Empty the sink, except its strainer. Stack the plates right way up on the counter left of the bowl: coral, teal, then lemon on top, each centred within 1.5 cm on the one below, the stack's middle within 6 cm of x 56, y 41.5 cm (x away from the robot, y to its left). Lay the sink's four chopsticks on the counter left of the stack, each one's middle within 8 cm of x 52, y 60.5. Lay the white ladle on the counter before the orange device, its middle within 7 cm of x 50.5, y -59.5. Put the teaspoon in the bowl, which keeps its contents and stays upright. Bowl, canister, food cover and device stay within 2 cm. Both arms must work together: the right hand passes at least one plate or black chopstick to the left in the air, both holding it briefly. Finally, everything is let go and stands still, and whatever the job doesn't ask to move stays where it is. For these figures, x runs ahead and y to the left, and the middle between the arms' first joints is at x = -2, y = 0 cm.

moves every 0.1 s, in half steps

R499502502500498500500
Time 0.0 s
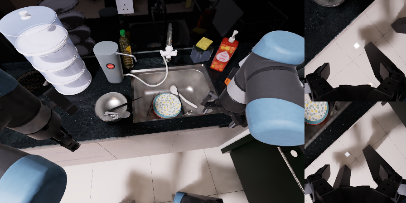C559 R556616302500600498582499443085 L429616285498600500582502443085

R500506511500492500500
R500512522498482499500
R498520536496468498500
R498528551496454498500
R494538565494440500500
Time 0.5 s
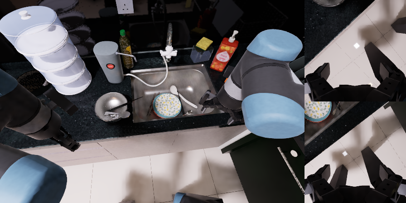C559 R556618306500600497588498453085 L429616285498600500582502443085

R492550579494428500500
R488562590492418499500
R482574599492408499500
R475584605489400500500
R468596610489394500500
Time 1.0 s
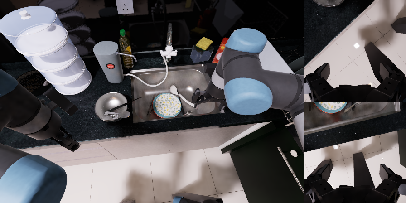C559 R554627320503600494600497494085 L429616285498600500582502443085

R461606612487390501500
R455616611487386501500
R448626608487384501500
R443632604484382502500
R437638597484384502500
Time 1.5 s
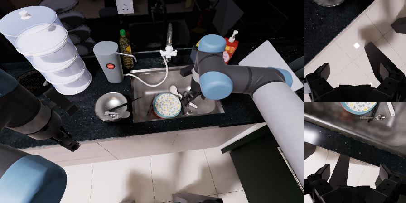C559 R548644337507599490586499551085 L429616285498600500582502443085

R434640589483386504500
R432640580483390504500
R431638571483396504500
R433634561485404505500
R438624550486412503500
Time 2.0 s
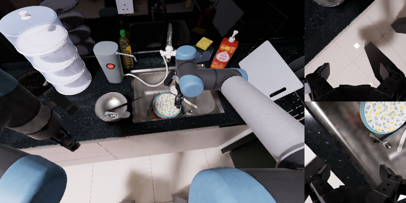C559 R538664349511599487545506589085 L429616285498600500582502443085

R444614539486422503500
R450598531488434502500
R460580522490448502500
R470560515493462501500
R481538509496476500500
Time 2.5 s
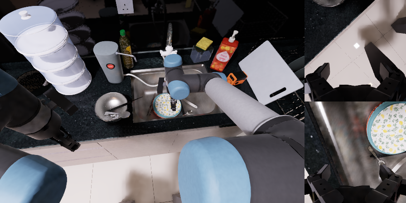C559 R531678353514598486515512598085 L429616285498600500582502443085

R488524503497486501500
R493514501498492499500
R496508498
R498506499
R499504497
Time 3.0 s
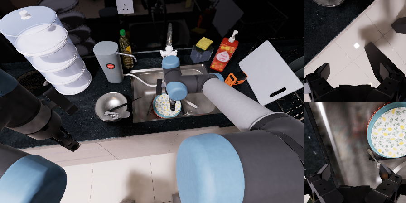C559 R530680354515598486510513599085 L429616285498600500582502443085

R499504497
R499504497
R499504497
R499504497
R499504497
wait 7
R498502506500498500500
R495510522497488501500
R487522547494474500500
R479538576492458499500
R467556603487440499500
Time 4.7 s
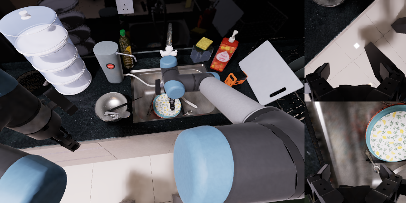C559 R529683358517597485501515599085 L429616285498600500582502443085

R456578625484426497500
R445600640479414498500
R436622647476404496500
R429640648473398497500
R423654641470394498500
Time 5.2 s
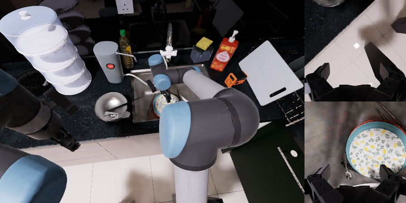C559 R521698378525595484458526587085 L429616285498600500582502443085

R422664628468396498500
R423666611468400498500
R428662593470408498500
R436648575473420497500
R446624555477434499500
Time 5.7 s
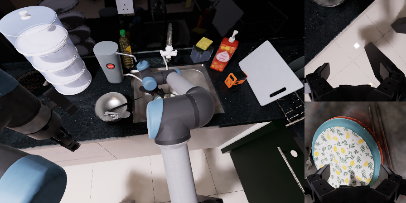C559 R510723394535592484423538551085 L429616285498600500582502443085

R460594537483452499500
R475560524489468500500
R485534515494482500500
R492516509498490499500
R496506505
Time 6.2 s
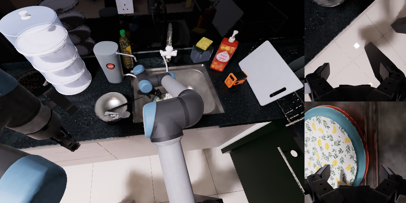C559 R506732398538591484416541535085 L429616285498600500582502443085

R498502504
R498500504
hold
hold
hold
R502508501500500500479
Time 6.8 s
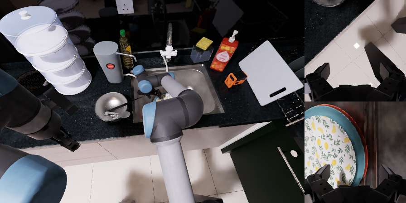C559 R506732398538591485415541534085 L429616285498600500582502443085

R502518501500500500479
R504526500500500500467
R507530499500500500467
R510532498500500500478
R512532497500502500486
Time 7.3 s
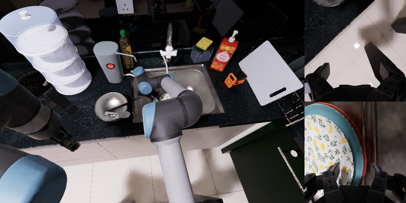C559 R506736398538591485415541534053 L429616285498600500582502443085

R512530497
R514526497
R512520497
R512514498
R510510498
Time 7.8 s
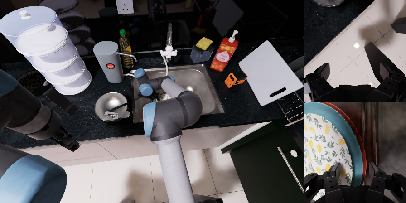C559 R507739397538591485415541535050 L429616285498600500582502443085

R509508499
R507504499500500500494
R506504500500500500494
R506502500500500500494
R506502500
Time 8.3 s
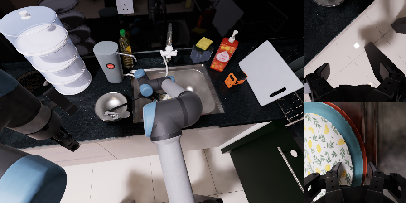C559 R507740397538591485415541534045 L429616285498600500582502443085

R506502500
R506502500
R504500500
R504500500
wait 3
R500498500500500500494
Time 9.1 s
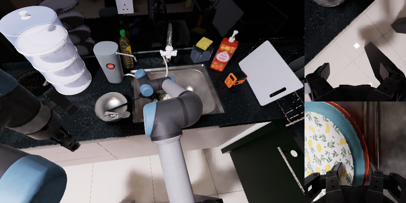C559 R508740397538591485415541535044 L429616285498600500582502443085

R500498500500500500494
R500498500500500500494
hold
hold
hold
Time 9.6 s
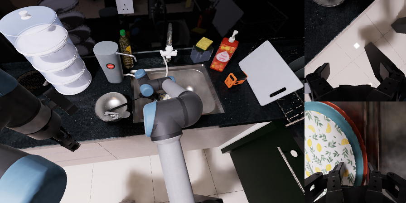C559 R508740397538591485416541535039 L429616285498600500582502443085

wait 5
R498498499500500500494
R500498500500500500494
R500498500500500500494
hold
R498502499
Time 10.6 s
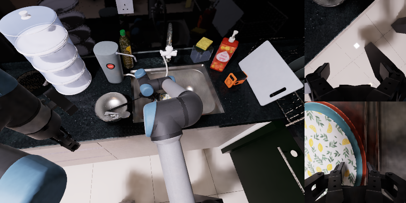C559 R508739397538591485416541535035 L429616285498600500582502443085

hold
R498504499
R498504499
R498504499
R498504499
R498504499
R498504499
R498504499500500500466
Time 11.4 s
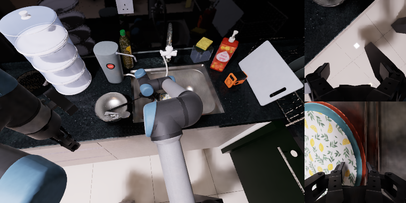C559 R508739397538591485416541535034 L429616285498600500582502443085

R498504499500500500466
R498504499500500500466
R498504499
R498504499
R498504499
R498504499
R498504499
R498504499
R499498497 L493500497500486500500
R501490498 L485498494500472500500
R502482496 L478498491500458500500
R502474496 L472496488500448500500
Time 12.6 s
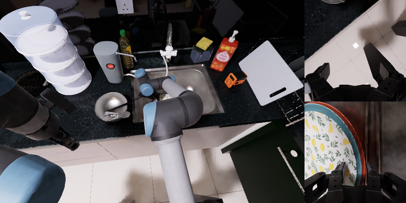C559 R508738397538591485416541535032 L428616285498600500587502451085

R503468497 L471496488500444500500
R503466497 L469494487500442500500
R503462497499500502470 L469494487503440499500
R504462495499500502471 L469494487503440499500
R504460495499500502472 L469492487503440499500
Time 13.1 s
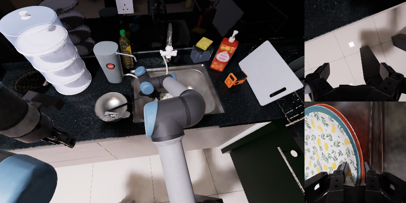C559 R509733396538591485415541534027 L423616283498600499598502479085

R504460495500500500473 L469494487503440499500
R506460496500500500474 L469494485500440500500
R506460496500500500475 L469494485500440500500
R506460496500500500476 L469494487500440500500
R506460496500500500476 L469494487503440499500
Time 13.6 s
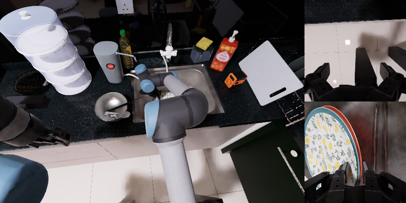C559 R510728396538591484415541534023 L419615280498600499599502510085

R508458497500500500477 L469492487503440499500
R508458497 L471492488503440499500
R509458495 L471492488503440499500
R510458496 L471492488502440501500
R511458494 L469492487502440501500
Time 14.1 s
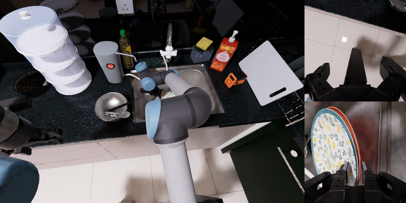C559 R511722395538591484415541534020 L414615278498600499592502540085

R511458494 L469492487502440501500
R513458495 L469492487503440499500
R513458495 L468492489503438499500
R513458495 L468492489503438499500
R514458493 L468492489501440498500
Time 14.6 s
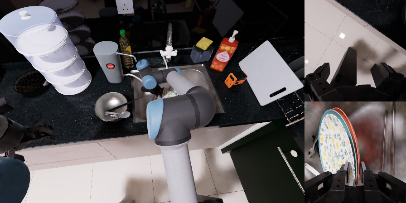C559 R513717393538591484415541534018 L410614276499600499575502567085

R516458494 L468492489501440498500
R516458494 L468492489500440500500
R518460494 L469492487502440501500
R518460493 L471492488502440501500
R520460493 L471492488502440501500
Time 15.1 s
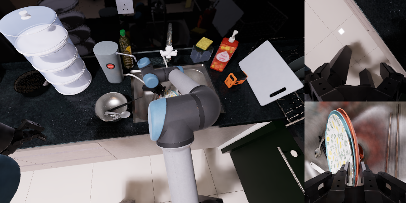C559 R516712392538591484415541534018 L405614274499600499550501586085

R520462493 L470492489502442501500
R515468495 L475492492502454501500
R515470495 L475494492502456501500
R515472495 L477494492501460498500
R514472497 L479494493501462498500
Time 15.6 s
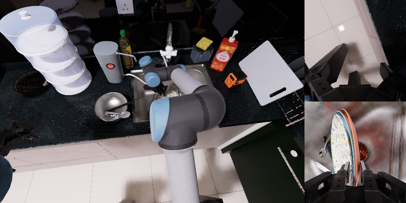C559 R518708391538591484415541534018 L401613273499600499527501596085

R514474497 L479494493501462498500
R512474497 L481494494500464500500
R512476497 L483494495502466501500
R512476498 L484496496502470501500
R510478498 L484496496502472501500
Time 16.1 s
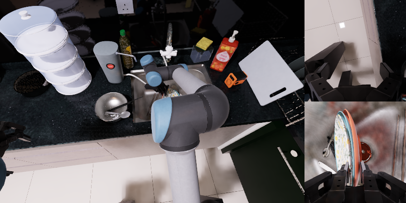C559 R520705390538591484415541534017 L399613272500600499509501600085

R509478499 L486496496502474501500
R509480499 L486496496502476501500
R509482499 L488496497500478500500
R509482499 L488494497500480500500
R506484500 L490494498500482500500
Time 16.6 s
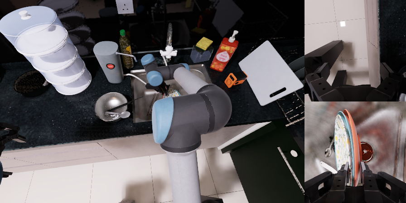C559 R521704389538591484415541534017 L397613271500600499497501600085

R506484500 L492494499502486501500
R506484502 L492496499502488501500
R506484502 L492496499502488501500
R506486502 L492496499502488501500
R506486502 L492496499502486501500
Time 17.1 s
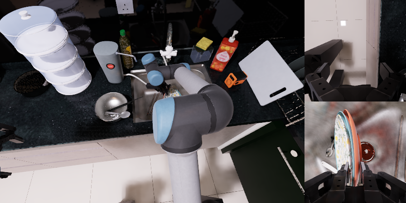C559 R522703389538591484415541534017 L396612270500600499491501600085

R504486500 L492496499500486500500
R504486500 L492496499500486500500
R504484500 L492496499500486500500
R506484502 L492496499502488501500
R506484502 L492496499502488501500
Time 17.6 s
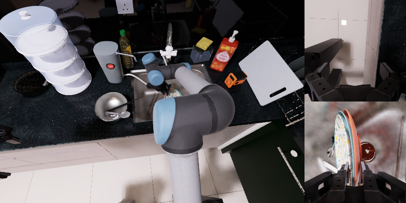C559 R523702388538591484415541534017 L395612270500600499484501599085

R506486502 L494496500502488501500
R504488502 L494496500502492501500
R503490503 L496496500
R501490503 L497496501
R501492503 L497496501
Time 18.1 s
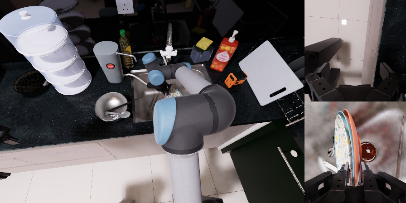C559 R523701388538591484415541534017 L394612270500600499480500598085

R501492503 L497496501
R501492503 L497496501
R500492504 L497496501
R500492504 L497496501
R500492504 L499496502
R500492504 L499496502
R500492504
R500494504
R500496504
R499496502
R499498502
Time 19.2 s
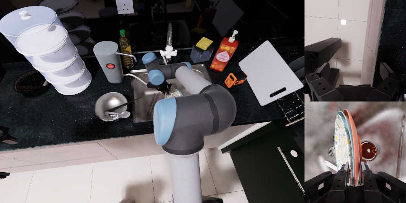C559 R523700388538591484415541534017 L394612270499600500480500598085

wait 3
R496494500502498501490
R486476496501492503490
R471446488504480506490
R452412475506466507490
R432376460507452509490
R416344443509436510490
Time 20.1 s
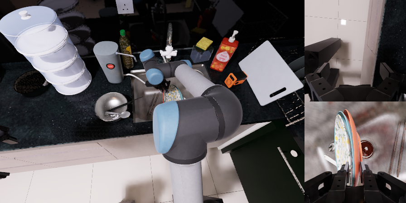C559 R519690387537593492411538525017 L394612270499600500480500598085

R402316424511424511490
R392294402513412510490
R414338416510430507490
R413330398513424505490
R414322379514416502490
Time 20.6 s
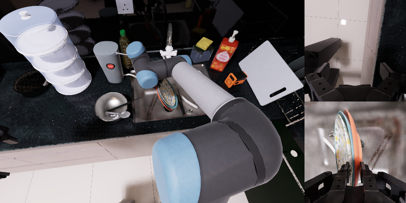C559 R505662375532594512406533490017 L394612270499600500480500598085

R410306353517404501490
R430346377515422500490
R433342361516418498490
R437344345519414495490
R442338324523406492490
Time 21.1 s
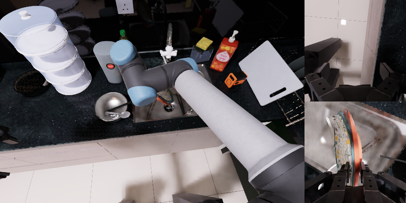C559 R494635355523592533419536454017 L394612270499600500480500598085

R447338306527400488490
R459350300528400486490
R470366303529404484490
R480386316529412482490
R488408332529422484490
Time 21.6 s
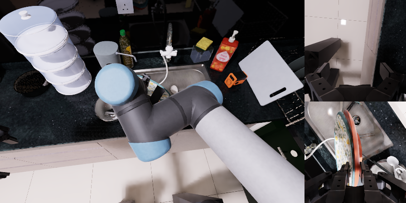C559 R489612327507584554453550428017 L394612270499600500480500598085

R494428356526434485490
R497448384521448487490
R499466415515462491490
R499482445509476493490
R498494469504486495490
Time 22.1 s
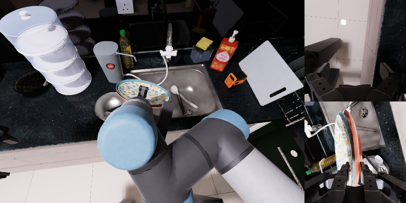C559 R489603311497578563475560424017 L394612270499600500480500598085

R496502483501492498490
R496506490
R496508494
R495508496
R497508497
R496508498
R496508498
R496508498
R496508498
R496508498
R496508498
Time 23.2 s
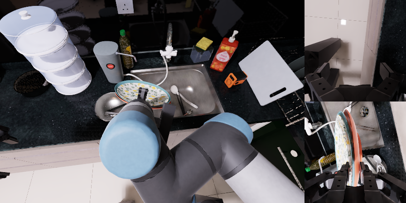C559 R489603309496577563477561424017 L394612270499600500480500598085

R496508498
R498506499
R498504499
hold
hold
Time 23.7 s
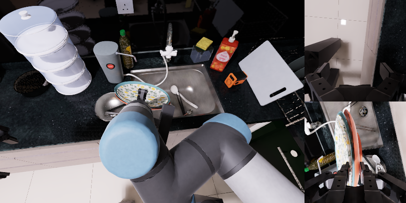C559 R488604309496578563477560424017 L394612270499600500480500598085

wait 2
R491500507503498499490
R465504520503492499490
R426514542505482498490
R376526563509470495490
R324542582511458494490
R277564590514448493490
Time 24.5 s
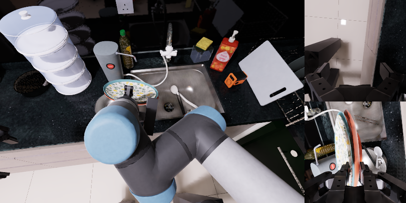C559 R475607316490576564487563423017 L394612270499600500480500598085

R314556571511456494490
R287578568514450493490
R264602559517446492490
R308586543513456495490
R284612532518450494490
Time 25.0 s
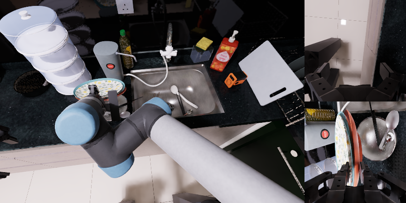C559 R443620326476573565510568427017 L394612270499600500480500598085

R271634518518448494490
R318610510515458495490
R308630497518456494490
R312640483518456494490
R317648475519456495490
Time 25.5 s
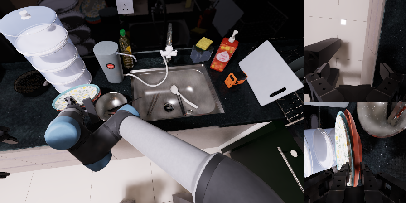C559 R414639327463568563528573438017 L394612270499600500480500598085

R338640468517460496490
R375612471514468497490
R418574478510478498490
R451542488506488500490
R474518495504494500490
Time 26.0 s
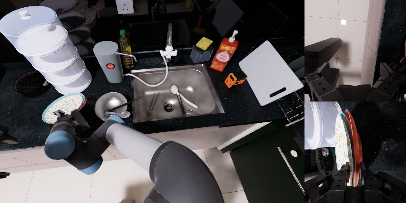C559 R396655323455565561538576447017 L394612270499600500480500598085

R486506498
R491500501
R495496502
R497496503
R497496503
R498496504
R498494504
R498494504
R498494504
R498494504
R498494504
R498496504
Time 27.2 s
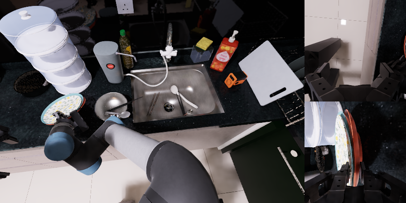C559 R395656323454564561539576448017 L394612270499600500480500598085

R499496502
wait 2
R500508500
R500518500
R501526498
R501534498
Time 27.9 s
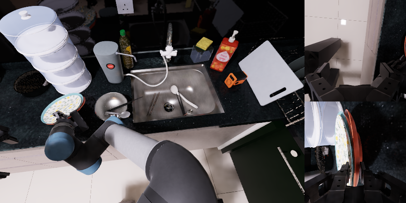C559 R395657323454564562538577449017 L394612270499600500480500598085

R503538497
R503542497
R504544495
R504544495
R504546495
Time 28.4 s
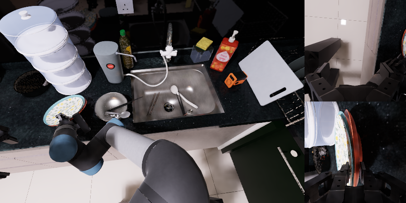C559 R395662323454564562538577449017 L394612270499600500480500598085

R504546495
R504544495
R504544495
R504540495
R504536495
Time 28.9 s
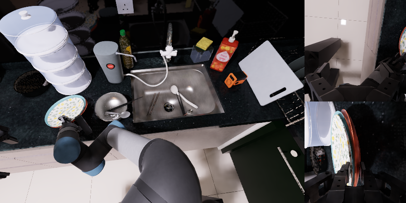C559 R395667323454563562538577449017 L394612270499600500480500598085

R504530495
R504524495
R504520495496500498514
R504518495
R504518495496500498505
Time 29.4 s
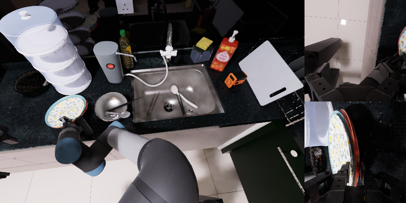C559 R395668323454563562538577449020 L394612270499600500480500598085

R504518495496500498505
R504518495
R505518498499500497494
R505518498
R505516498499500497505
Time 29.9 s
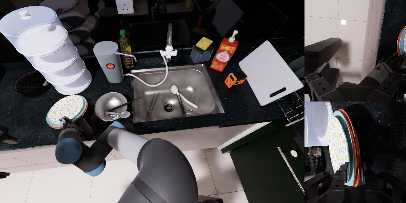C559 R395669322454564562538577449023 L394612270499600500480500598085

R503516497498500499508
R503516497498500499505
R503516497498500499508
R504516495498500499506
R504518495
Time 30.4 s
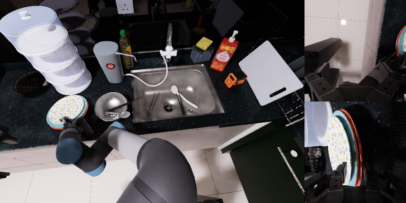C559 R395670322454563562538577449031 L394612270499600500480500598085

R504522495502500501500
R507526494504500502500
R508532492507500505500
R508534492508500506500
R508536491510498507500
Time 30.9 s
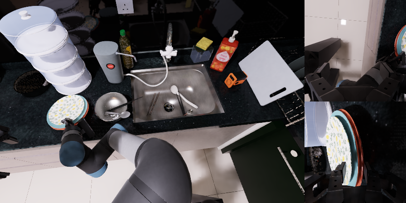C559 R395672322452560564536580451032 L394612270499600500480500598085

R508538491510498507500
R508538491510500507500
R508536491508500506500
R508534492508500506500
R506530492505500504500
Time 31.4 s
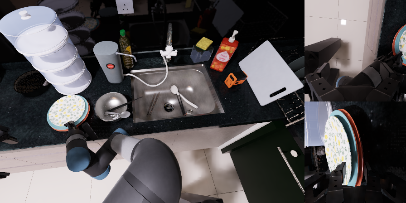C559 R396676321450554567532584456032 L394612270499600500480500598085

R505526493
R508518491
R511510485
R515502480
R518496477
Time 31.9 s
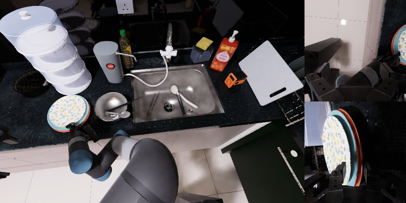C559 R397677320449553568531585457032 L394612270499600500480500598085

R520490474
R522486474
R522484473
R522482473
R521482472
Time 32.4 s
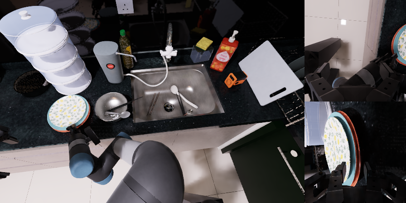C559 R400675317449553568532585457032 L394612270499600500480500598085

R521480472
R516486477
R513490484
R509494489
R507498494
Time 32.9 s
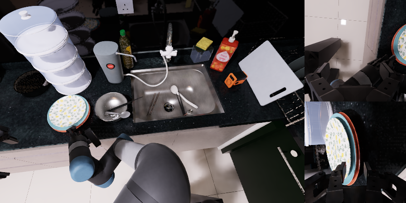C559 R401673314449553568532585457032 L394612270499600500480500598085

R504500495
R504500495
R503500497
R503500497
R503500497
R503500497
R503500497
R503502497
R503502497
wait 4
R502496510499502502500
R512484533492508503500
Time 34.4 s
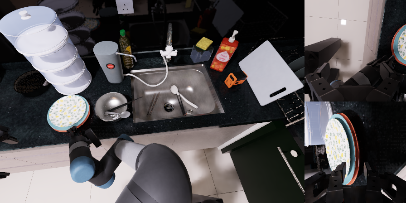C559 R402673314449554568532584457032 L394612270499600500480500598085

R529462571483516508500
R551438615471526512500
R579410653460536518500
R609388679451546523500
R639368689445554527500
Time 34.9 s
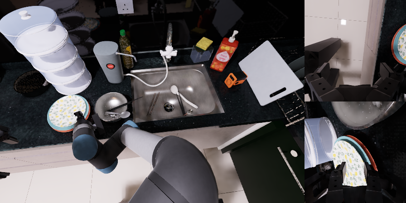C559 R411664330455561565519578440032 L394612270499600500480500598085

R618392648458544521500
R636386640455548524500
R648380628454550526500
R663374619453554528500
R666374605453554528500
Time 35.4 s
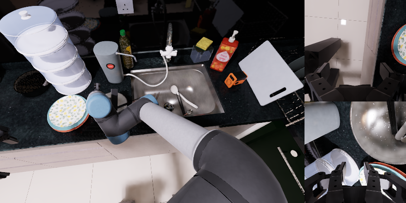C559 R432646352463572559492561421032 L394612270499600500480500598085

R651388584459548526500
R620412560470538520500
R579440538481524514500
R547462522490514509500
R524478515496508505500
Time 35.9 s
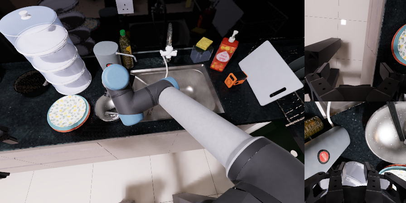C559 R448635360466577554472547416032 L394612270499600500480500598085

R513488510
R506492507
R504494506
R502494505
R502494505
R502496505
R502496505
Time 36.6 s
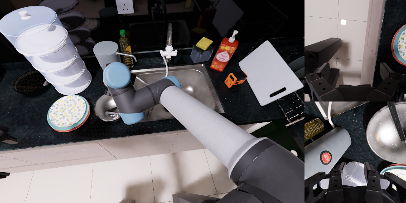C559 R449634360466577554470546416032 L394612270499600500480500598085

R502496505
R500498504
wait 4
R505506504497502501500
R514518513493508501500
R531540524486518503500
R551566539478530506500
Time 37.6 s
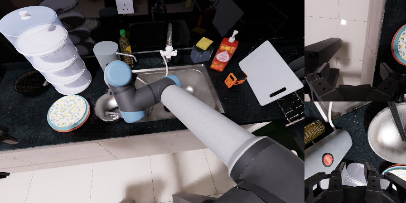C559 R451635362467578554467544416032 L394612270499600500480500598085

R575594553470542509500
R599620564460556511500
R622644571455568514500
R645664574448580515500
R665682572444590515500
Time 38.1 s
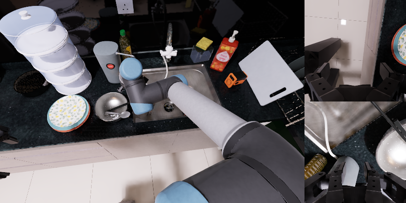C559 R466652372477586545441525423032 L394612270499600500480500598085

R632644554456572512500
R643654547453580513500
R657664540451588512500
R681682533445602512500
R647648523457582510500
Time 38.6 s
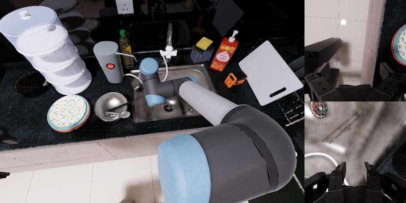C559 R489676379488595530411503454032 L394612270499600500480500598085

R659656513453590508500
R669662502452596506500
R686676492448608506500
R648640489457586504500
R653644478455590503500
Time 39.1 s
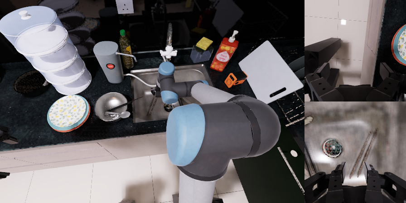C559 R514699380494599510400494503032 L394612270499600500480500598085

R654642465456592501500
R660648455452600499500
R662648445451602497500
R653642437452600495500
R639628433455594494500
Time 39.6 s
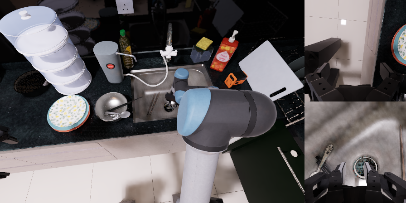C559 R538720374495599489414501551032 L394612270499600500480500598085

R621614434459584494500
R601596441464570493500
R578576448472556495500
R556556461478540495500
R535536474486526496500
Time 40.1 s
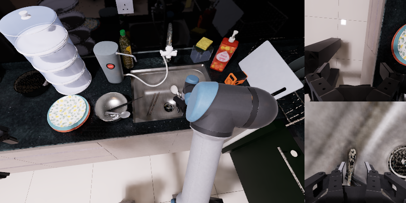C559 R552732366491596475437514577032 L394612270499600500480500598085

R520524483492514499500
R509514489496508500500
R505510493
R500508494
R500508494
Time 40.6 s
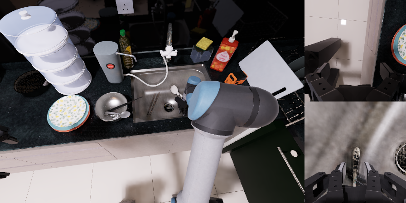C559 R554734365490596473441516579032 L394612270499600500480500598085

R499508493
R499508493
R498508495
R498508495
R498506495
R498506495
R498506495
R498506495
R498506495
R499514493
R497522492498502499500
R498530490
R497534492
R499536493
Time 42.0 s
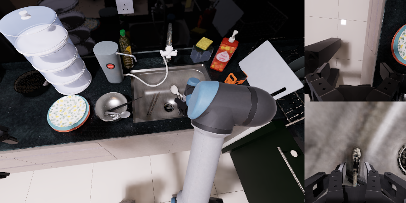C559 R554737364490596472442517580032 L394612270499600500480500598085

R498536495
R497528497
R499524497
R499520497
R498516499
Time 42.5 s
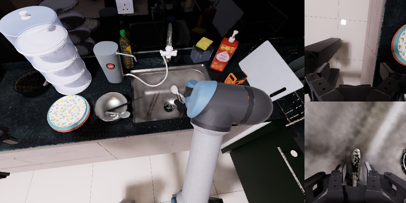C559 R554741364490595472442517580032 L394612270499600500480500598085

R498512499
R500510500
R499506502
R499504502500500500468
R499502502500500500468
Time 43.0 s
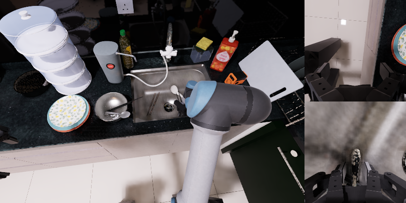C559 R554743364490595472442517580032 L394612270499600500480500598085

R499500502500500500468
hold
R499500502500500500480
R499500502500500500486
R499500502500500500486
R499500502500500500486
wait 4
R500490500
R500480500
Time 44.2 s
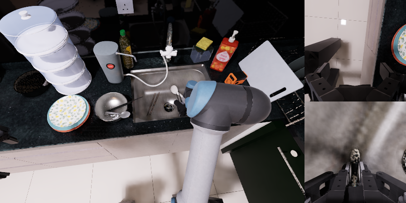C559 R554743364490595472442517580014 L394612270499600500480500598085

R500472500
R499464502
R499458502
R500456500
R500464500
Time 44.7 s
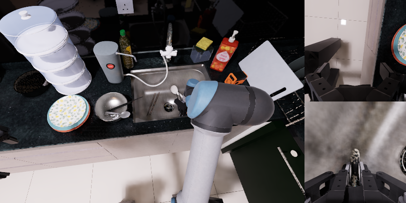C559 R554739364490595472442517580014 L394612270499600500480500598085

R500474500
R500482500
R500488500
R500490500
R500492500
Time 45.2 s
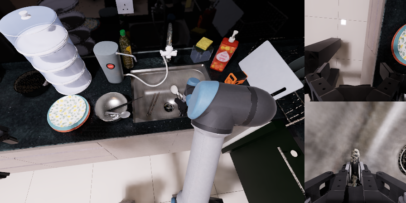C559 R554737364490595472442517580014 L394612270499600500480500598085

R500492500
R498496499
R498498499
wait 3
R491494505503502499490
R468474519506504496490
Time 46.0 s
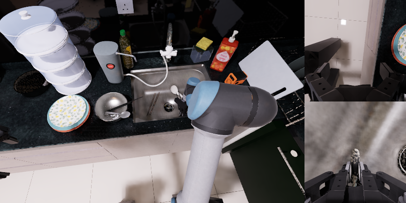C559 R554736364490595472442517580014 L394612270499600500480500598085

R431440540509506493490
R385400562515510489490
R335356578521514487490
R357374566518514488490
R320344565522516490490
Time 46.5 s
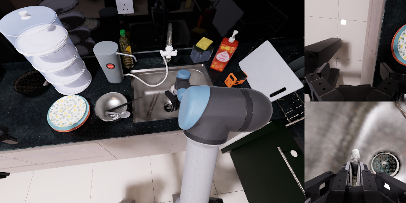C559 R537721372494598480448514584014 L394612270499600500480500598085

R283312556527520492490
R319344543522516494490
R281310529528518496490
R336356518520514498490
R298322499523516501490
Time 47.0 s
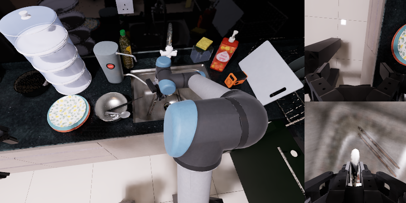C559 R508697378496600492456505589014 L394612270499600500480500598085

R347362496519514501490
R310326478522516505490
R286300457523518508490
R324334460518514508490
R314322443519516510490
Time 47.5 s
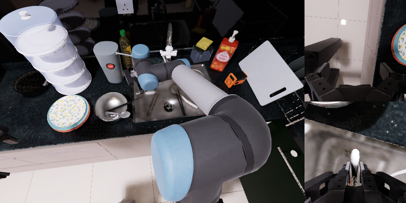C559 R480672374493600503463494593014 L394612270499600500480500598085

R322326433519516512490
R337336429517514511490
R368364438513512510490
R412406456508508506490
R448442474505504504490
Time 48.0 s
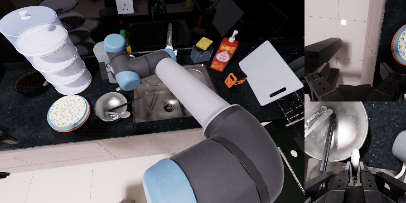C559 R458650365489599511470486594014 L394612270499600500480500598085

R473468486
R489482495
R494490500
R497494501
R498494504
R498496504
R498496504
R498496504
R499496502
R499496502
R499496502
R499496502
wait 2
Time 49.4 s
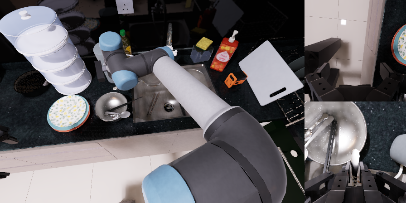C559 R456648364488599512470485594014 L394612270499600500480500598085

hold
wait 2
R485512494495500502490
R449536476479498504490
R404564449460496507490
R365590423441494510490
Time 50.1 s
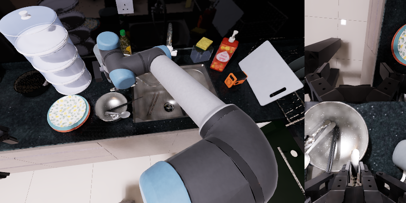C559 R450650361486599505470491595014 L394612270499600500480500598085

R352600409433494509490
R369588414440496507490
R407566437456498505490
R444544459472498504490
R471528477484500502490
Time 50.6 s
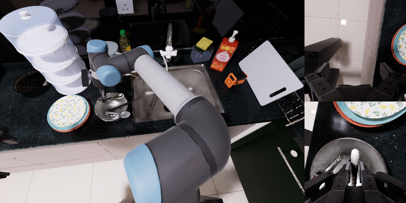C559 R433660351482596479468514594014 L394612270499600500480500598085

R488520488491500501490
R493516495
R499514497
R498512499
R500512500
R500512500
R500512500
R501512498
R501512498
R501510498
R501510498
R501510498
R500508500
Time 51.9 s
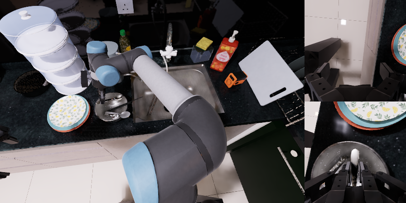C559 R432661350482596477468517593014 L394612270499600500480500598085

R500508500
R500506500
hold
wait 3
R500508500
R500516500
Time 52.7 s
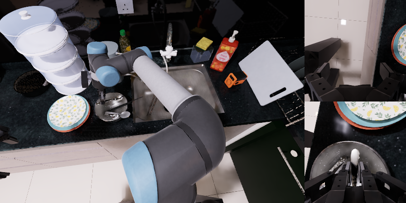C559 R432662350482595476468517593014 L394612270499600500480500598085

R500524500
R500530500
R500534500
R501536498
R501536498
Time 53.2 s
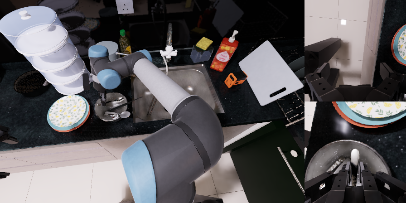C559 R432667350482595476468517593014 L394612270499600500480500598085

R501534498
R500528500
R500522500
R500514500500500500514
R500510500500500500513
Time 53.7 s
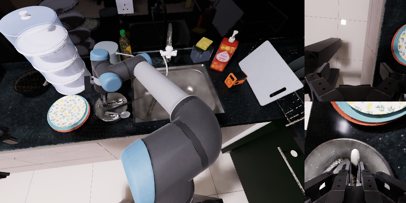C559 R432671350482595476468517593014 L394612270499600500480500598085

R500506500500500500513
R500504500500500500513
R500502500500500500508
hold
hold
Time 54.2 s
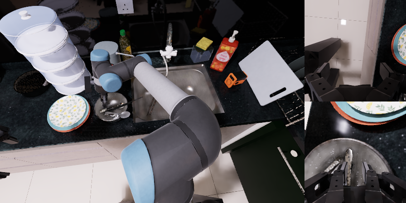C559 R432671350482595476468517593027 L394612270499600500480500598085

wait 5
R500490500
R500480500
R500470500
R500460500
R499452502
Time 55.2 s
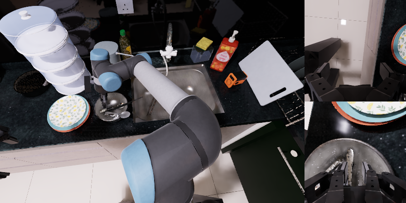C559 R432670349482595476468518593027 L394612270499600500480500598085

R499448502
R499446502502500501509
R499444502502500501509
R499454502502500501509
R499462502502500501509
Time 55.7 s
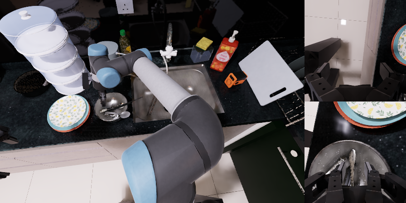C559 R432664349483595475468518593035 L394612270499600500480500598085

R499472502
R499478502
R499482502
R499482502
R499484502
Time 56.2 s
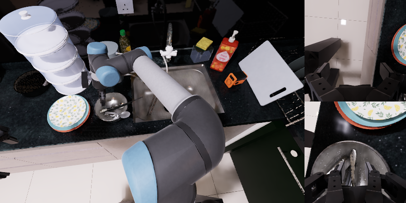C559 R432662349482595476468518593036 L394612270499600500480500598085

R499488502
R499492502
R499494502
hold
hold
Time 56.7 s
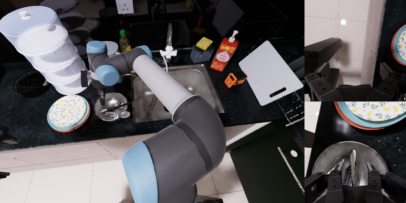C559 R432661350482595476468517593036 L394612270499600500480500598085

hold
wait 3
R517498501499506497500
R563484501495522496500
R627468497491546492500
R696456488484572487500
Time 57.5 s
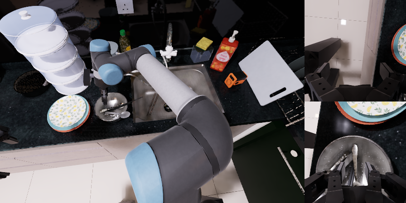C559 R438659350482595476476519595036 L394612270499600500480500598085

R748448468479594482500
R706460470482580486500
R717464449478586484500
R710474435478586484500
R699480426478584484500
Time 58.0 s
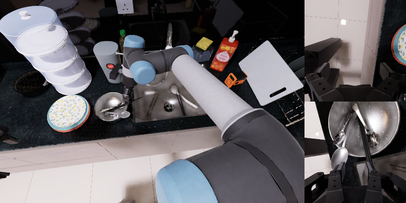C559 R471652344479595476520529594036 L394612270499600500480500598085

R662488430481572488500
R611496447486550492500
R567500465491530496500
R536504481494516498500
R519504491496508498500
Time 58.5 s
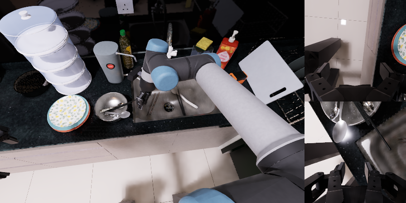C559 R487650337477594475544533584036 L394612270499600500480500598085

R510506496
R506506496
R505506498
R505506498
R505504498
R505504498
R504504500
R503506499
R503506499
R503506499
R503506499
R503506499
R512518514500504500500
R533550551500514494500
R568602605502530486500
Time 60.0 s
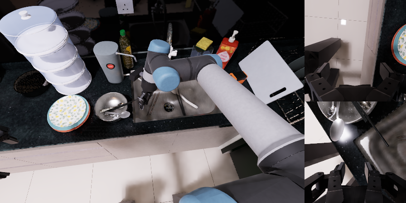C559 R489652339477594475547533582036 L394612270499600500480500598085

R614662661503548477500
R601644641504542480500
R641690670505554474500
R611646627504542480500
R654694650506556476500
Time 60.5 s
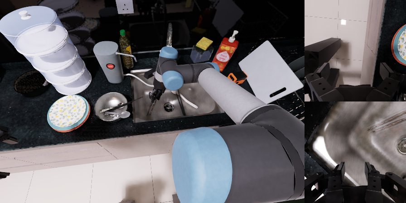C559 R506675360483597482568525569036 L394612270499600500480500598085

R622652612503542482500
R668700627506556476500
R631656595504544480500
R672700601506556476500
R634654574506544481500
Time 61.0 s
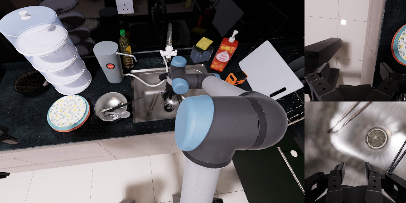C559 R528702377490599488586515549036 L394612270499600500480500598085

R664688574505552478500
R680702563506556476500
R645664548506546481500
R641658536505544483500
R610624523504534486500
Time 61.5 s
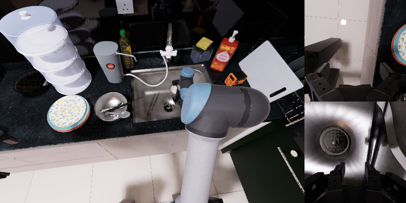C559 R550727385498600492596504526036 L394612270499600500480500598085

R576586515502524490500
R548556509500514494500
R528532505502508496500
R514518504
R507510503
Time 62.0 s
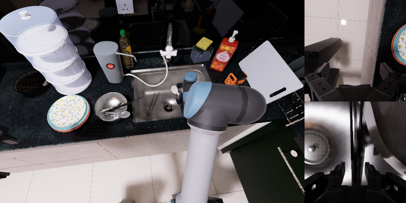C559 R558735387501600493598500518036 L394612270499600500480500598085

R504506502
R502506501
R503506499
R503504499
hold
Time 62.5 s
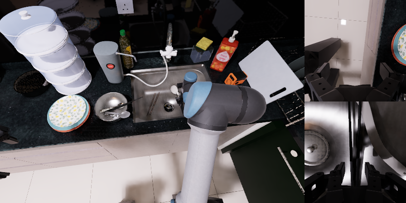C559 R558736387501600493598500518036 L394612270499600500480500598085

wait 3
R498510499
R498518499
R498526499
R497530501
R497532501
R498532504
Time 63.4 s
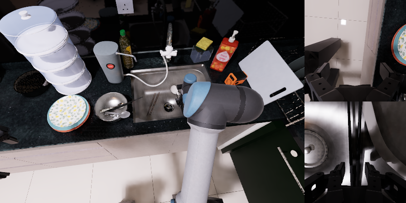C559 R558740386501600493598500518036 L394612270499600500480500598085

R498524504
R498520504
R498516504
R498512504
R498508504
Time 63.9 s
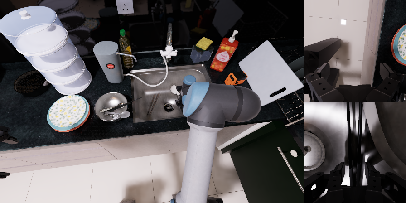C559 R558743386501600493598500518036 L394612270499600500480500598085

R498506504
R498502506
R498502506500500500464
R498500506500500500464
R498498504500500500464
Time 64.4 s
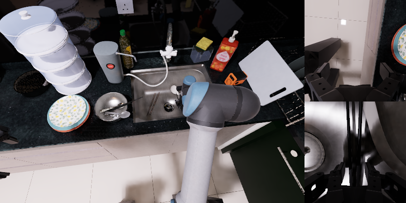C559 R558744387501600493598500518029 L394612270499600500480500598085

R498498504
R497498503500500500477
R497498503500500500488
R497498503500500500488
R497498503500500500488
R497498501
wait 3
R500494496
R500488489
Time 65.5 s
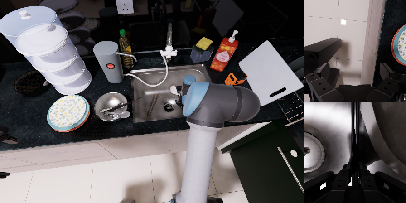C559 R558744387501600492598500517012 L394612270499600500480500598085

R501484481
R503478477
R506474476
R508472475
R508476482
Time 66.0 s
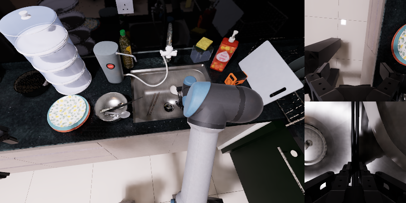C559 R558742383501600492598500518012 L394612270499600500480500598085

R507482488
R505486493
R505490498
R504492500
R504494502
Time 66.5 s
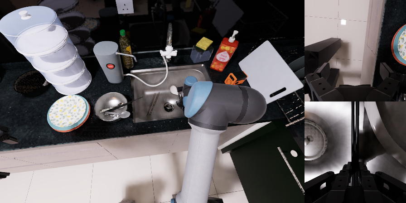C559 R559740382501600492598500518012 L394612270499600500480500598085

R501498503
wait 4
R497498501
R495488502500504500490
R490472502502512501490
R484450502502522501490
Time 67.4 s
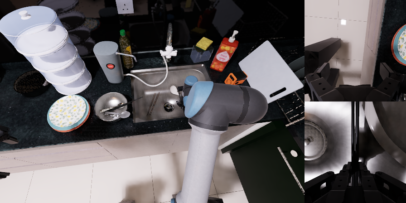C559 R559738382501600493599500516012 L394612270499600500480500598085

R476428501501530503490
R467406495500540504490
R458386491500548504490
R452370486500556506490
R446354479500562506490
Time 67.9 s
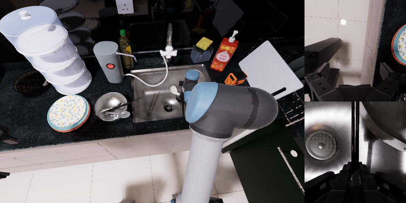C559 R555724382498600494600502494012 L394612270499600500480500598085

R441342471499568508490
R438332463499574508490
R433324454496578509490
R430320444496582509490
R430320435493584510490
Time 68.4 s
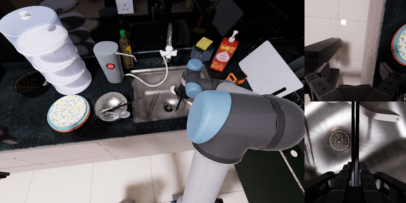C559 R546698377492600495590505456012 L394612270499600500480500598085

R427320426493584510490
R428324419491584511490
R429328411489582511490
R429336407489582511490
R433346402487578510490
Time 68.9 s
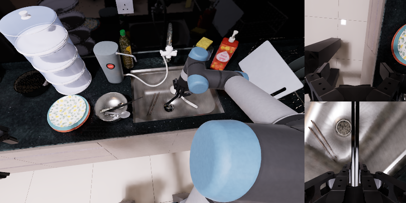C559 R537672365485599497562507422012 L394612270499600500480500598085

R435356401487576510490
R440368401487570510490
R443382404487566510490
R449396409488558508490
R454412418488552508490
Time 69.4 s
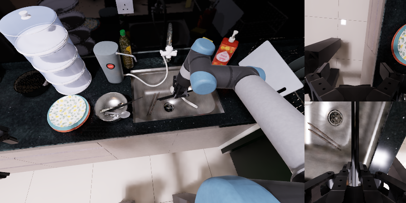C559 R528652352479598497530504405012 L394612270499600500480500598085

R461428427491544507490
R468444441491534505490
R476462455494524504490
R482476471494516504490
R486488481497508503490
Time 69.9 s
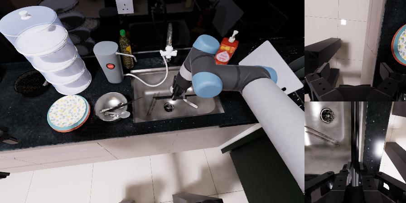C559 R525643344477597498513501401012 L394612270499600500480500598085

R489496489
R492500492
R493502495
R495502496
R495502496
R497502497
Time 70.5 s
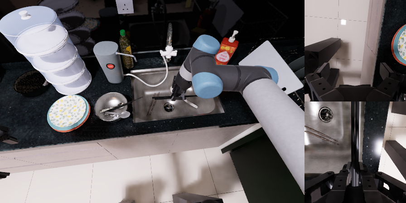C559 R524643343476597497512500401012 L394612270499600500480500598085

hold
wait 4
L507502520
L531506572503500497500
L575516647508502492500
L638528728510504487500
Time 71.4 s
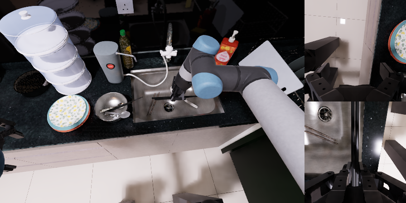C559 R524643342476597497512500401012 L398613277501600501480499598085

L627526702509504489500
L694540745509506484500
L657534684507504488500
L734552716507506483500
L690542663505504487500
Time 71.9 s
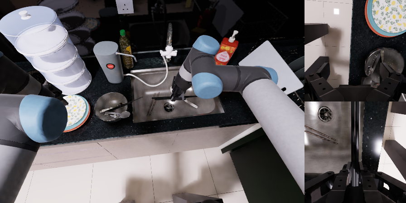C559 R524643342476597497512500401012 L422618310508600505482496598085

L773566687505506483500
L719552638504504486500
L799576646501506481500
L736560604500506485500
L799580598499508482500
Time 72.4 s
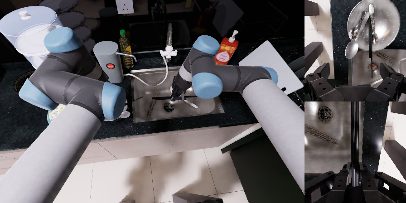C559 R524643343476597497512500401012 L459628333516599506484496599085

L731562565497506486500
L770576554495506485500
L706558533497504488500
L716564522497504488500
L682554512498504490500
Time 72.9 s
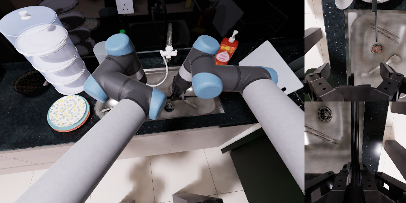C559 R524643343476597497512500401012 L495638340523597504487499599085

L635540505499504493500
L588526502
L549514501
L526506500
L513502501
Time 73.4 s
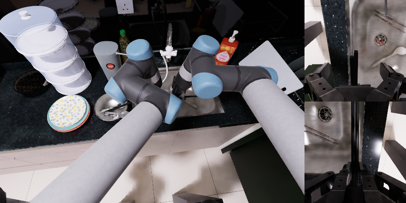C559 R524643343476597497512500401012 L508642341525597503488500599085

L506500500
hold
hold
hold
hold
L500498500500500500460
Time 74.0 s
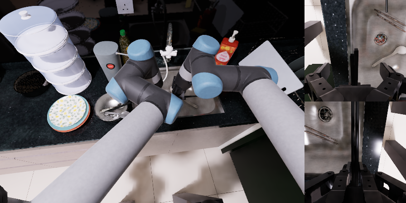C559 R524643343476597497512500401012 L509642341525597503489500599085

L500500500500500500460
L500500500500500500460
hold
L500500500500500500460
L500500500500500500460
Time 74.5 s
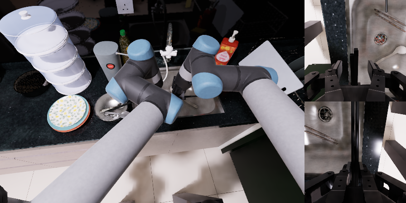C559 R524643343476597497512500401012 L509642341525597503489500599045

L500500500500500500460
L500500500500500500460
L500500500500500500469
L500500500500500500485
L497500501500500500488
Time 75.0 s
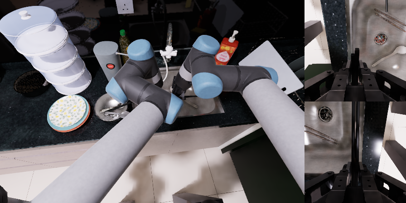C559 R524643343476597497512500401012 L509642341526597503489500599012

L497500501500500500488
L497500501500500500488
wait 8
R500500500500500500530
R500500500500500500530
R500500500500500500530
R500500500500500500530
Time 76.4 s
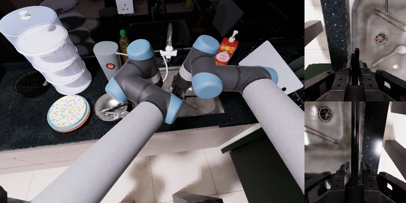C559 R524643343476597497512500401027 L509642341526597503489500599012

R500500500500500500521
R500500500500500500508
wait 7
R502490501
R504480502
R506472500
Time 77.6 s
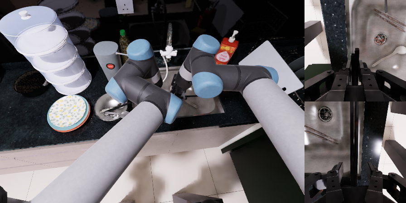C559 R524642343476597497512500401042 L508642341525597503489500599012

R508464501
R510460502
R513458501
R513456501
R513456501
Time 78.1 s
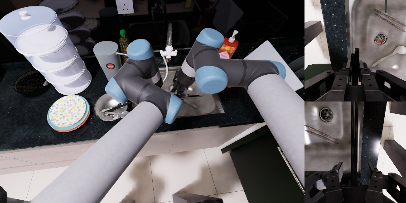C559 R525637343476597497512500401042 L508642341525597503488500599012

R508464501
R506474500
R504484500
R504490500
R502494501
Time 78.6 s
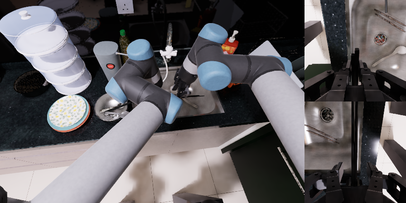C559 R526634343476597497512500401042 L508642341525597503489500599012

R502494501
R502494501
R502496501
R502496501
R502496501
R502496501
R502496501
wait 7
L487502505500496500490
L443508522502486501490
L375516543504470502490
L293528562506452502490
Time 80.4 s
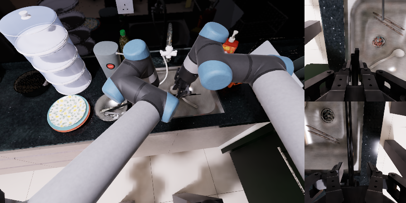C559 R526633343476597497512500401042 L503643343525597505483499599012

L210536570507434503490
L251530555507444503490
L195536543509434504490
L270526524507450503490
L208534507508436506490
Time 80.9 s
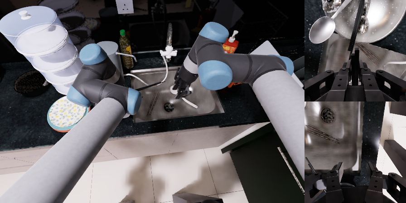C559 R526633343476597497512500401042 L464648352520597515455496589012

L275524498507450505490
L209532475508436506490
L274524474507450505490
L216532443508436506490
L281524448505450504490
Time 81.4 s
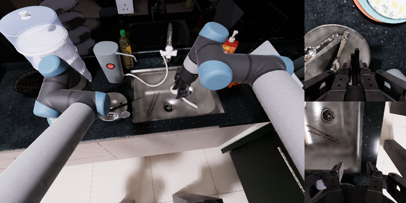C559 R526633343476597497512500401042 L425652349512596523431491572012

L231530417507436505490
L296522429505452504490
L259528398507440505490
L244530370508434508490
L295524389506446507490
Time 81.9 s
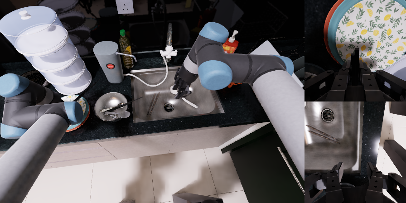C559 R526633343476597497512500401042 L390657337502596528413488548012

L299524376506446507490
L327520379504452506490
L362516396504460506490
L403510422503472503490
L440506451501482503490
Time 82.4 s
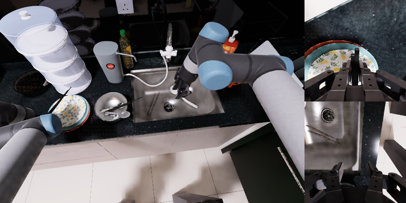C559 R526633343476597497512500401042 L366660321493595530405484527012

L469502472502490501490
L485500485
L491500492
L494498493
L495498496
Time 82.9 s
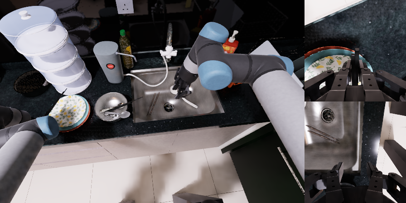C559 R526633343476597497512500401042 L363660319492595530404484524012

L497498497
L497498497
L497498497
L497498497
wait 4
L457522495499490508490
L361566474495464526490
L270608442492438544490
L291600444492444540490
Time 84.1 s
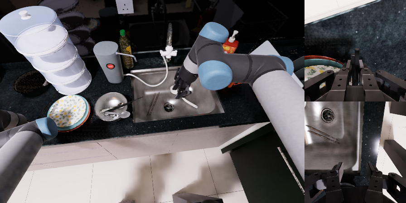C559 R526633343476597497512500401042 L350666316480594527404476512012

L300594435493444538490
L365566449495462526490
L415542464497476516490
L452526480498486510490
L476516490498494504490
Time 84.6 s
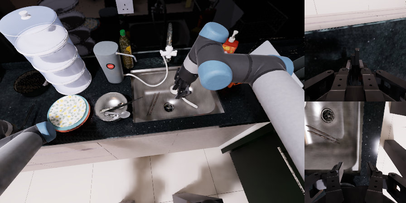C559 R526633343476597497512500401042 L330675309463591520407463494012

L489510495
L496508498
L498506499
L499504502
L499504502
L499504502
L499504502
L499504502
L499504502
hold
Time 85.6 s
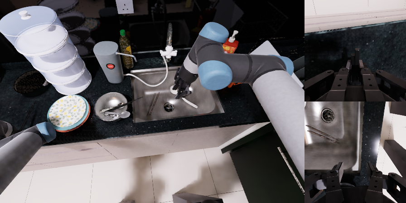C559 R526633343476597497512500401042 L329676309462591519407463494012

hold
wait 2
L500508500
L500516500
L500524500
L501530498
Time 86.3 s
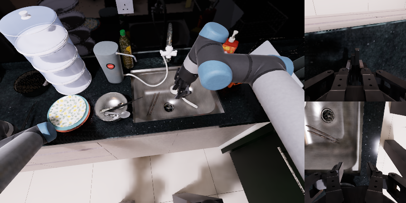C559 R526633343476597497512500401042 L328677309462591519407463494012

L501532498
L501532498
L501526498
L502522496
L502514496500500500515
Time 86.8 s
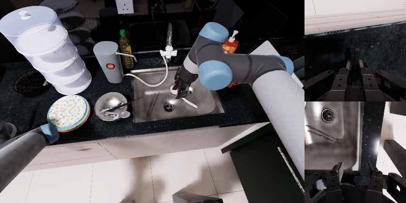C559 R526633343476597497512500401042 L328681309462591519407463494012

L502510496500500500515
L502506496500500500515
L502504496500500500515
L502504496500500500508
L502502496
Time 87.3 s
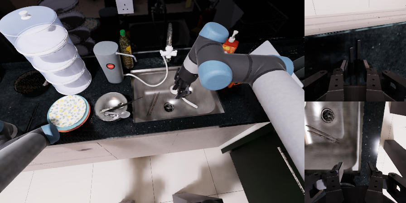C559 R526633343476597497512500401042 L328682309462591519407463494027

hold
hold
hold
hold
hold
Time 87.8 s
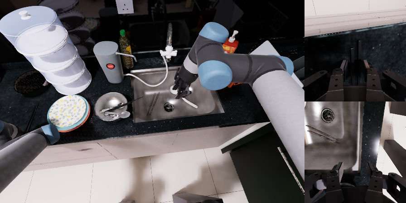C559 R526633343476597497512500401042 L329682309462591519407463494027

hold
L500490500
L500480500
L500470500
L499462502
L499456502500500500509
L498454504500500500509
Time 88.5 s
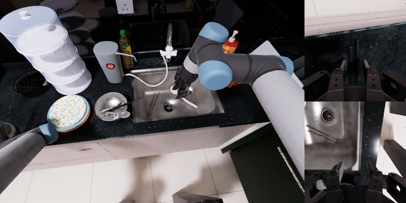C559 R526633343476597497512500401042 L329679308463591519407463494027

L498452504500500500521
L498452504500500500521
L498462504502500501513
L498472504502500501512
L498482504
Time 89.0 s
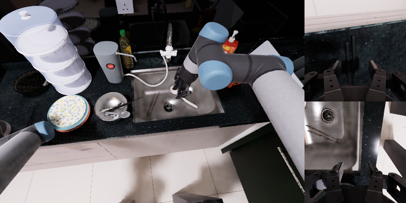C559 R526633343476597497512500401042 L329674308463591519407463494048

L498488504
L498490504
L498492504
L498492504
L499494502
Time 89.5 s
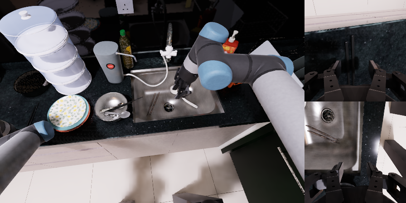C559 R526633343476597497512500401042 L329673308462591519407463494048

L499496502
L499496502
L499496502
L499496502
L499496502
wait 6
R502504505498502499500
R509516525497510497500
R519534558494520493500
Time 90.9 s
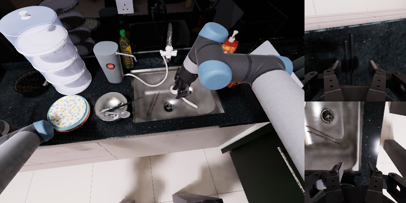C559 R526634344476597497511499401042 L329672309462591519407463494048

R531558596493532491500
R545588634490544487500
R558618666489556485500
R569652690486568481500
R557626652489556485500
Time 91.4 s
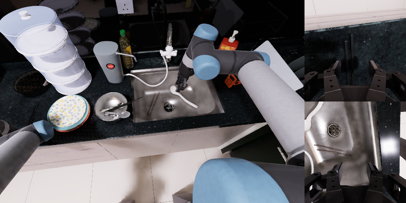C559 R533648364482598496487494401042 L329672309462591519407463494048

R565652660490562483500
R571680665490566483500
R559648632493554486500
R568680642492562483500
R573708641493568482500
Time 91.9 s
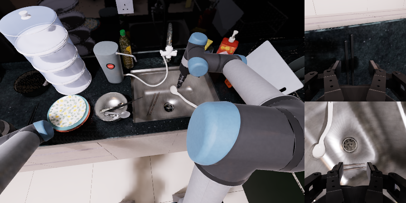C559 R542672386489599495457491410042 L329672309462591519407463494048

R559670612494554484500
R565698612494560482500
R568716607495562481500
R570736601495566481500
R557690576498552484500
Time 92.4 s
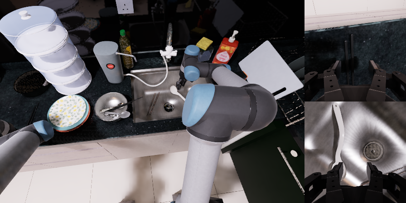C559 R551703403497600494430494429042 L329672309462591519407463494048

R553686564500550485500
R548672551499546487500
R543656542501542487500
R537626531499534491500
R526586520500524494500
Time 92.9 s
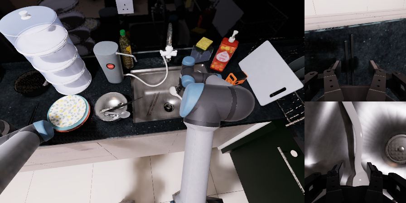C559 R557727410502600494415499447042 L329672309462591519407463494048

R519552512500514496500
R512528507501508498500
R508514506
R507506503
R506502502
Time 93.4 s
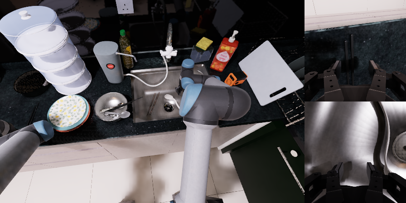C559 R558732411503600494413500450042 L329672309462591519407463494048

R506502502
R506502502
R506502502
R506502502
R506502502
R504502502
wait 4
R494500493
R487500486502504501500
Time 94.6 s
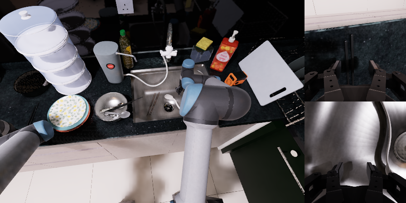C559 R559732411503600494413500451042 L329672309462591519407463494048

R482500477
R477498473504506502500
R471494470504506502500
R469494470504508502500
R468492469504508502500
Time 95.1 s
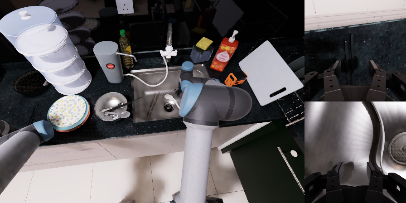C559 R556733407502600495411500454042 L329672309462591519407463494048

R467492471506508502500
R467492471506506502500
R467492471506506502500
R468492469506506502500
R466492468504506502500
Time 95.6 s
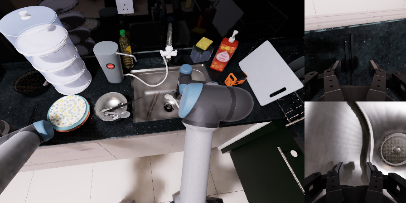C559 R553734403501600497409500458042 L329672309462591519407463494048

R466492468504506502500
R466492468504506502500
R467496471504506502500
R470500472506506502500
R476510479504504502500
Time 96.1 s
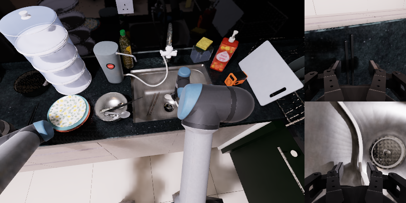C559 R549734398501600499408500461042 L329672309462591519407463494048

R482518486
R486524492
R489528495
R492526494
R492528494
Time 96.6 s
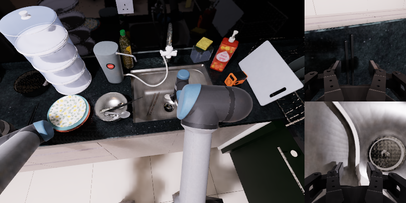C559 R547737398500600500407500462042 L329672309462591519407463494048

R493528495
R493524495
R493522497
R493520497
R492516499
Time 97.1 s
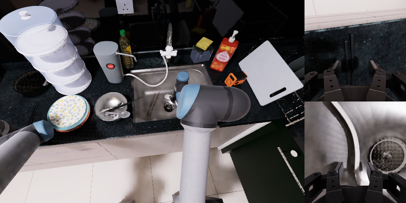C559 R547741397500600500407500462042 L329672309462591519407463494048

R494512500
R494508500
R494506500
R494504500500500500460
R494502500500500500460
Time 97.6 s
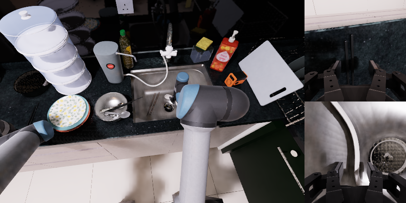C559 R547742397500600500407500462042 L329672309462591519407463494048

R494500500500500500460
R494500500
R494500500500500500471
R494500500500500500484
R496500498500500500491
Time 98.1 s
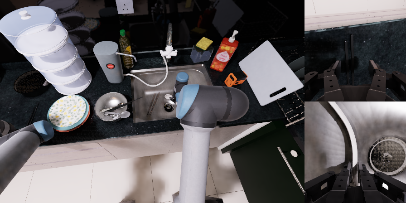C559 R547742397500600500407500463009 L329672309462591519407463494048

R496500498500498500491
R498500499500498500491
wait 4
R499492497
R499484497
R499476497
R498470499
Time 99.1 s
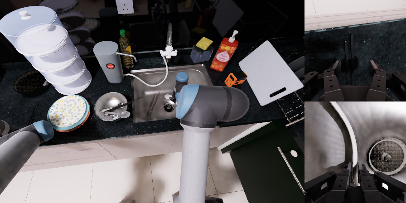C559 R547742397500600500408500462009 L329672309462591519407463494048

R500464500
R500462500
R500468500
R500476500
R500482500
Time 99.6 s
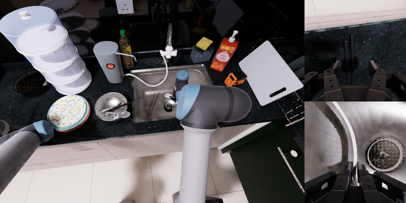C559 R546738397500600500408500462008 L329672309462591519407463494048

R500486500
R500490500
R500494500
hold
hold
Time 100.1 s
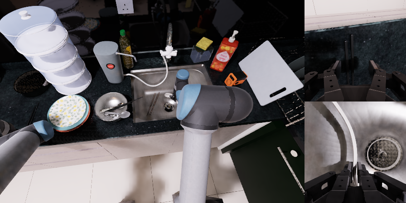C559 R546736397500600500408500462008 L329672309462591519407463494048

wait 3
R503486497
R510438491499496497492
R521372476500490496492
R532302455499482491492
R540248430498478488492
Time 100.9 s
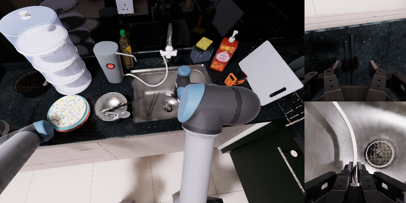C559 R548723395502600500409502458008 L329672309462591519407463494048

R535290437498482490492
R537278418498480490492
R535284406498480490492
R534294399498480490492
R529330410498484490492
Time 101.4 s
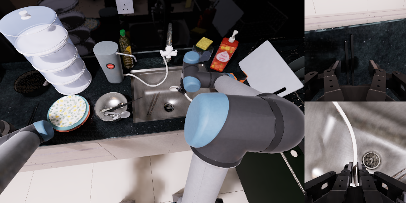C559 R553690382507600499414506449008 L329672309462591519407463494048

R522384433499488493492
R515432459498492495492
R512464477
R509484489
R507492494
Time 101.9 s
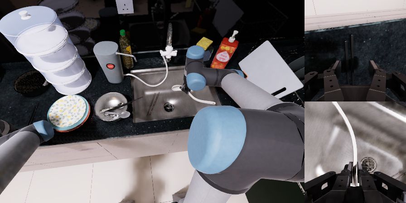C559 R554678376510600499417508445008 L329672309462591519407463494048

R505496498
R505498498
R505500498
R504500500
R504500500
R504498500
R504498500
R504498500
R504498500
R504500500
R504500500
R525500502499502502492
R580500506498504504492
R661500505500506506492
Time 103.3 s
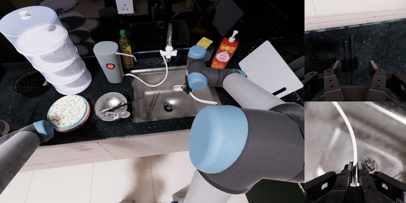C559 R558678376509600498417507445008 L329672309462591519407463494048

R746500498500508511492
R716500498501508509492
R767500480502508510492
R701500483501506507492
R741500463502508510492
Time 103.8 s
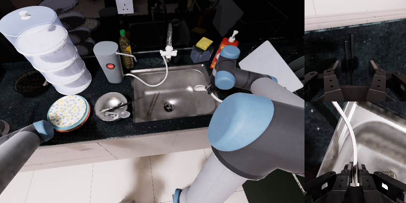C559 R592678374505600498414503449008 L329672309462591519407463494048

R762500446504508510492
R712500451503508508492
R707502442503508508492
R663504449504506506492
R616504462502504505492
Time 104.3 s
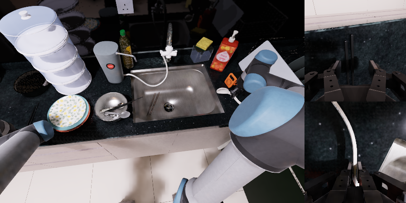C559 R623678367501600499412501452008 L329672309462591519407463494048

R574504475
R540504487
R519504495
R511504500
R506506502
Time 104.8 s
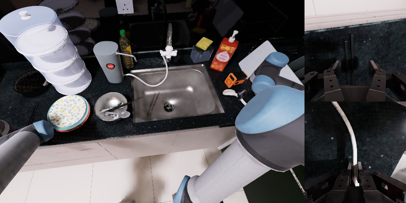C559 R630678364500600500412500453008 L329672309462591519407463494048

R504504502
R502504501
R502504501
R501504503
R499504502
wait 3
R499508502
R499514502
R500518500
R500518500
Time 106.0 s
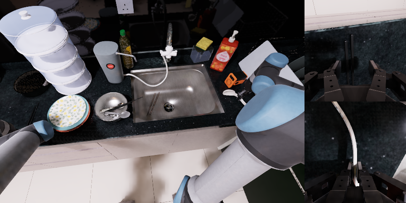C559 R631679365500600500412500453008 L329672309462591519407463494048

R500518500
R498516499
R498512499500500500534
R499510497500500500534
R499506497500500500534
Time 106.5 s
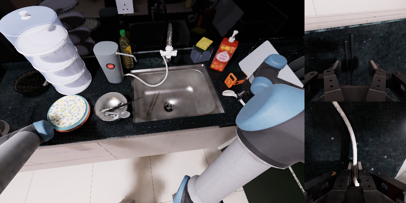C559 R631681365500600500412500453013 L329672309462591519407463494048

R499506497500500500534
R499504497500500500524
R499504497500500500511
R499504497
R499504497
R499504497
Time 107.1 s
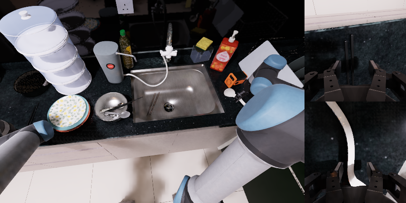C559 R631681365500600500412500453042 L329672309462591519407463494048

hold
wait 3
R499488502
R499478502
R499468502
R499460502
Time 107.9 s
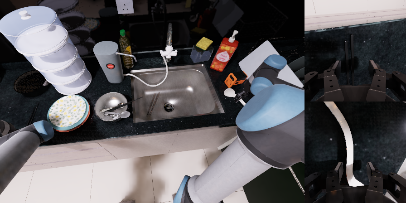C559 R630680364499600500412499453042 L329672309462591519407463494048

R501454503501500498508
R501450503501500498508
R501448503501500498518
R501446503501500498518
R500446504501500498521
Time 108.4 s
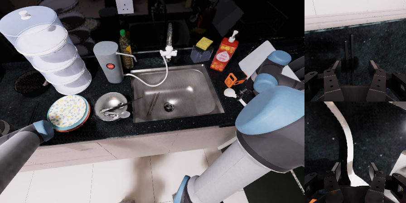C559 R630675364499600499412499453055 L329672309462591519407463494048

R500446504501500498520
R500446504501500498521
R500446504501500498520
R500456504501500498511
R500466504501500498510
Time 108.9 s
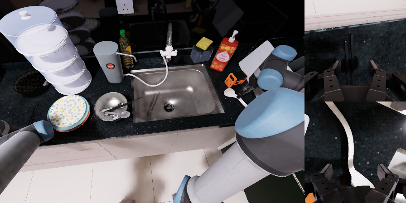C559 R631669364499600499412499453079 L329672309462591519407463494048

R500474504
R500480504
R498486504
R499490502
R499492502
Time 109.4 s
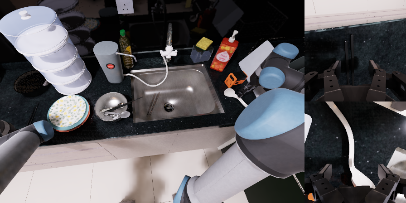C559 R631667364500600499412499453080 L329672309462591519407463494048

R499494502
R499494502
R499494502
R499494502
R499494502
R499496502
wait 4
L509498515
L538490555500506496500
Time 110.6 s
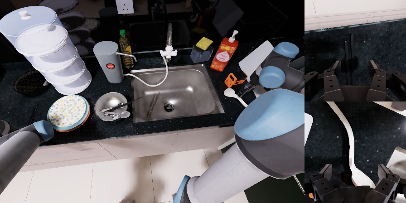C559 R631666364500600500412500453080 L329672309462591519407463494048

L584478614498512490500
L647460677496520483500
L634464656497518486500
L692450694495524481500
L651462646497518486500
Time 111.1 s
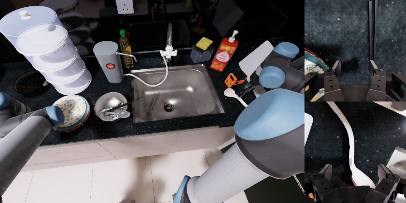C559 R631666364500600500412500453080 L347667331470593521405469502048

L720444678495524481500
L675456635495520485500
L753436661491526481500
L703448621493520486500
L782428634488526482500
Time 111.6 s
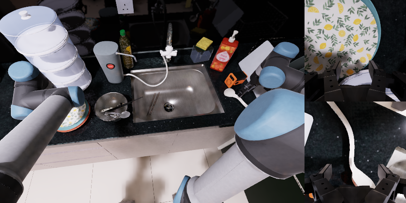C559 R631666365500600500412500453080 L377660353481596521404478514048

L724444597490520487500
L799424598485526483500
L734440569488520488500
L800420560484524487500
L731438539487518490500
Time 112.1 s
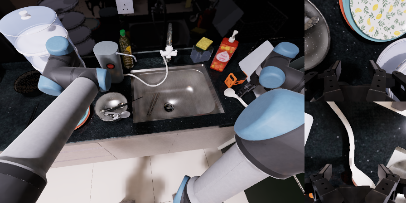C559 R631666365500600500412500453080 L416649367490598516405486527048

L786422523485522489500
L717440511488516493500
L754428495484520491500
L764424477483520493500
L712438477487516495500
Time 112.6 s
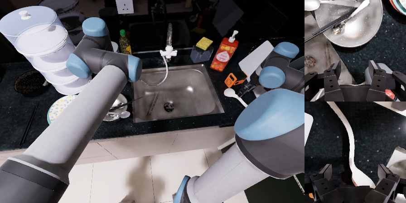C559 R631666365500600500412500453080 L454639369496600509407493537048

L698442469487516495500
L650456470491512496500
L603470476493508497500
L565480484496504498500
L536490491
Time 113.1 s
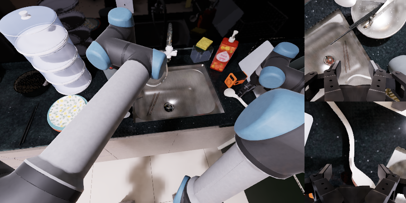C559 R631666365500600500412500453080 L474633365498600505409497542048

L519494497
L509498499
L506498500
L504500500
L504500500
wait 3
L509512510
L523548534497500501500
L545604569496498500500
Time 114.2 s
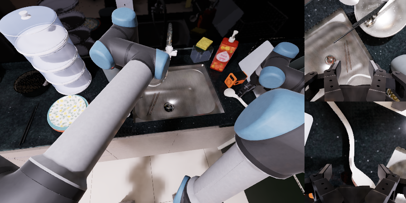C559 R631666365500600500412500453080 L477634366498600504410497542048

L568674605494494500500
L587746632491492501500
L573710609494494500500
L578760613491492501500
L558696579494494500500
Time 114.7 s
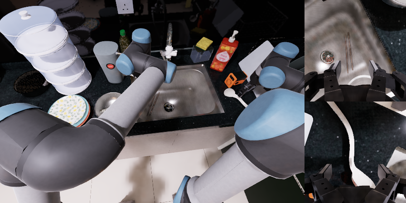C559 R631666365500600500412500453080 L488665382498600500408498540048

L563750581493494501500
L547692559496494500500
L551748559494494500500
L552786552493492501500
L540736539494494500500
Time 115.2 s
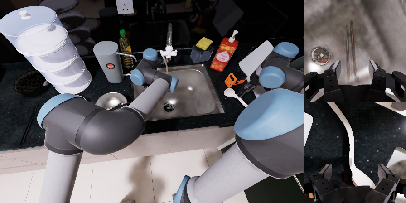C559 R631666364500600500412500453080 L496700392498600496407499537048

L536750528493494501500
L528732516494494500500
L521694511496496500500
L515640506
L507586503
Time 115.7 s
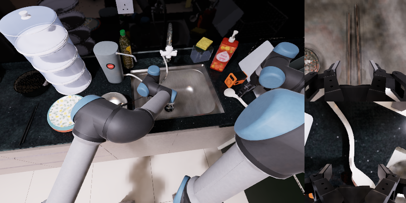C559 R631666364500600500412500453080 L500731395498600493406500534048

L504546502
L502522501
L502510501
L500504500
hold
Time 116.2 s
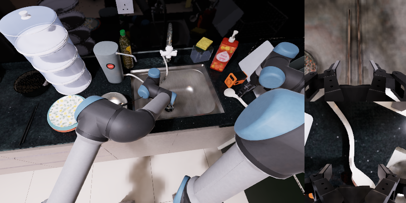C559 R631666364500600500412500453080 L501735395498600493406500534048

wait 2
L500508500
L500518500
L500526500
L500530500
L502532501
L502534501
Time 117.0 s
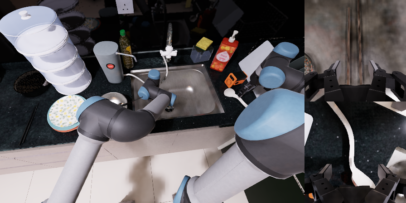C559 R631666364500600500412500453080 L501739395498600493406500534048

L502526501
L502524501
L500524500
L500520500
L500518500
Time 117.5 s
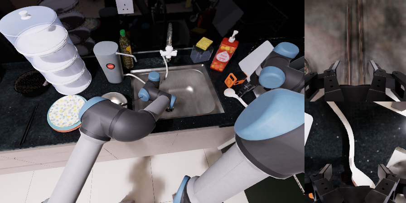C559 R631666364500600500412500453080 L501743395498600493406500534048

L500516500
L500512500
L502510501
L501506503
L501504503
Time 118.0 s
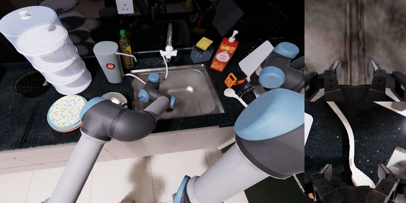C559 R631666364500600500412500453080 L501745395498600493406500534048

L501500503500500500491
L500498500500500500491
L500496500500500500482
L500496500500500500482
L497492497498500499460
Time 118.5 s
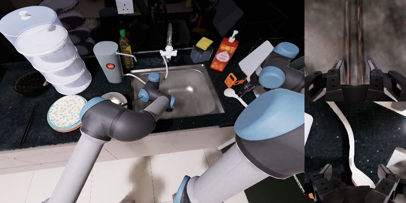C559 R631666364500600500412500453080 L500744395498600494406500534035

L498494495498500499461
L496492494498500499469
L496492494498500499470
L496494494498500499484
L497494497500500500490
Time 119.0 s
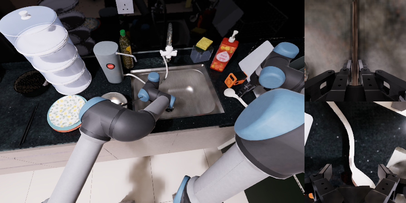C559 R631666364500600500412500453080 L500744395498600493406500534010

L497494497500500500490
L496494498500500500490
L497494501
L497494501
L499494502
L499494502
L499484502
L499474502
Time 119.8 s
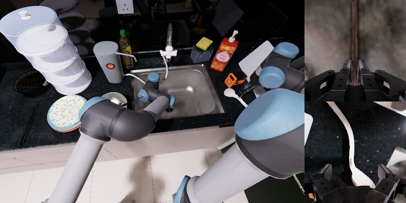C559 R631666364500600500412500453080 L500744394498600493406500534010

L499466502
L499458502
L499464502
L499472502
L499480502
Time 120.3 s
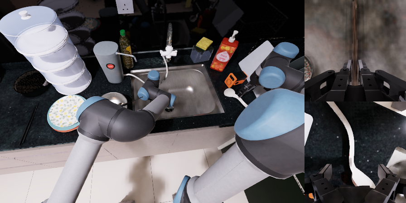C559 R631666364500600500412500453080 L500740394498600493406500534010

L499486502
L499492502
L499496502
hold
hold
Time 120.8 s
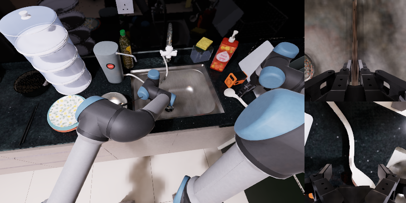C559 R631666364500600500412500453080 L500738395498600493406500534010

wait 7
L498496499500502500490
L498476499500508500490
L499446497499516497490
L499406493497528497490
L499364487498538495490
L497324477497550492490
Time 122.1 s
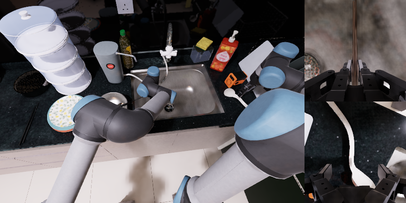C559 R631666364500600500412500453080 L500729394498600493410502543010

L494292467498560490490
L489264454497568488490
L483244438497576486490
L485298448498560488490
L480288435499564487490
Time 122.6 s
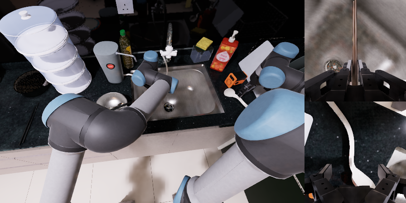C559 R631666364500600500412500453080 L498696388502600492430507571010

L473280421499568487490
L465260403500576485490
L470306418500562489490
L464302405501566487490
L459300391501568487490
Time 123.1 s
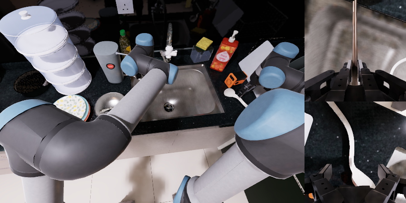C559 R631666364500600500412500453080 L494665376505599491459511590010

L453292376502574486490
L446290362503578484490
L458340389503560488490
L457352386503558488490
L456364388503554488490
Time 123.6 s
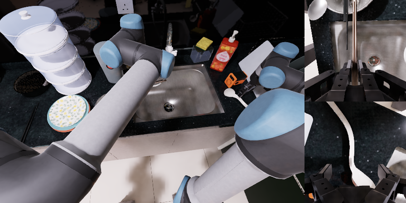C559 R631666364500600500412500453080 L487638359508599490493511599010

L456372388503552488490
L456384393503550488490
L464404406504542491490
L472430427502532494490
L482454451502520496490
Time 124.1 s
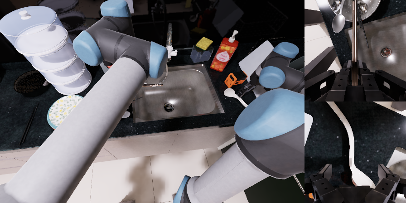C559 R631666364500600500412500453080 L482622345511599489517509598010

L489474469501512498490
L495486481
L498492488
L499496491
L500496494
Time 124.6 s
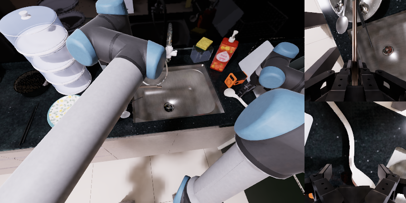C559 R631666364500600500412500453080 L480619343511599489521508597010

L500498494
L500498494
L500498494
L500498494
L500498494
L500498494
L502498496
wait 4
L486504507500494500490
L438514524497476503490
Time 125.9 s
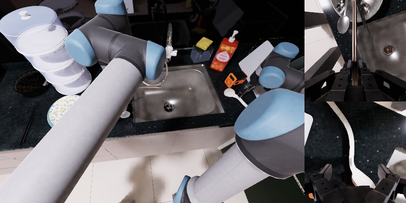C559 R631666364500600500412500453080 L480619342511599489521509597010

L368530546493450506490
L283550562488420508490
L305544554490430509490
L243558554487410510490
L300544537491430507490
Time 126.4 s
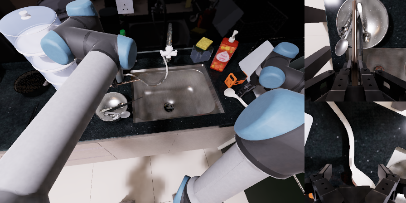C559 R631666364500600500412500453080 L454625349511599488487514598010

L236558527485410509490
L293544517489430506490
L228558500485408509490
L289546495489430506490
L233558474485410509490
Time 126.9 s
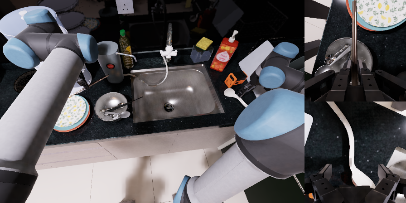C559 R631666364500600500412500453080 L419632351513598486448519583010

L295546476489432506490
L252556454486416507490
L239560435484412506490
L288548443487428505490
L299546437487432505490
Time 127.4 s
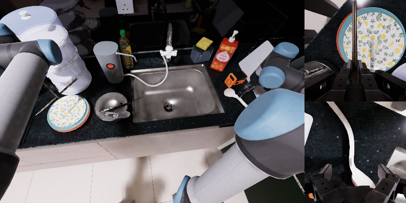C559 R631666364500600500412500453080 L384640344516598485419522554010

L345536445490446504490
L391526460492462503490
L430518475495476502490
L461512485497486501490
L477508492499494502490
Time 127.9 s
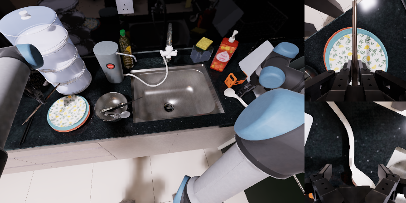C559 R631666364500600500412500453080 L369643338518597484410522537010

L486506496
L491504501
L494504500
L494504500
L494504500
L494504500
L496504500
L496504500
L496504500
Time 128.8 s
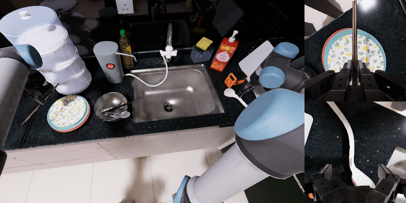C559 R631666364500600500412500453080 L368644338517597485409521536010

L498504499
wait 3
L491512501499496502490
L470542500500486506490
L440582498501470513490
L407624493502454520490
L381658482504442526490
L366676472505434528490
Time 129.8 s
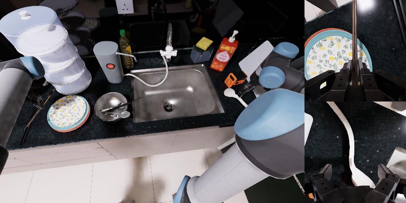C559 R631666364500600500412500453080 L358657338512599488403514520010

L367678459505432528490
L381660454506436526490
L407624458504450521490
L439584470503466514490
L465548481501480509490
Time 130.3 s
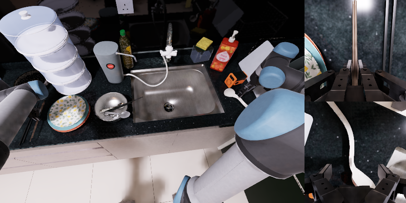C559 R631666364500600500412500453080 L341678332502600493400502492010

L482526490500490504490
L492512494
L497506497
hold
hold
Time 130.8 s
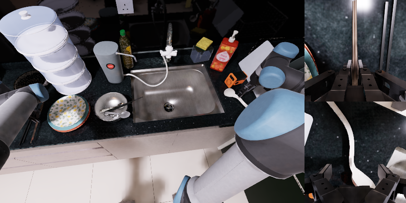C559 R631666364500600500412500453080 L340681331501600493401500488010

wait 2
L500506500
L499512502
L499516502
L500518500
L500516500
L500514500
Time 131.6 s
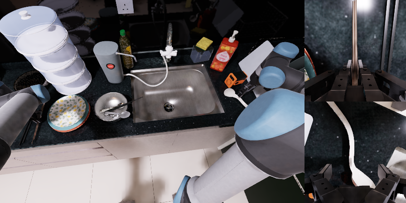C559 R631666364500600500412500453080 L340683331501600493401500488010

L500510500500500500514
L500506500500500500514
L500504500500500500514
L500502500500500500514
L500502500500500500506
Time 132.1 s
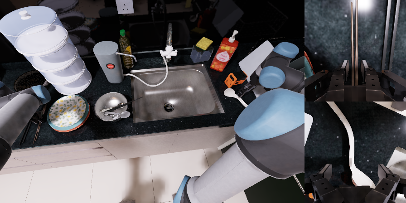C559 R631666364500600500412500453080 L340684331501600493401500488024

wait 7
L500488500
L500478500
L500468500
L499460502
L499454502502500501512
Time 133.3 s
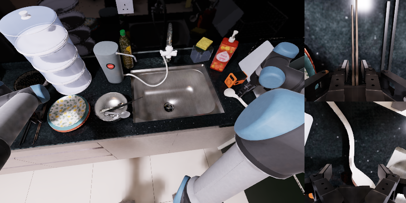C559 R631666364500600500412500453080 L340682331501600492401500488024

L498452504502500501512
L498450504502500501527
L498448504502500501527
L498448504502500501530
L498446504502500501529
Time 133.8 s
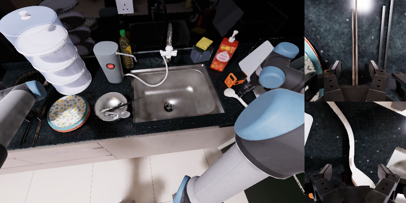C559 R631666364500600500412500453080 L340676331501600492401500488050

L498446504502500501531
L499446502502500501529
L499458502502500501516
L499468502502500501515
L499478502
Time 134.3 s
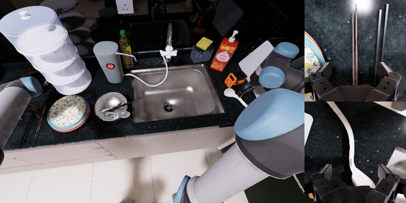C559 R631666364500600500412500453080 L340671331501600492401500488080

L498482504
L498486504
L498488504
L499490502
L499492502
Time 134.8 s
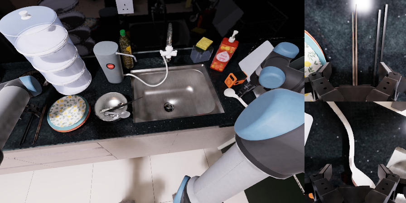C559 R631666364500600500412500453080 L340670331501600493401500488080

L499494502
L499494502
L499494502
L499494502
L499494502
L499494502
L499496502
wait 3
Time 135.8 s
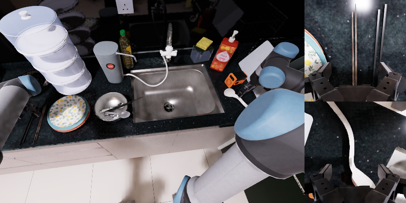C559 R631666364500600500412500453080 L340669331501600493401500488080

hold
hold
hold
hold
hold
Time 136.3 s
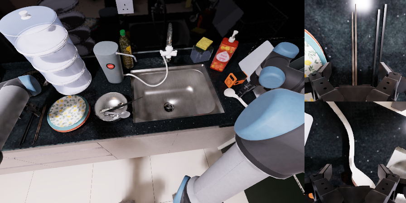C559 R631666364500600500412500453080 L340669331501600493401500488080

hold
hold
hold
hold
hold
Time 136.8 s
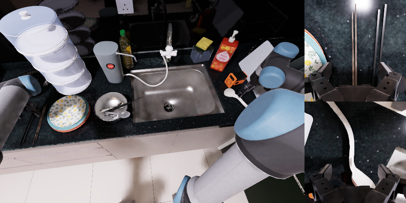C559 R631666364500600500412500453080 L340669331501600493401500488080

done
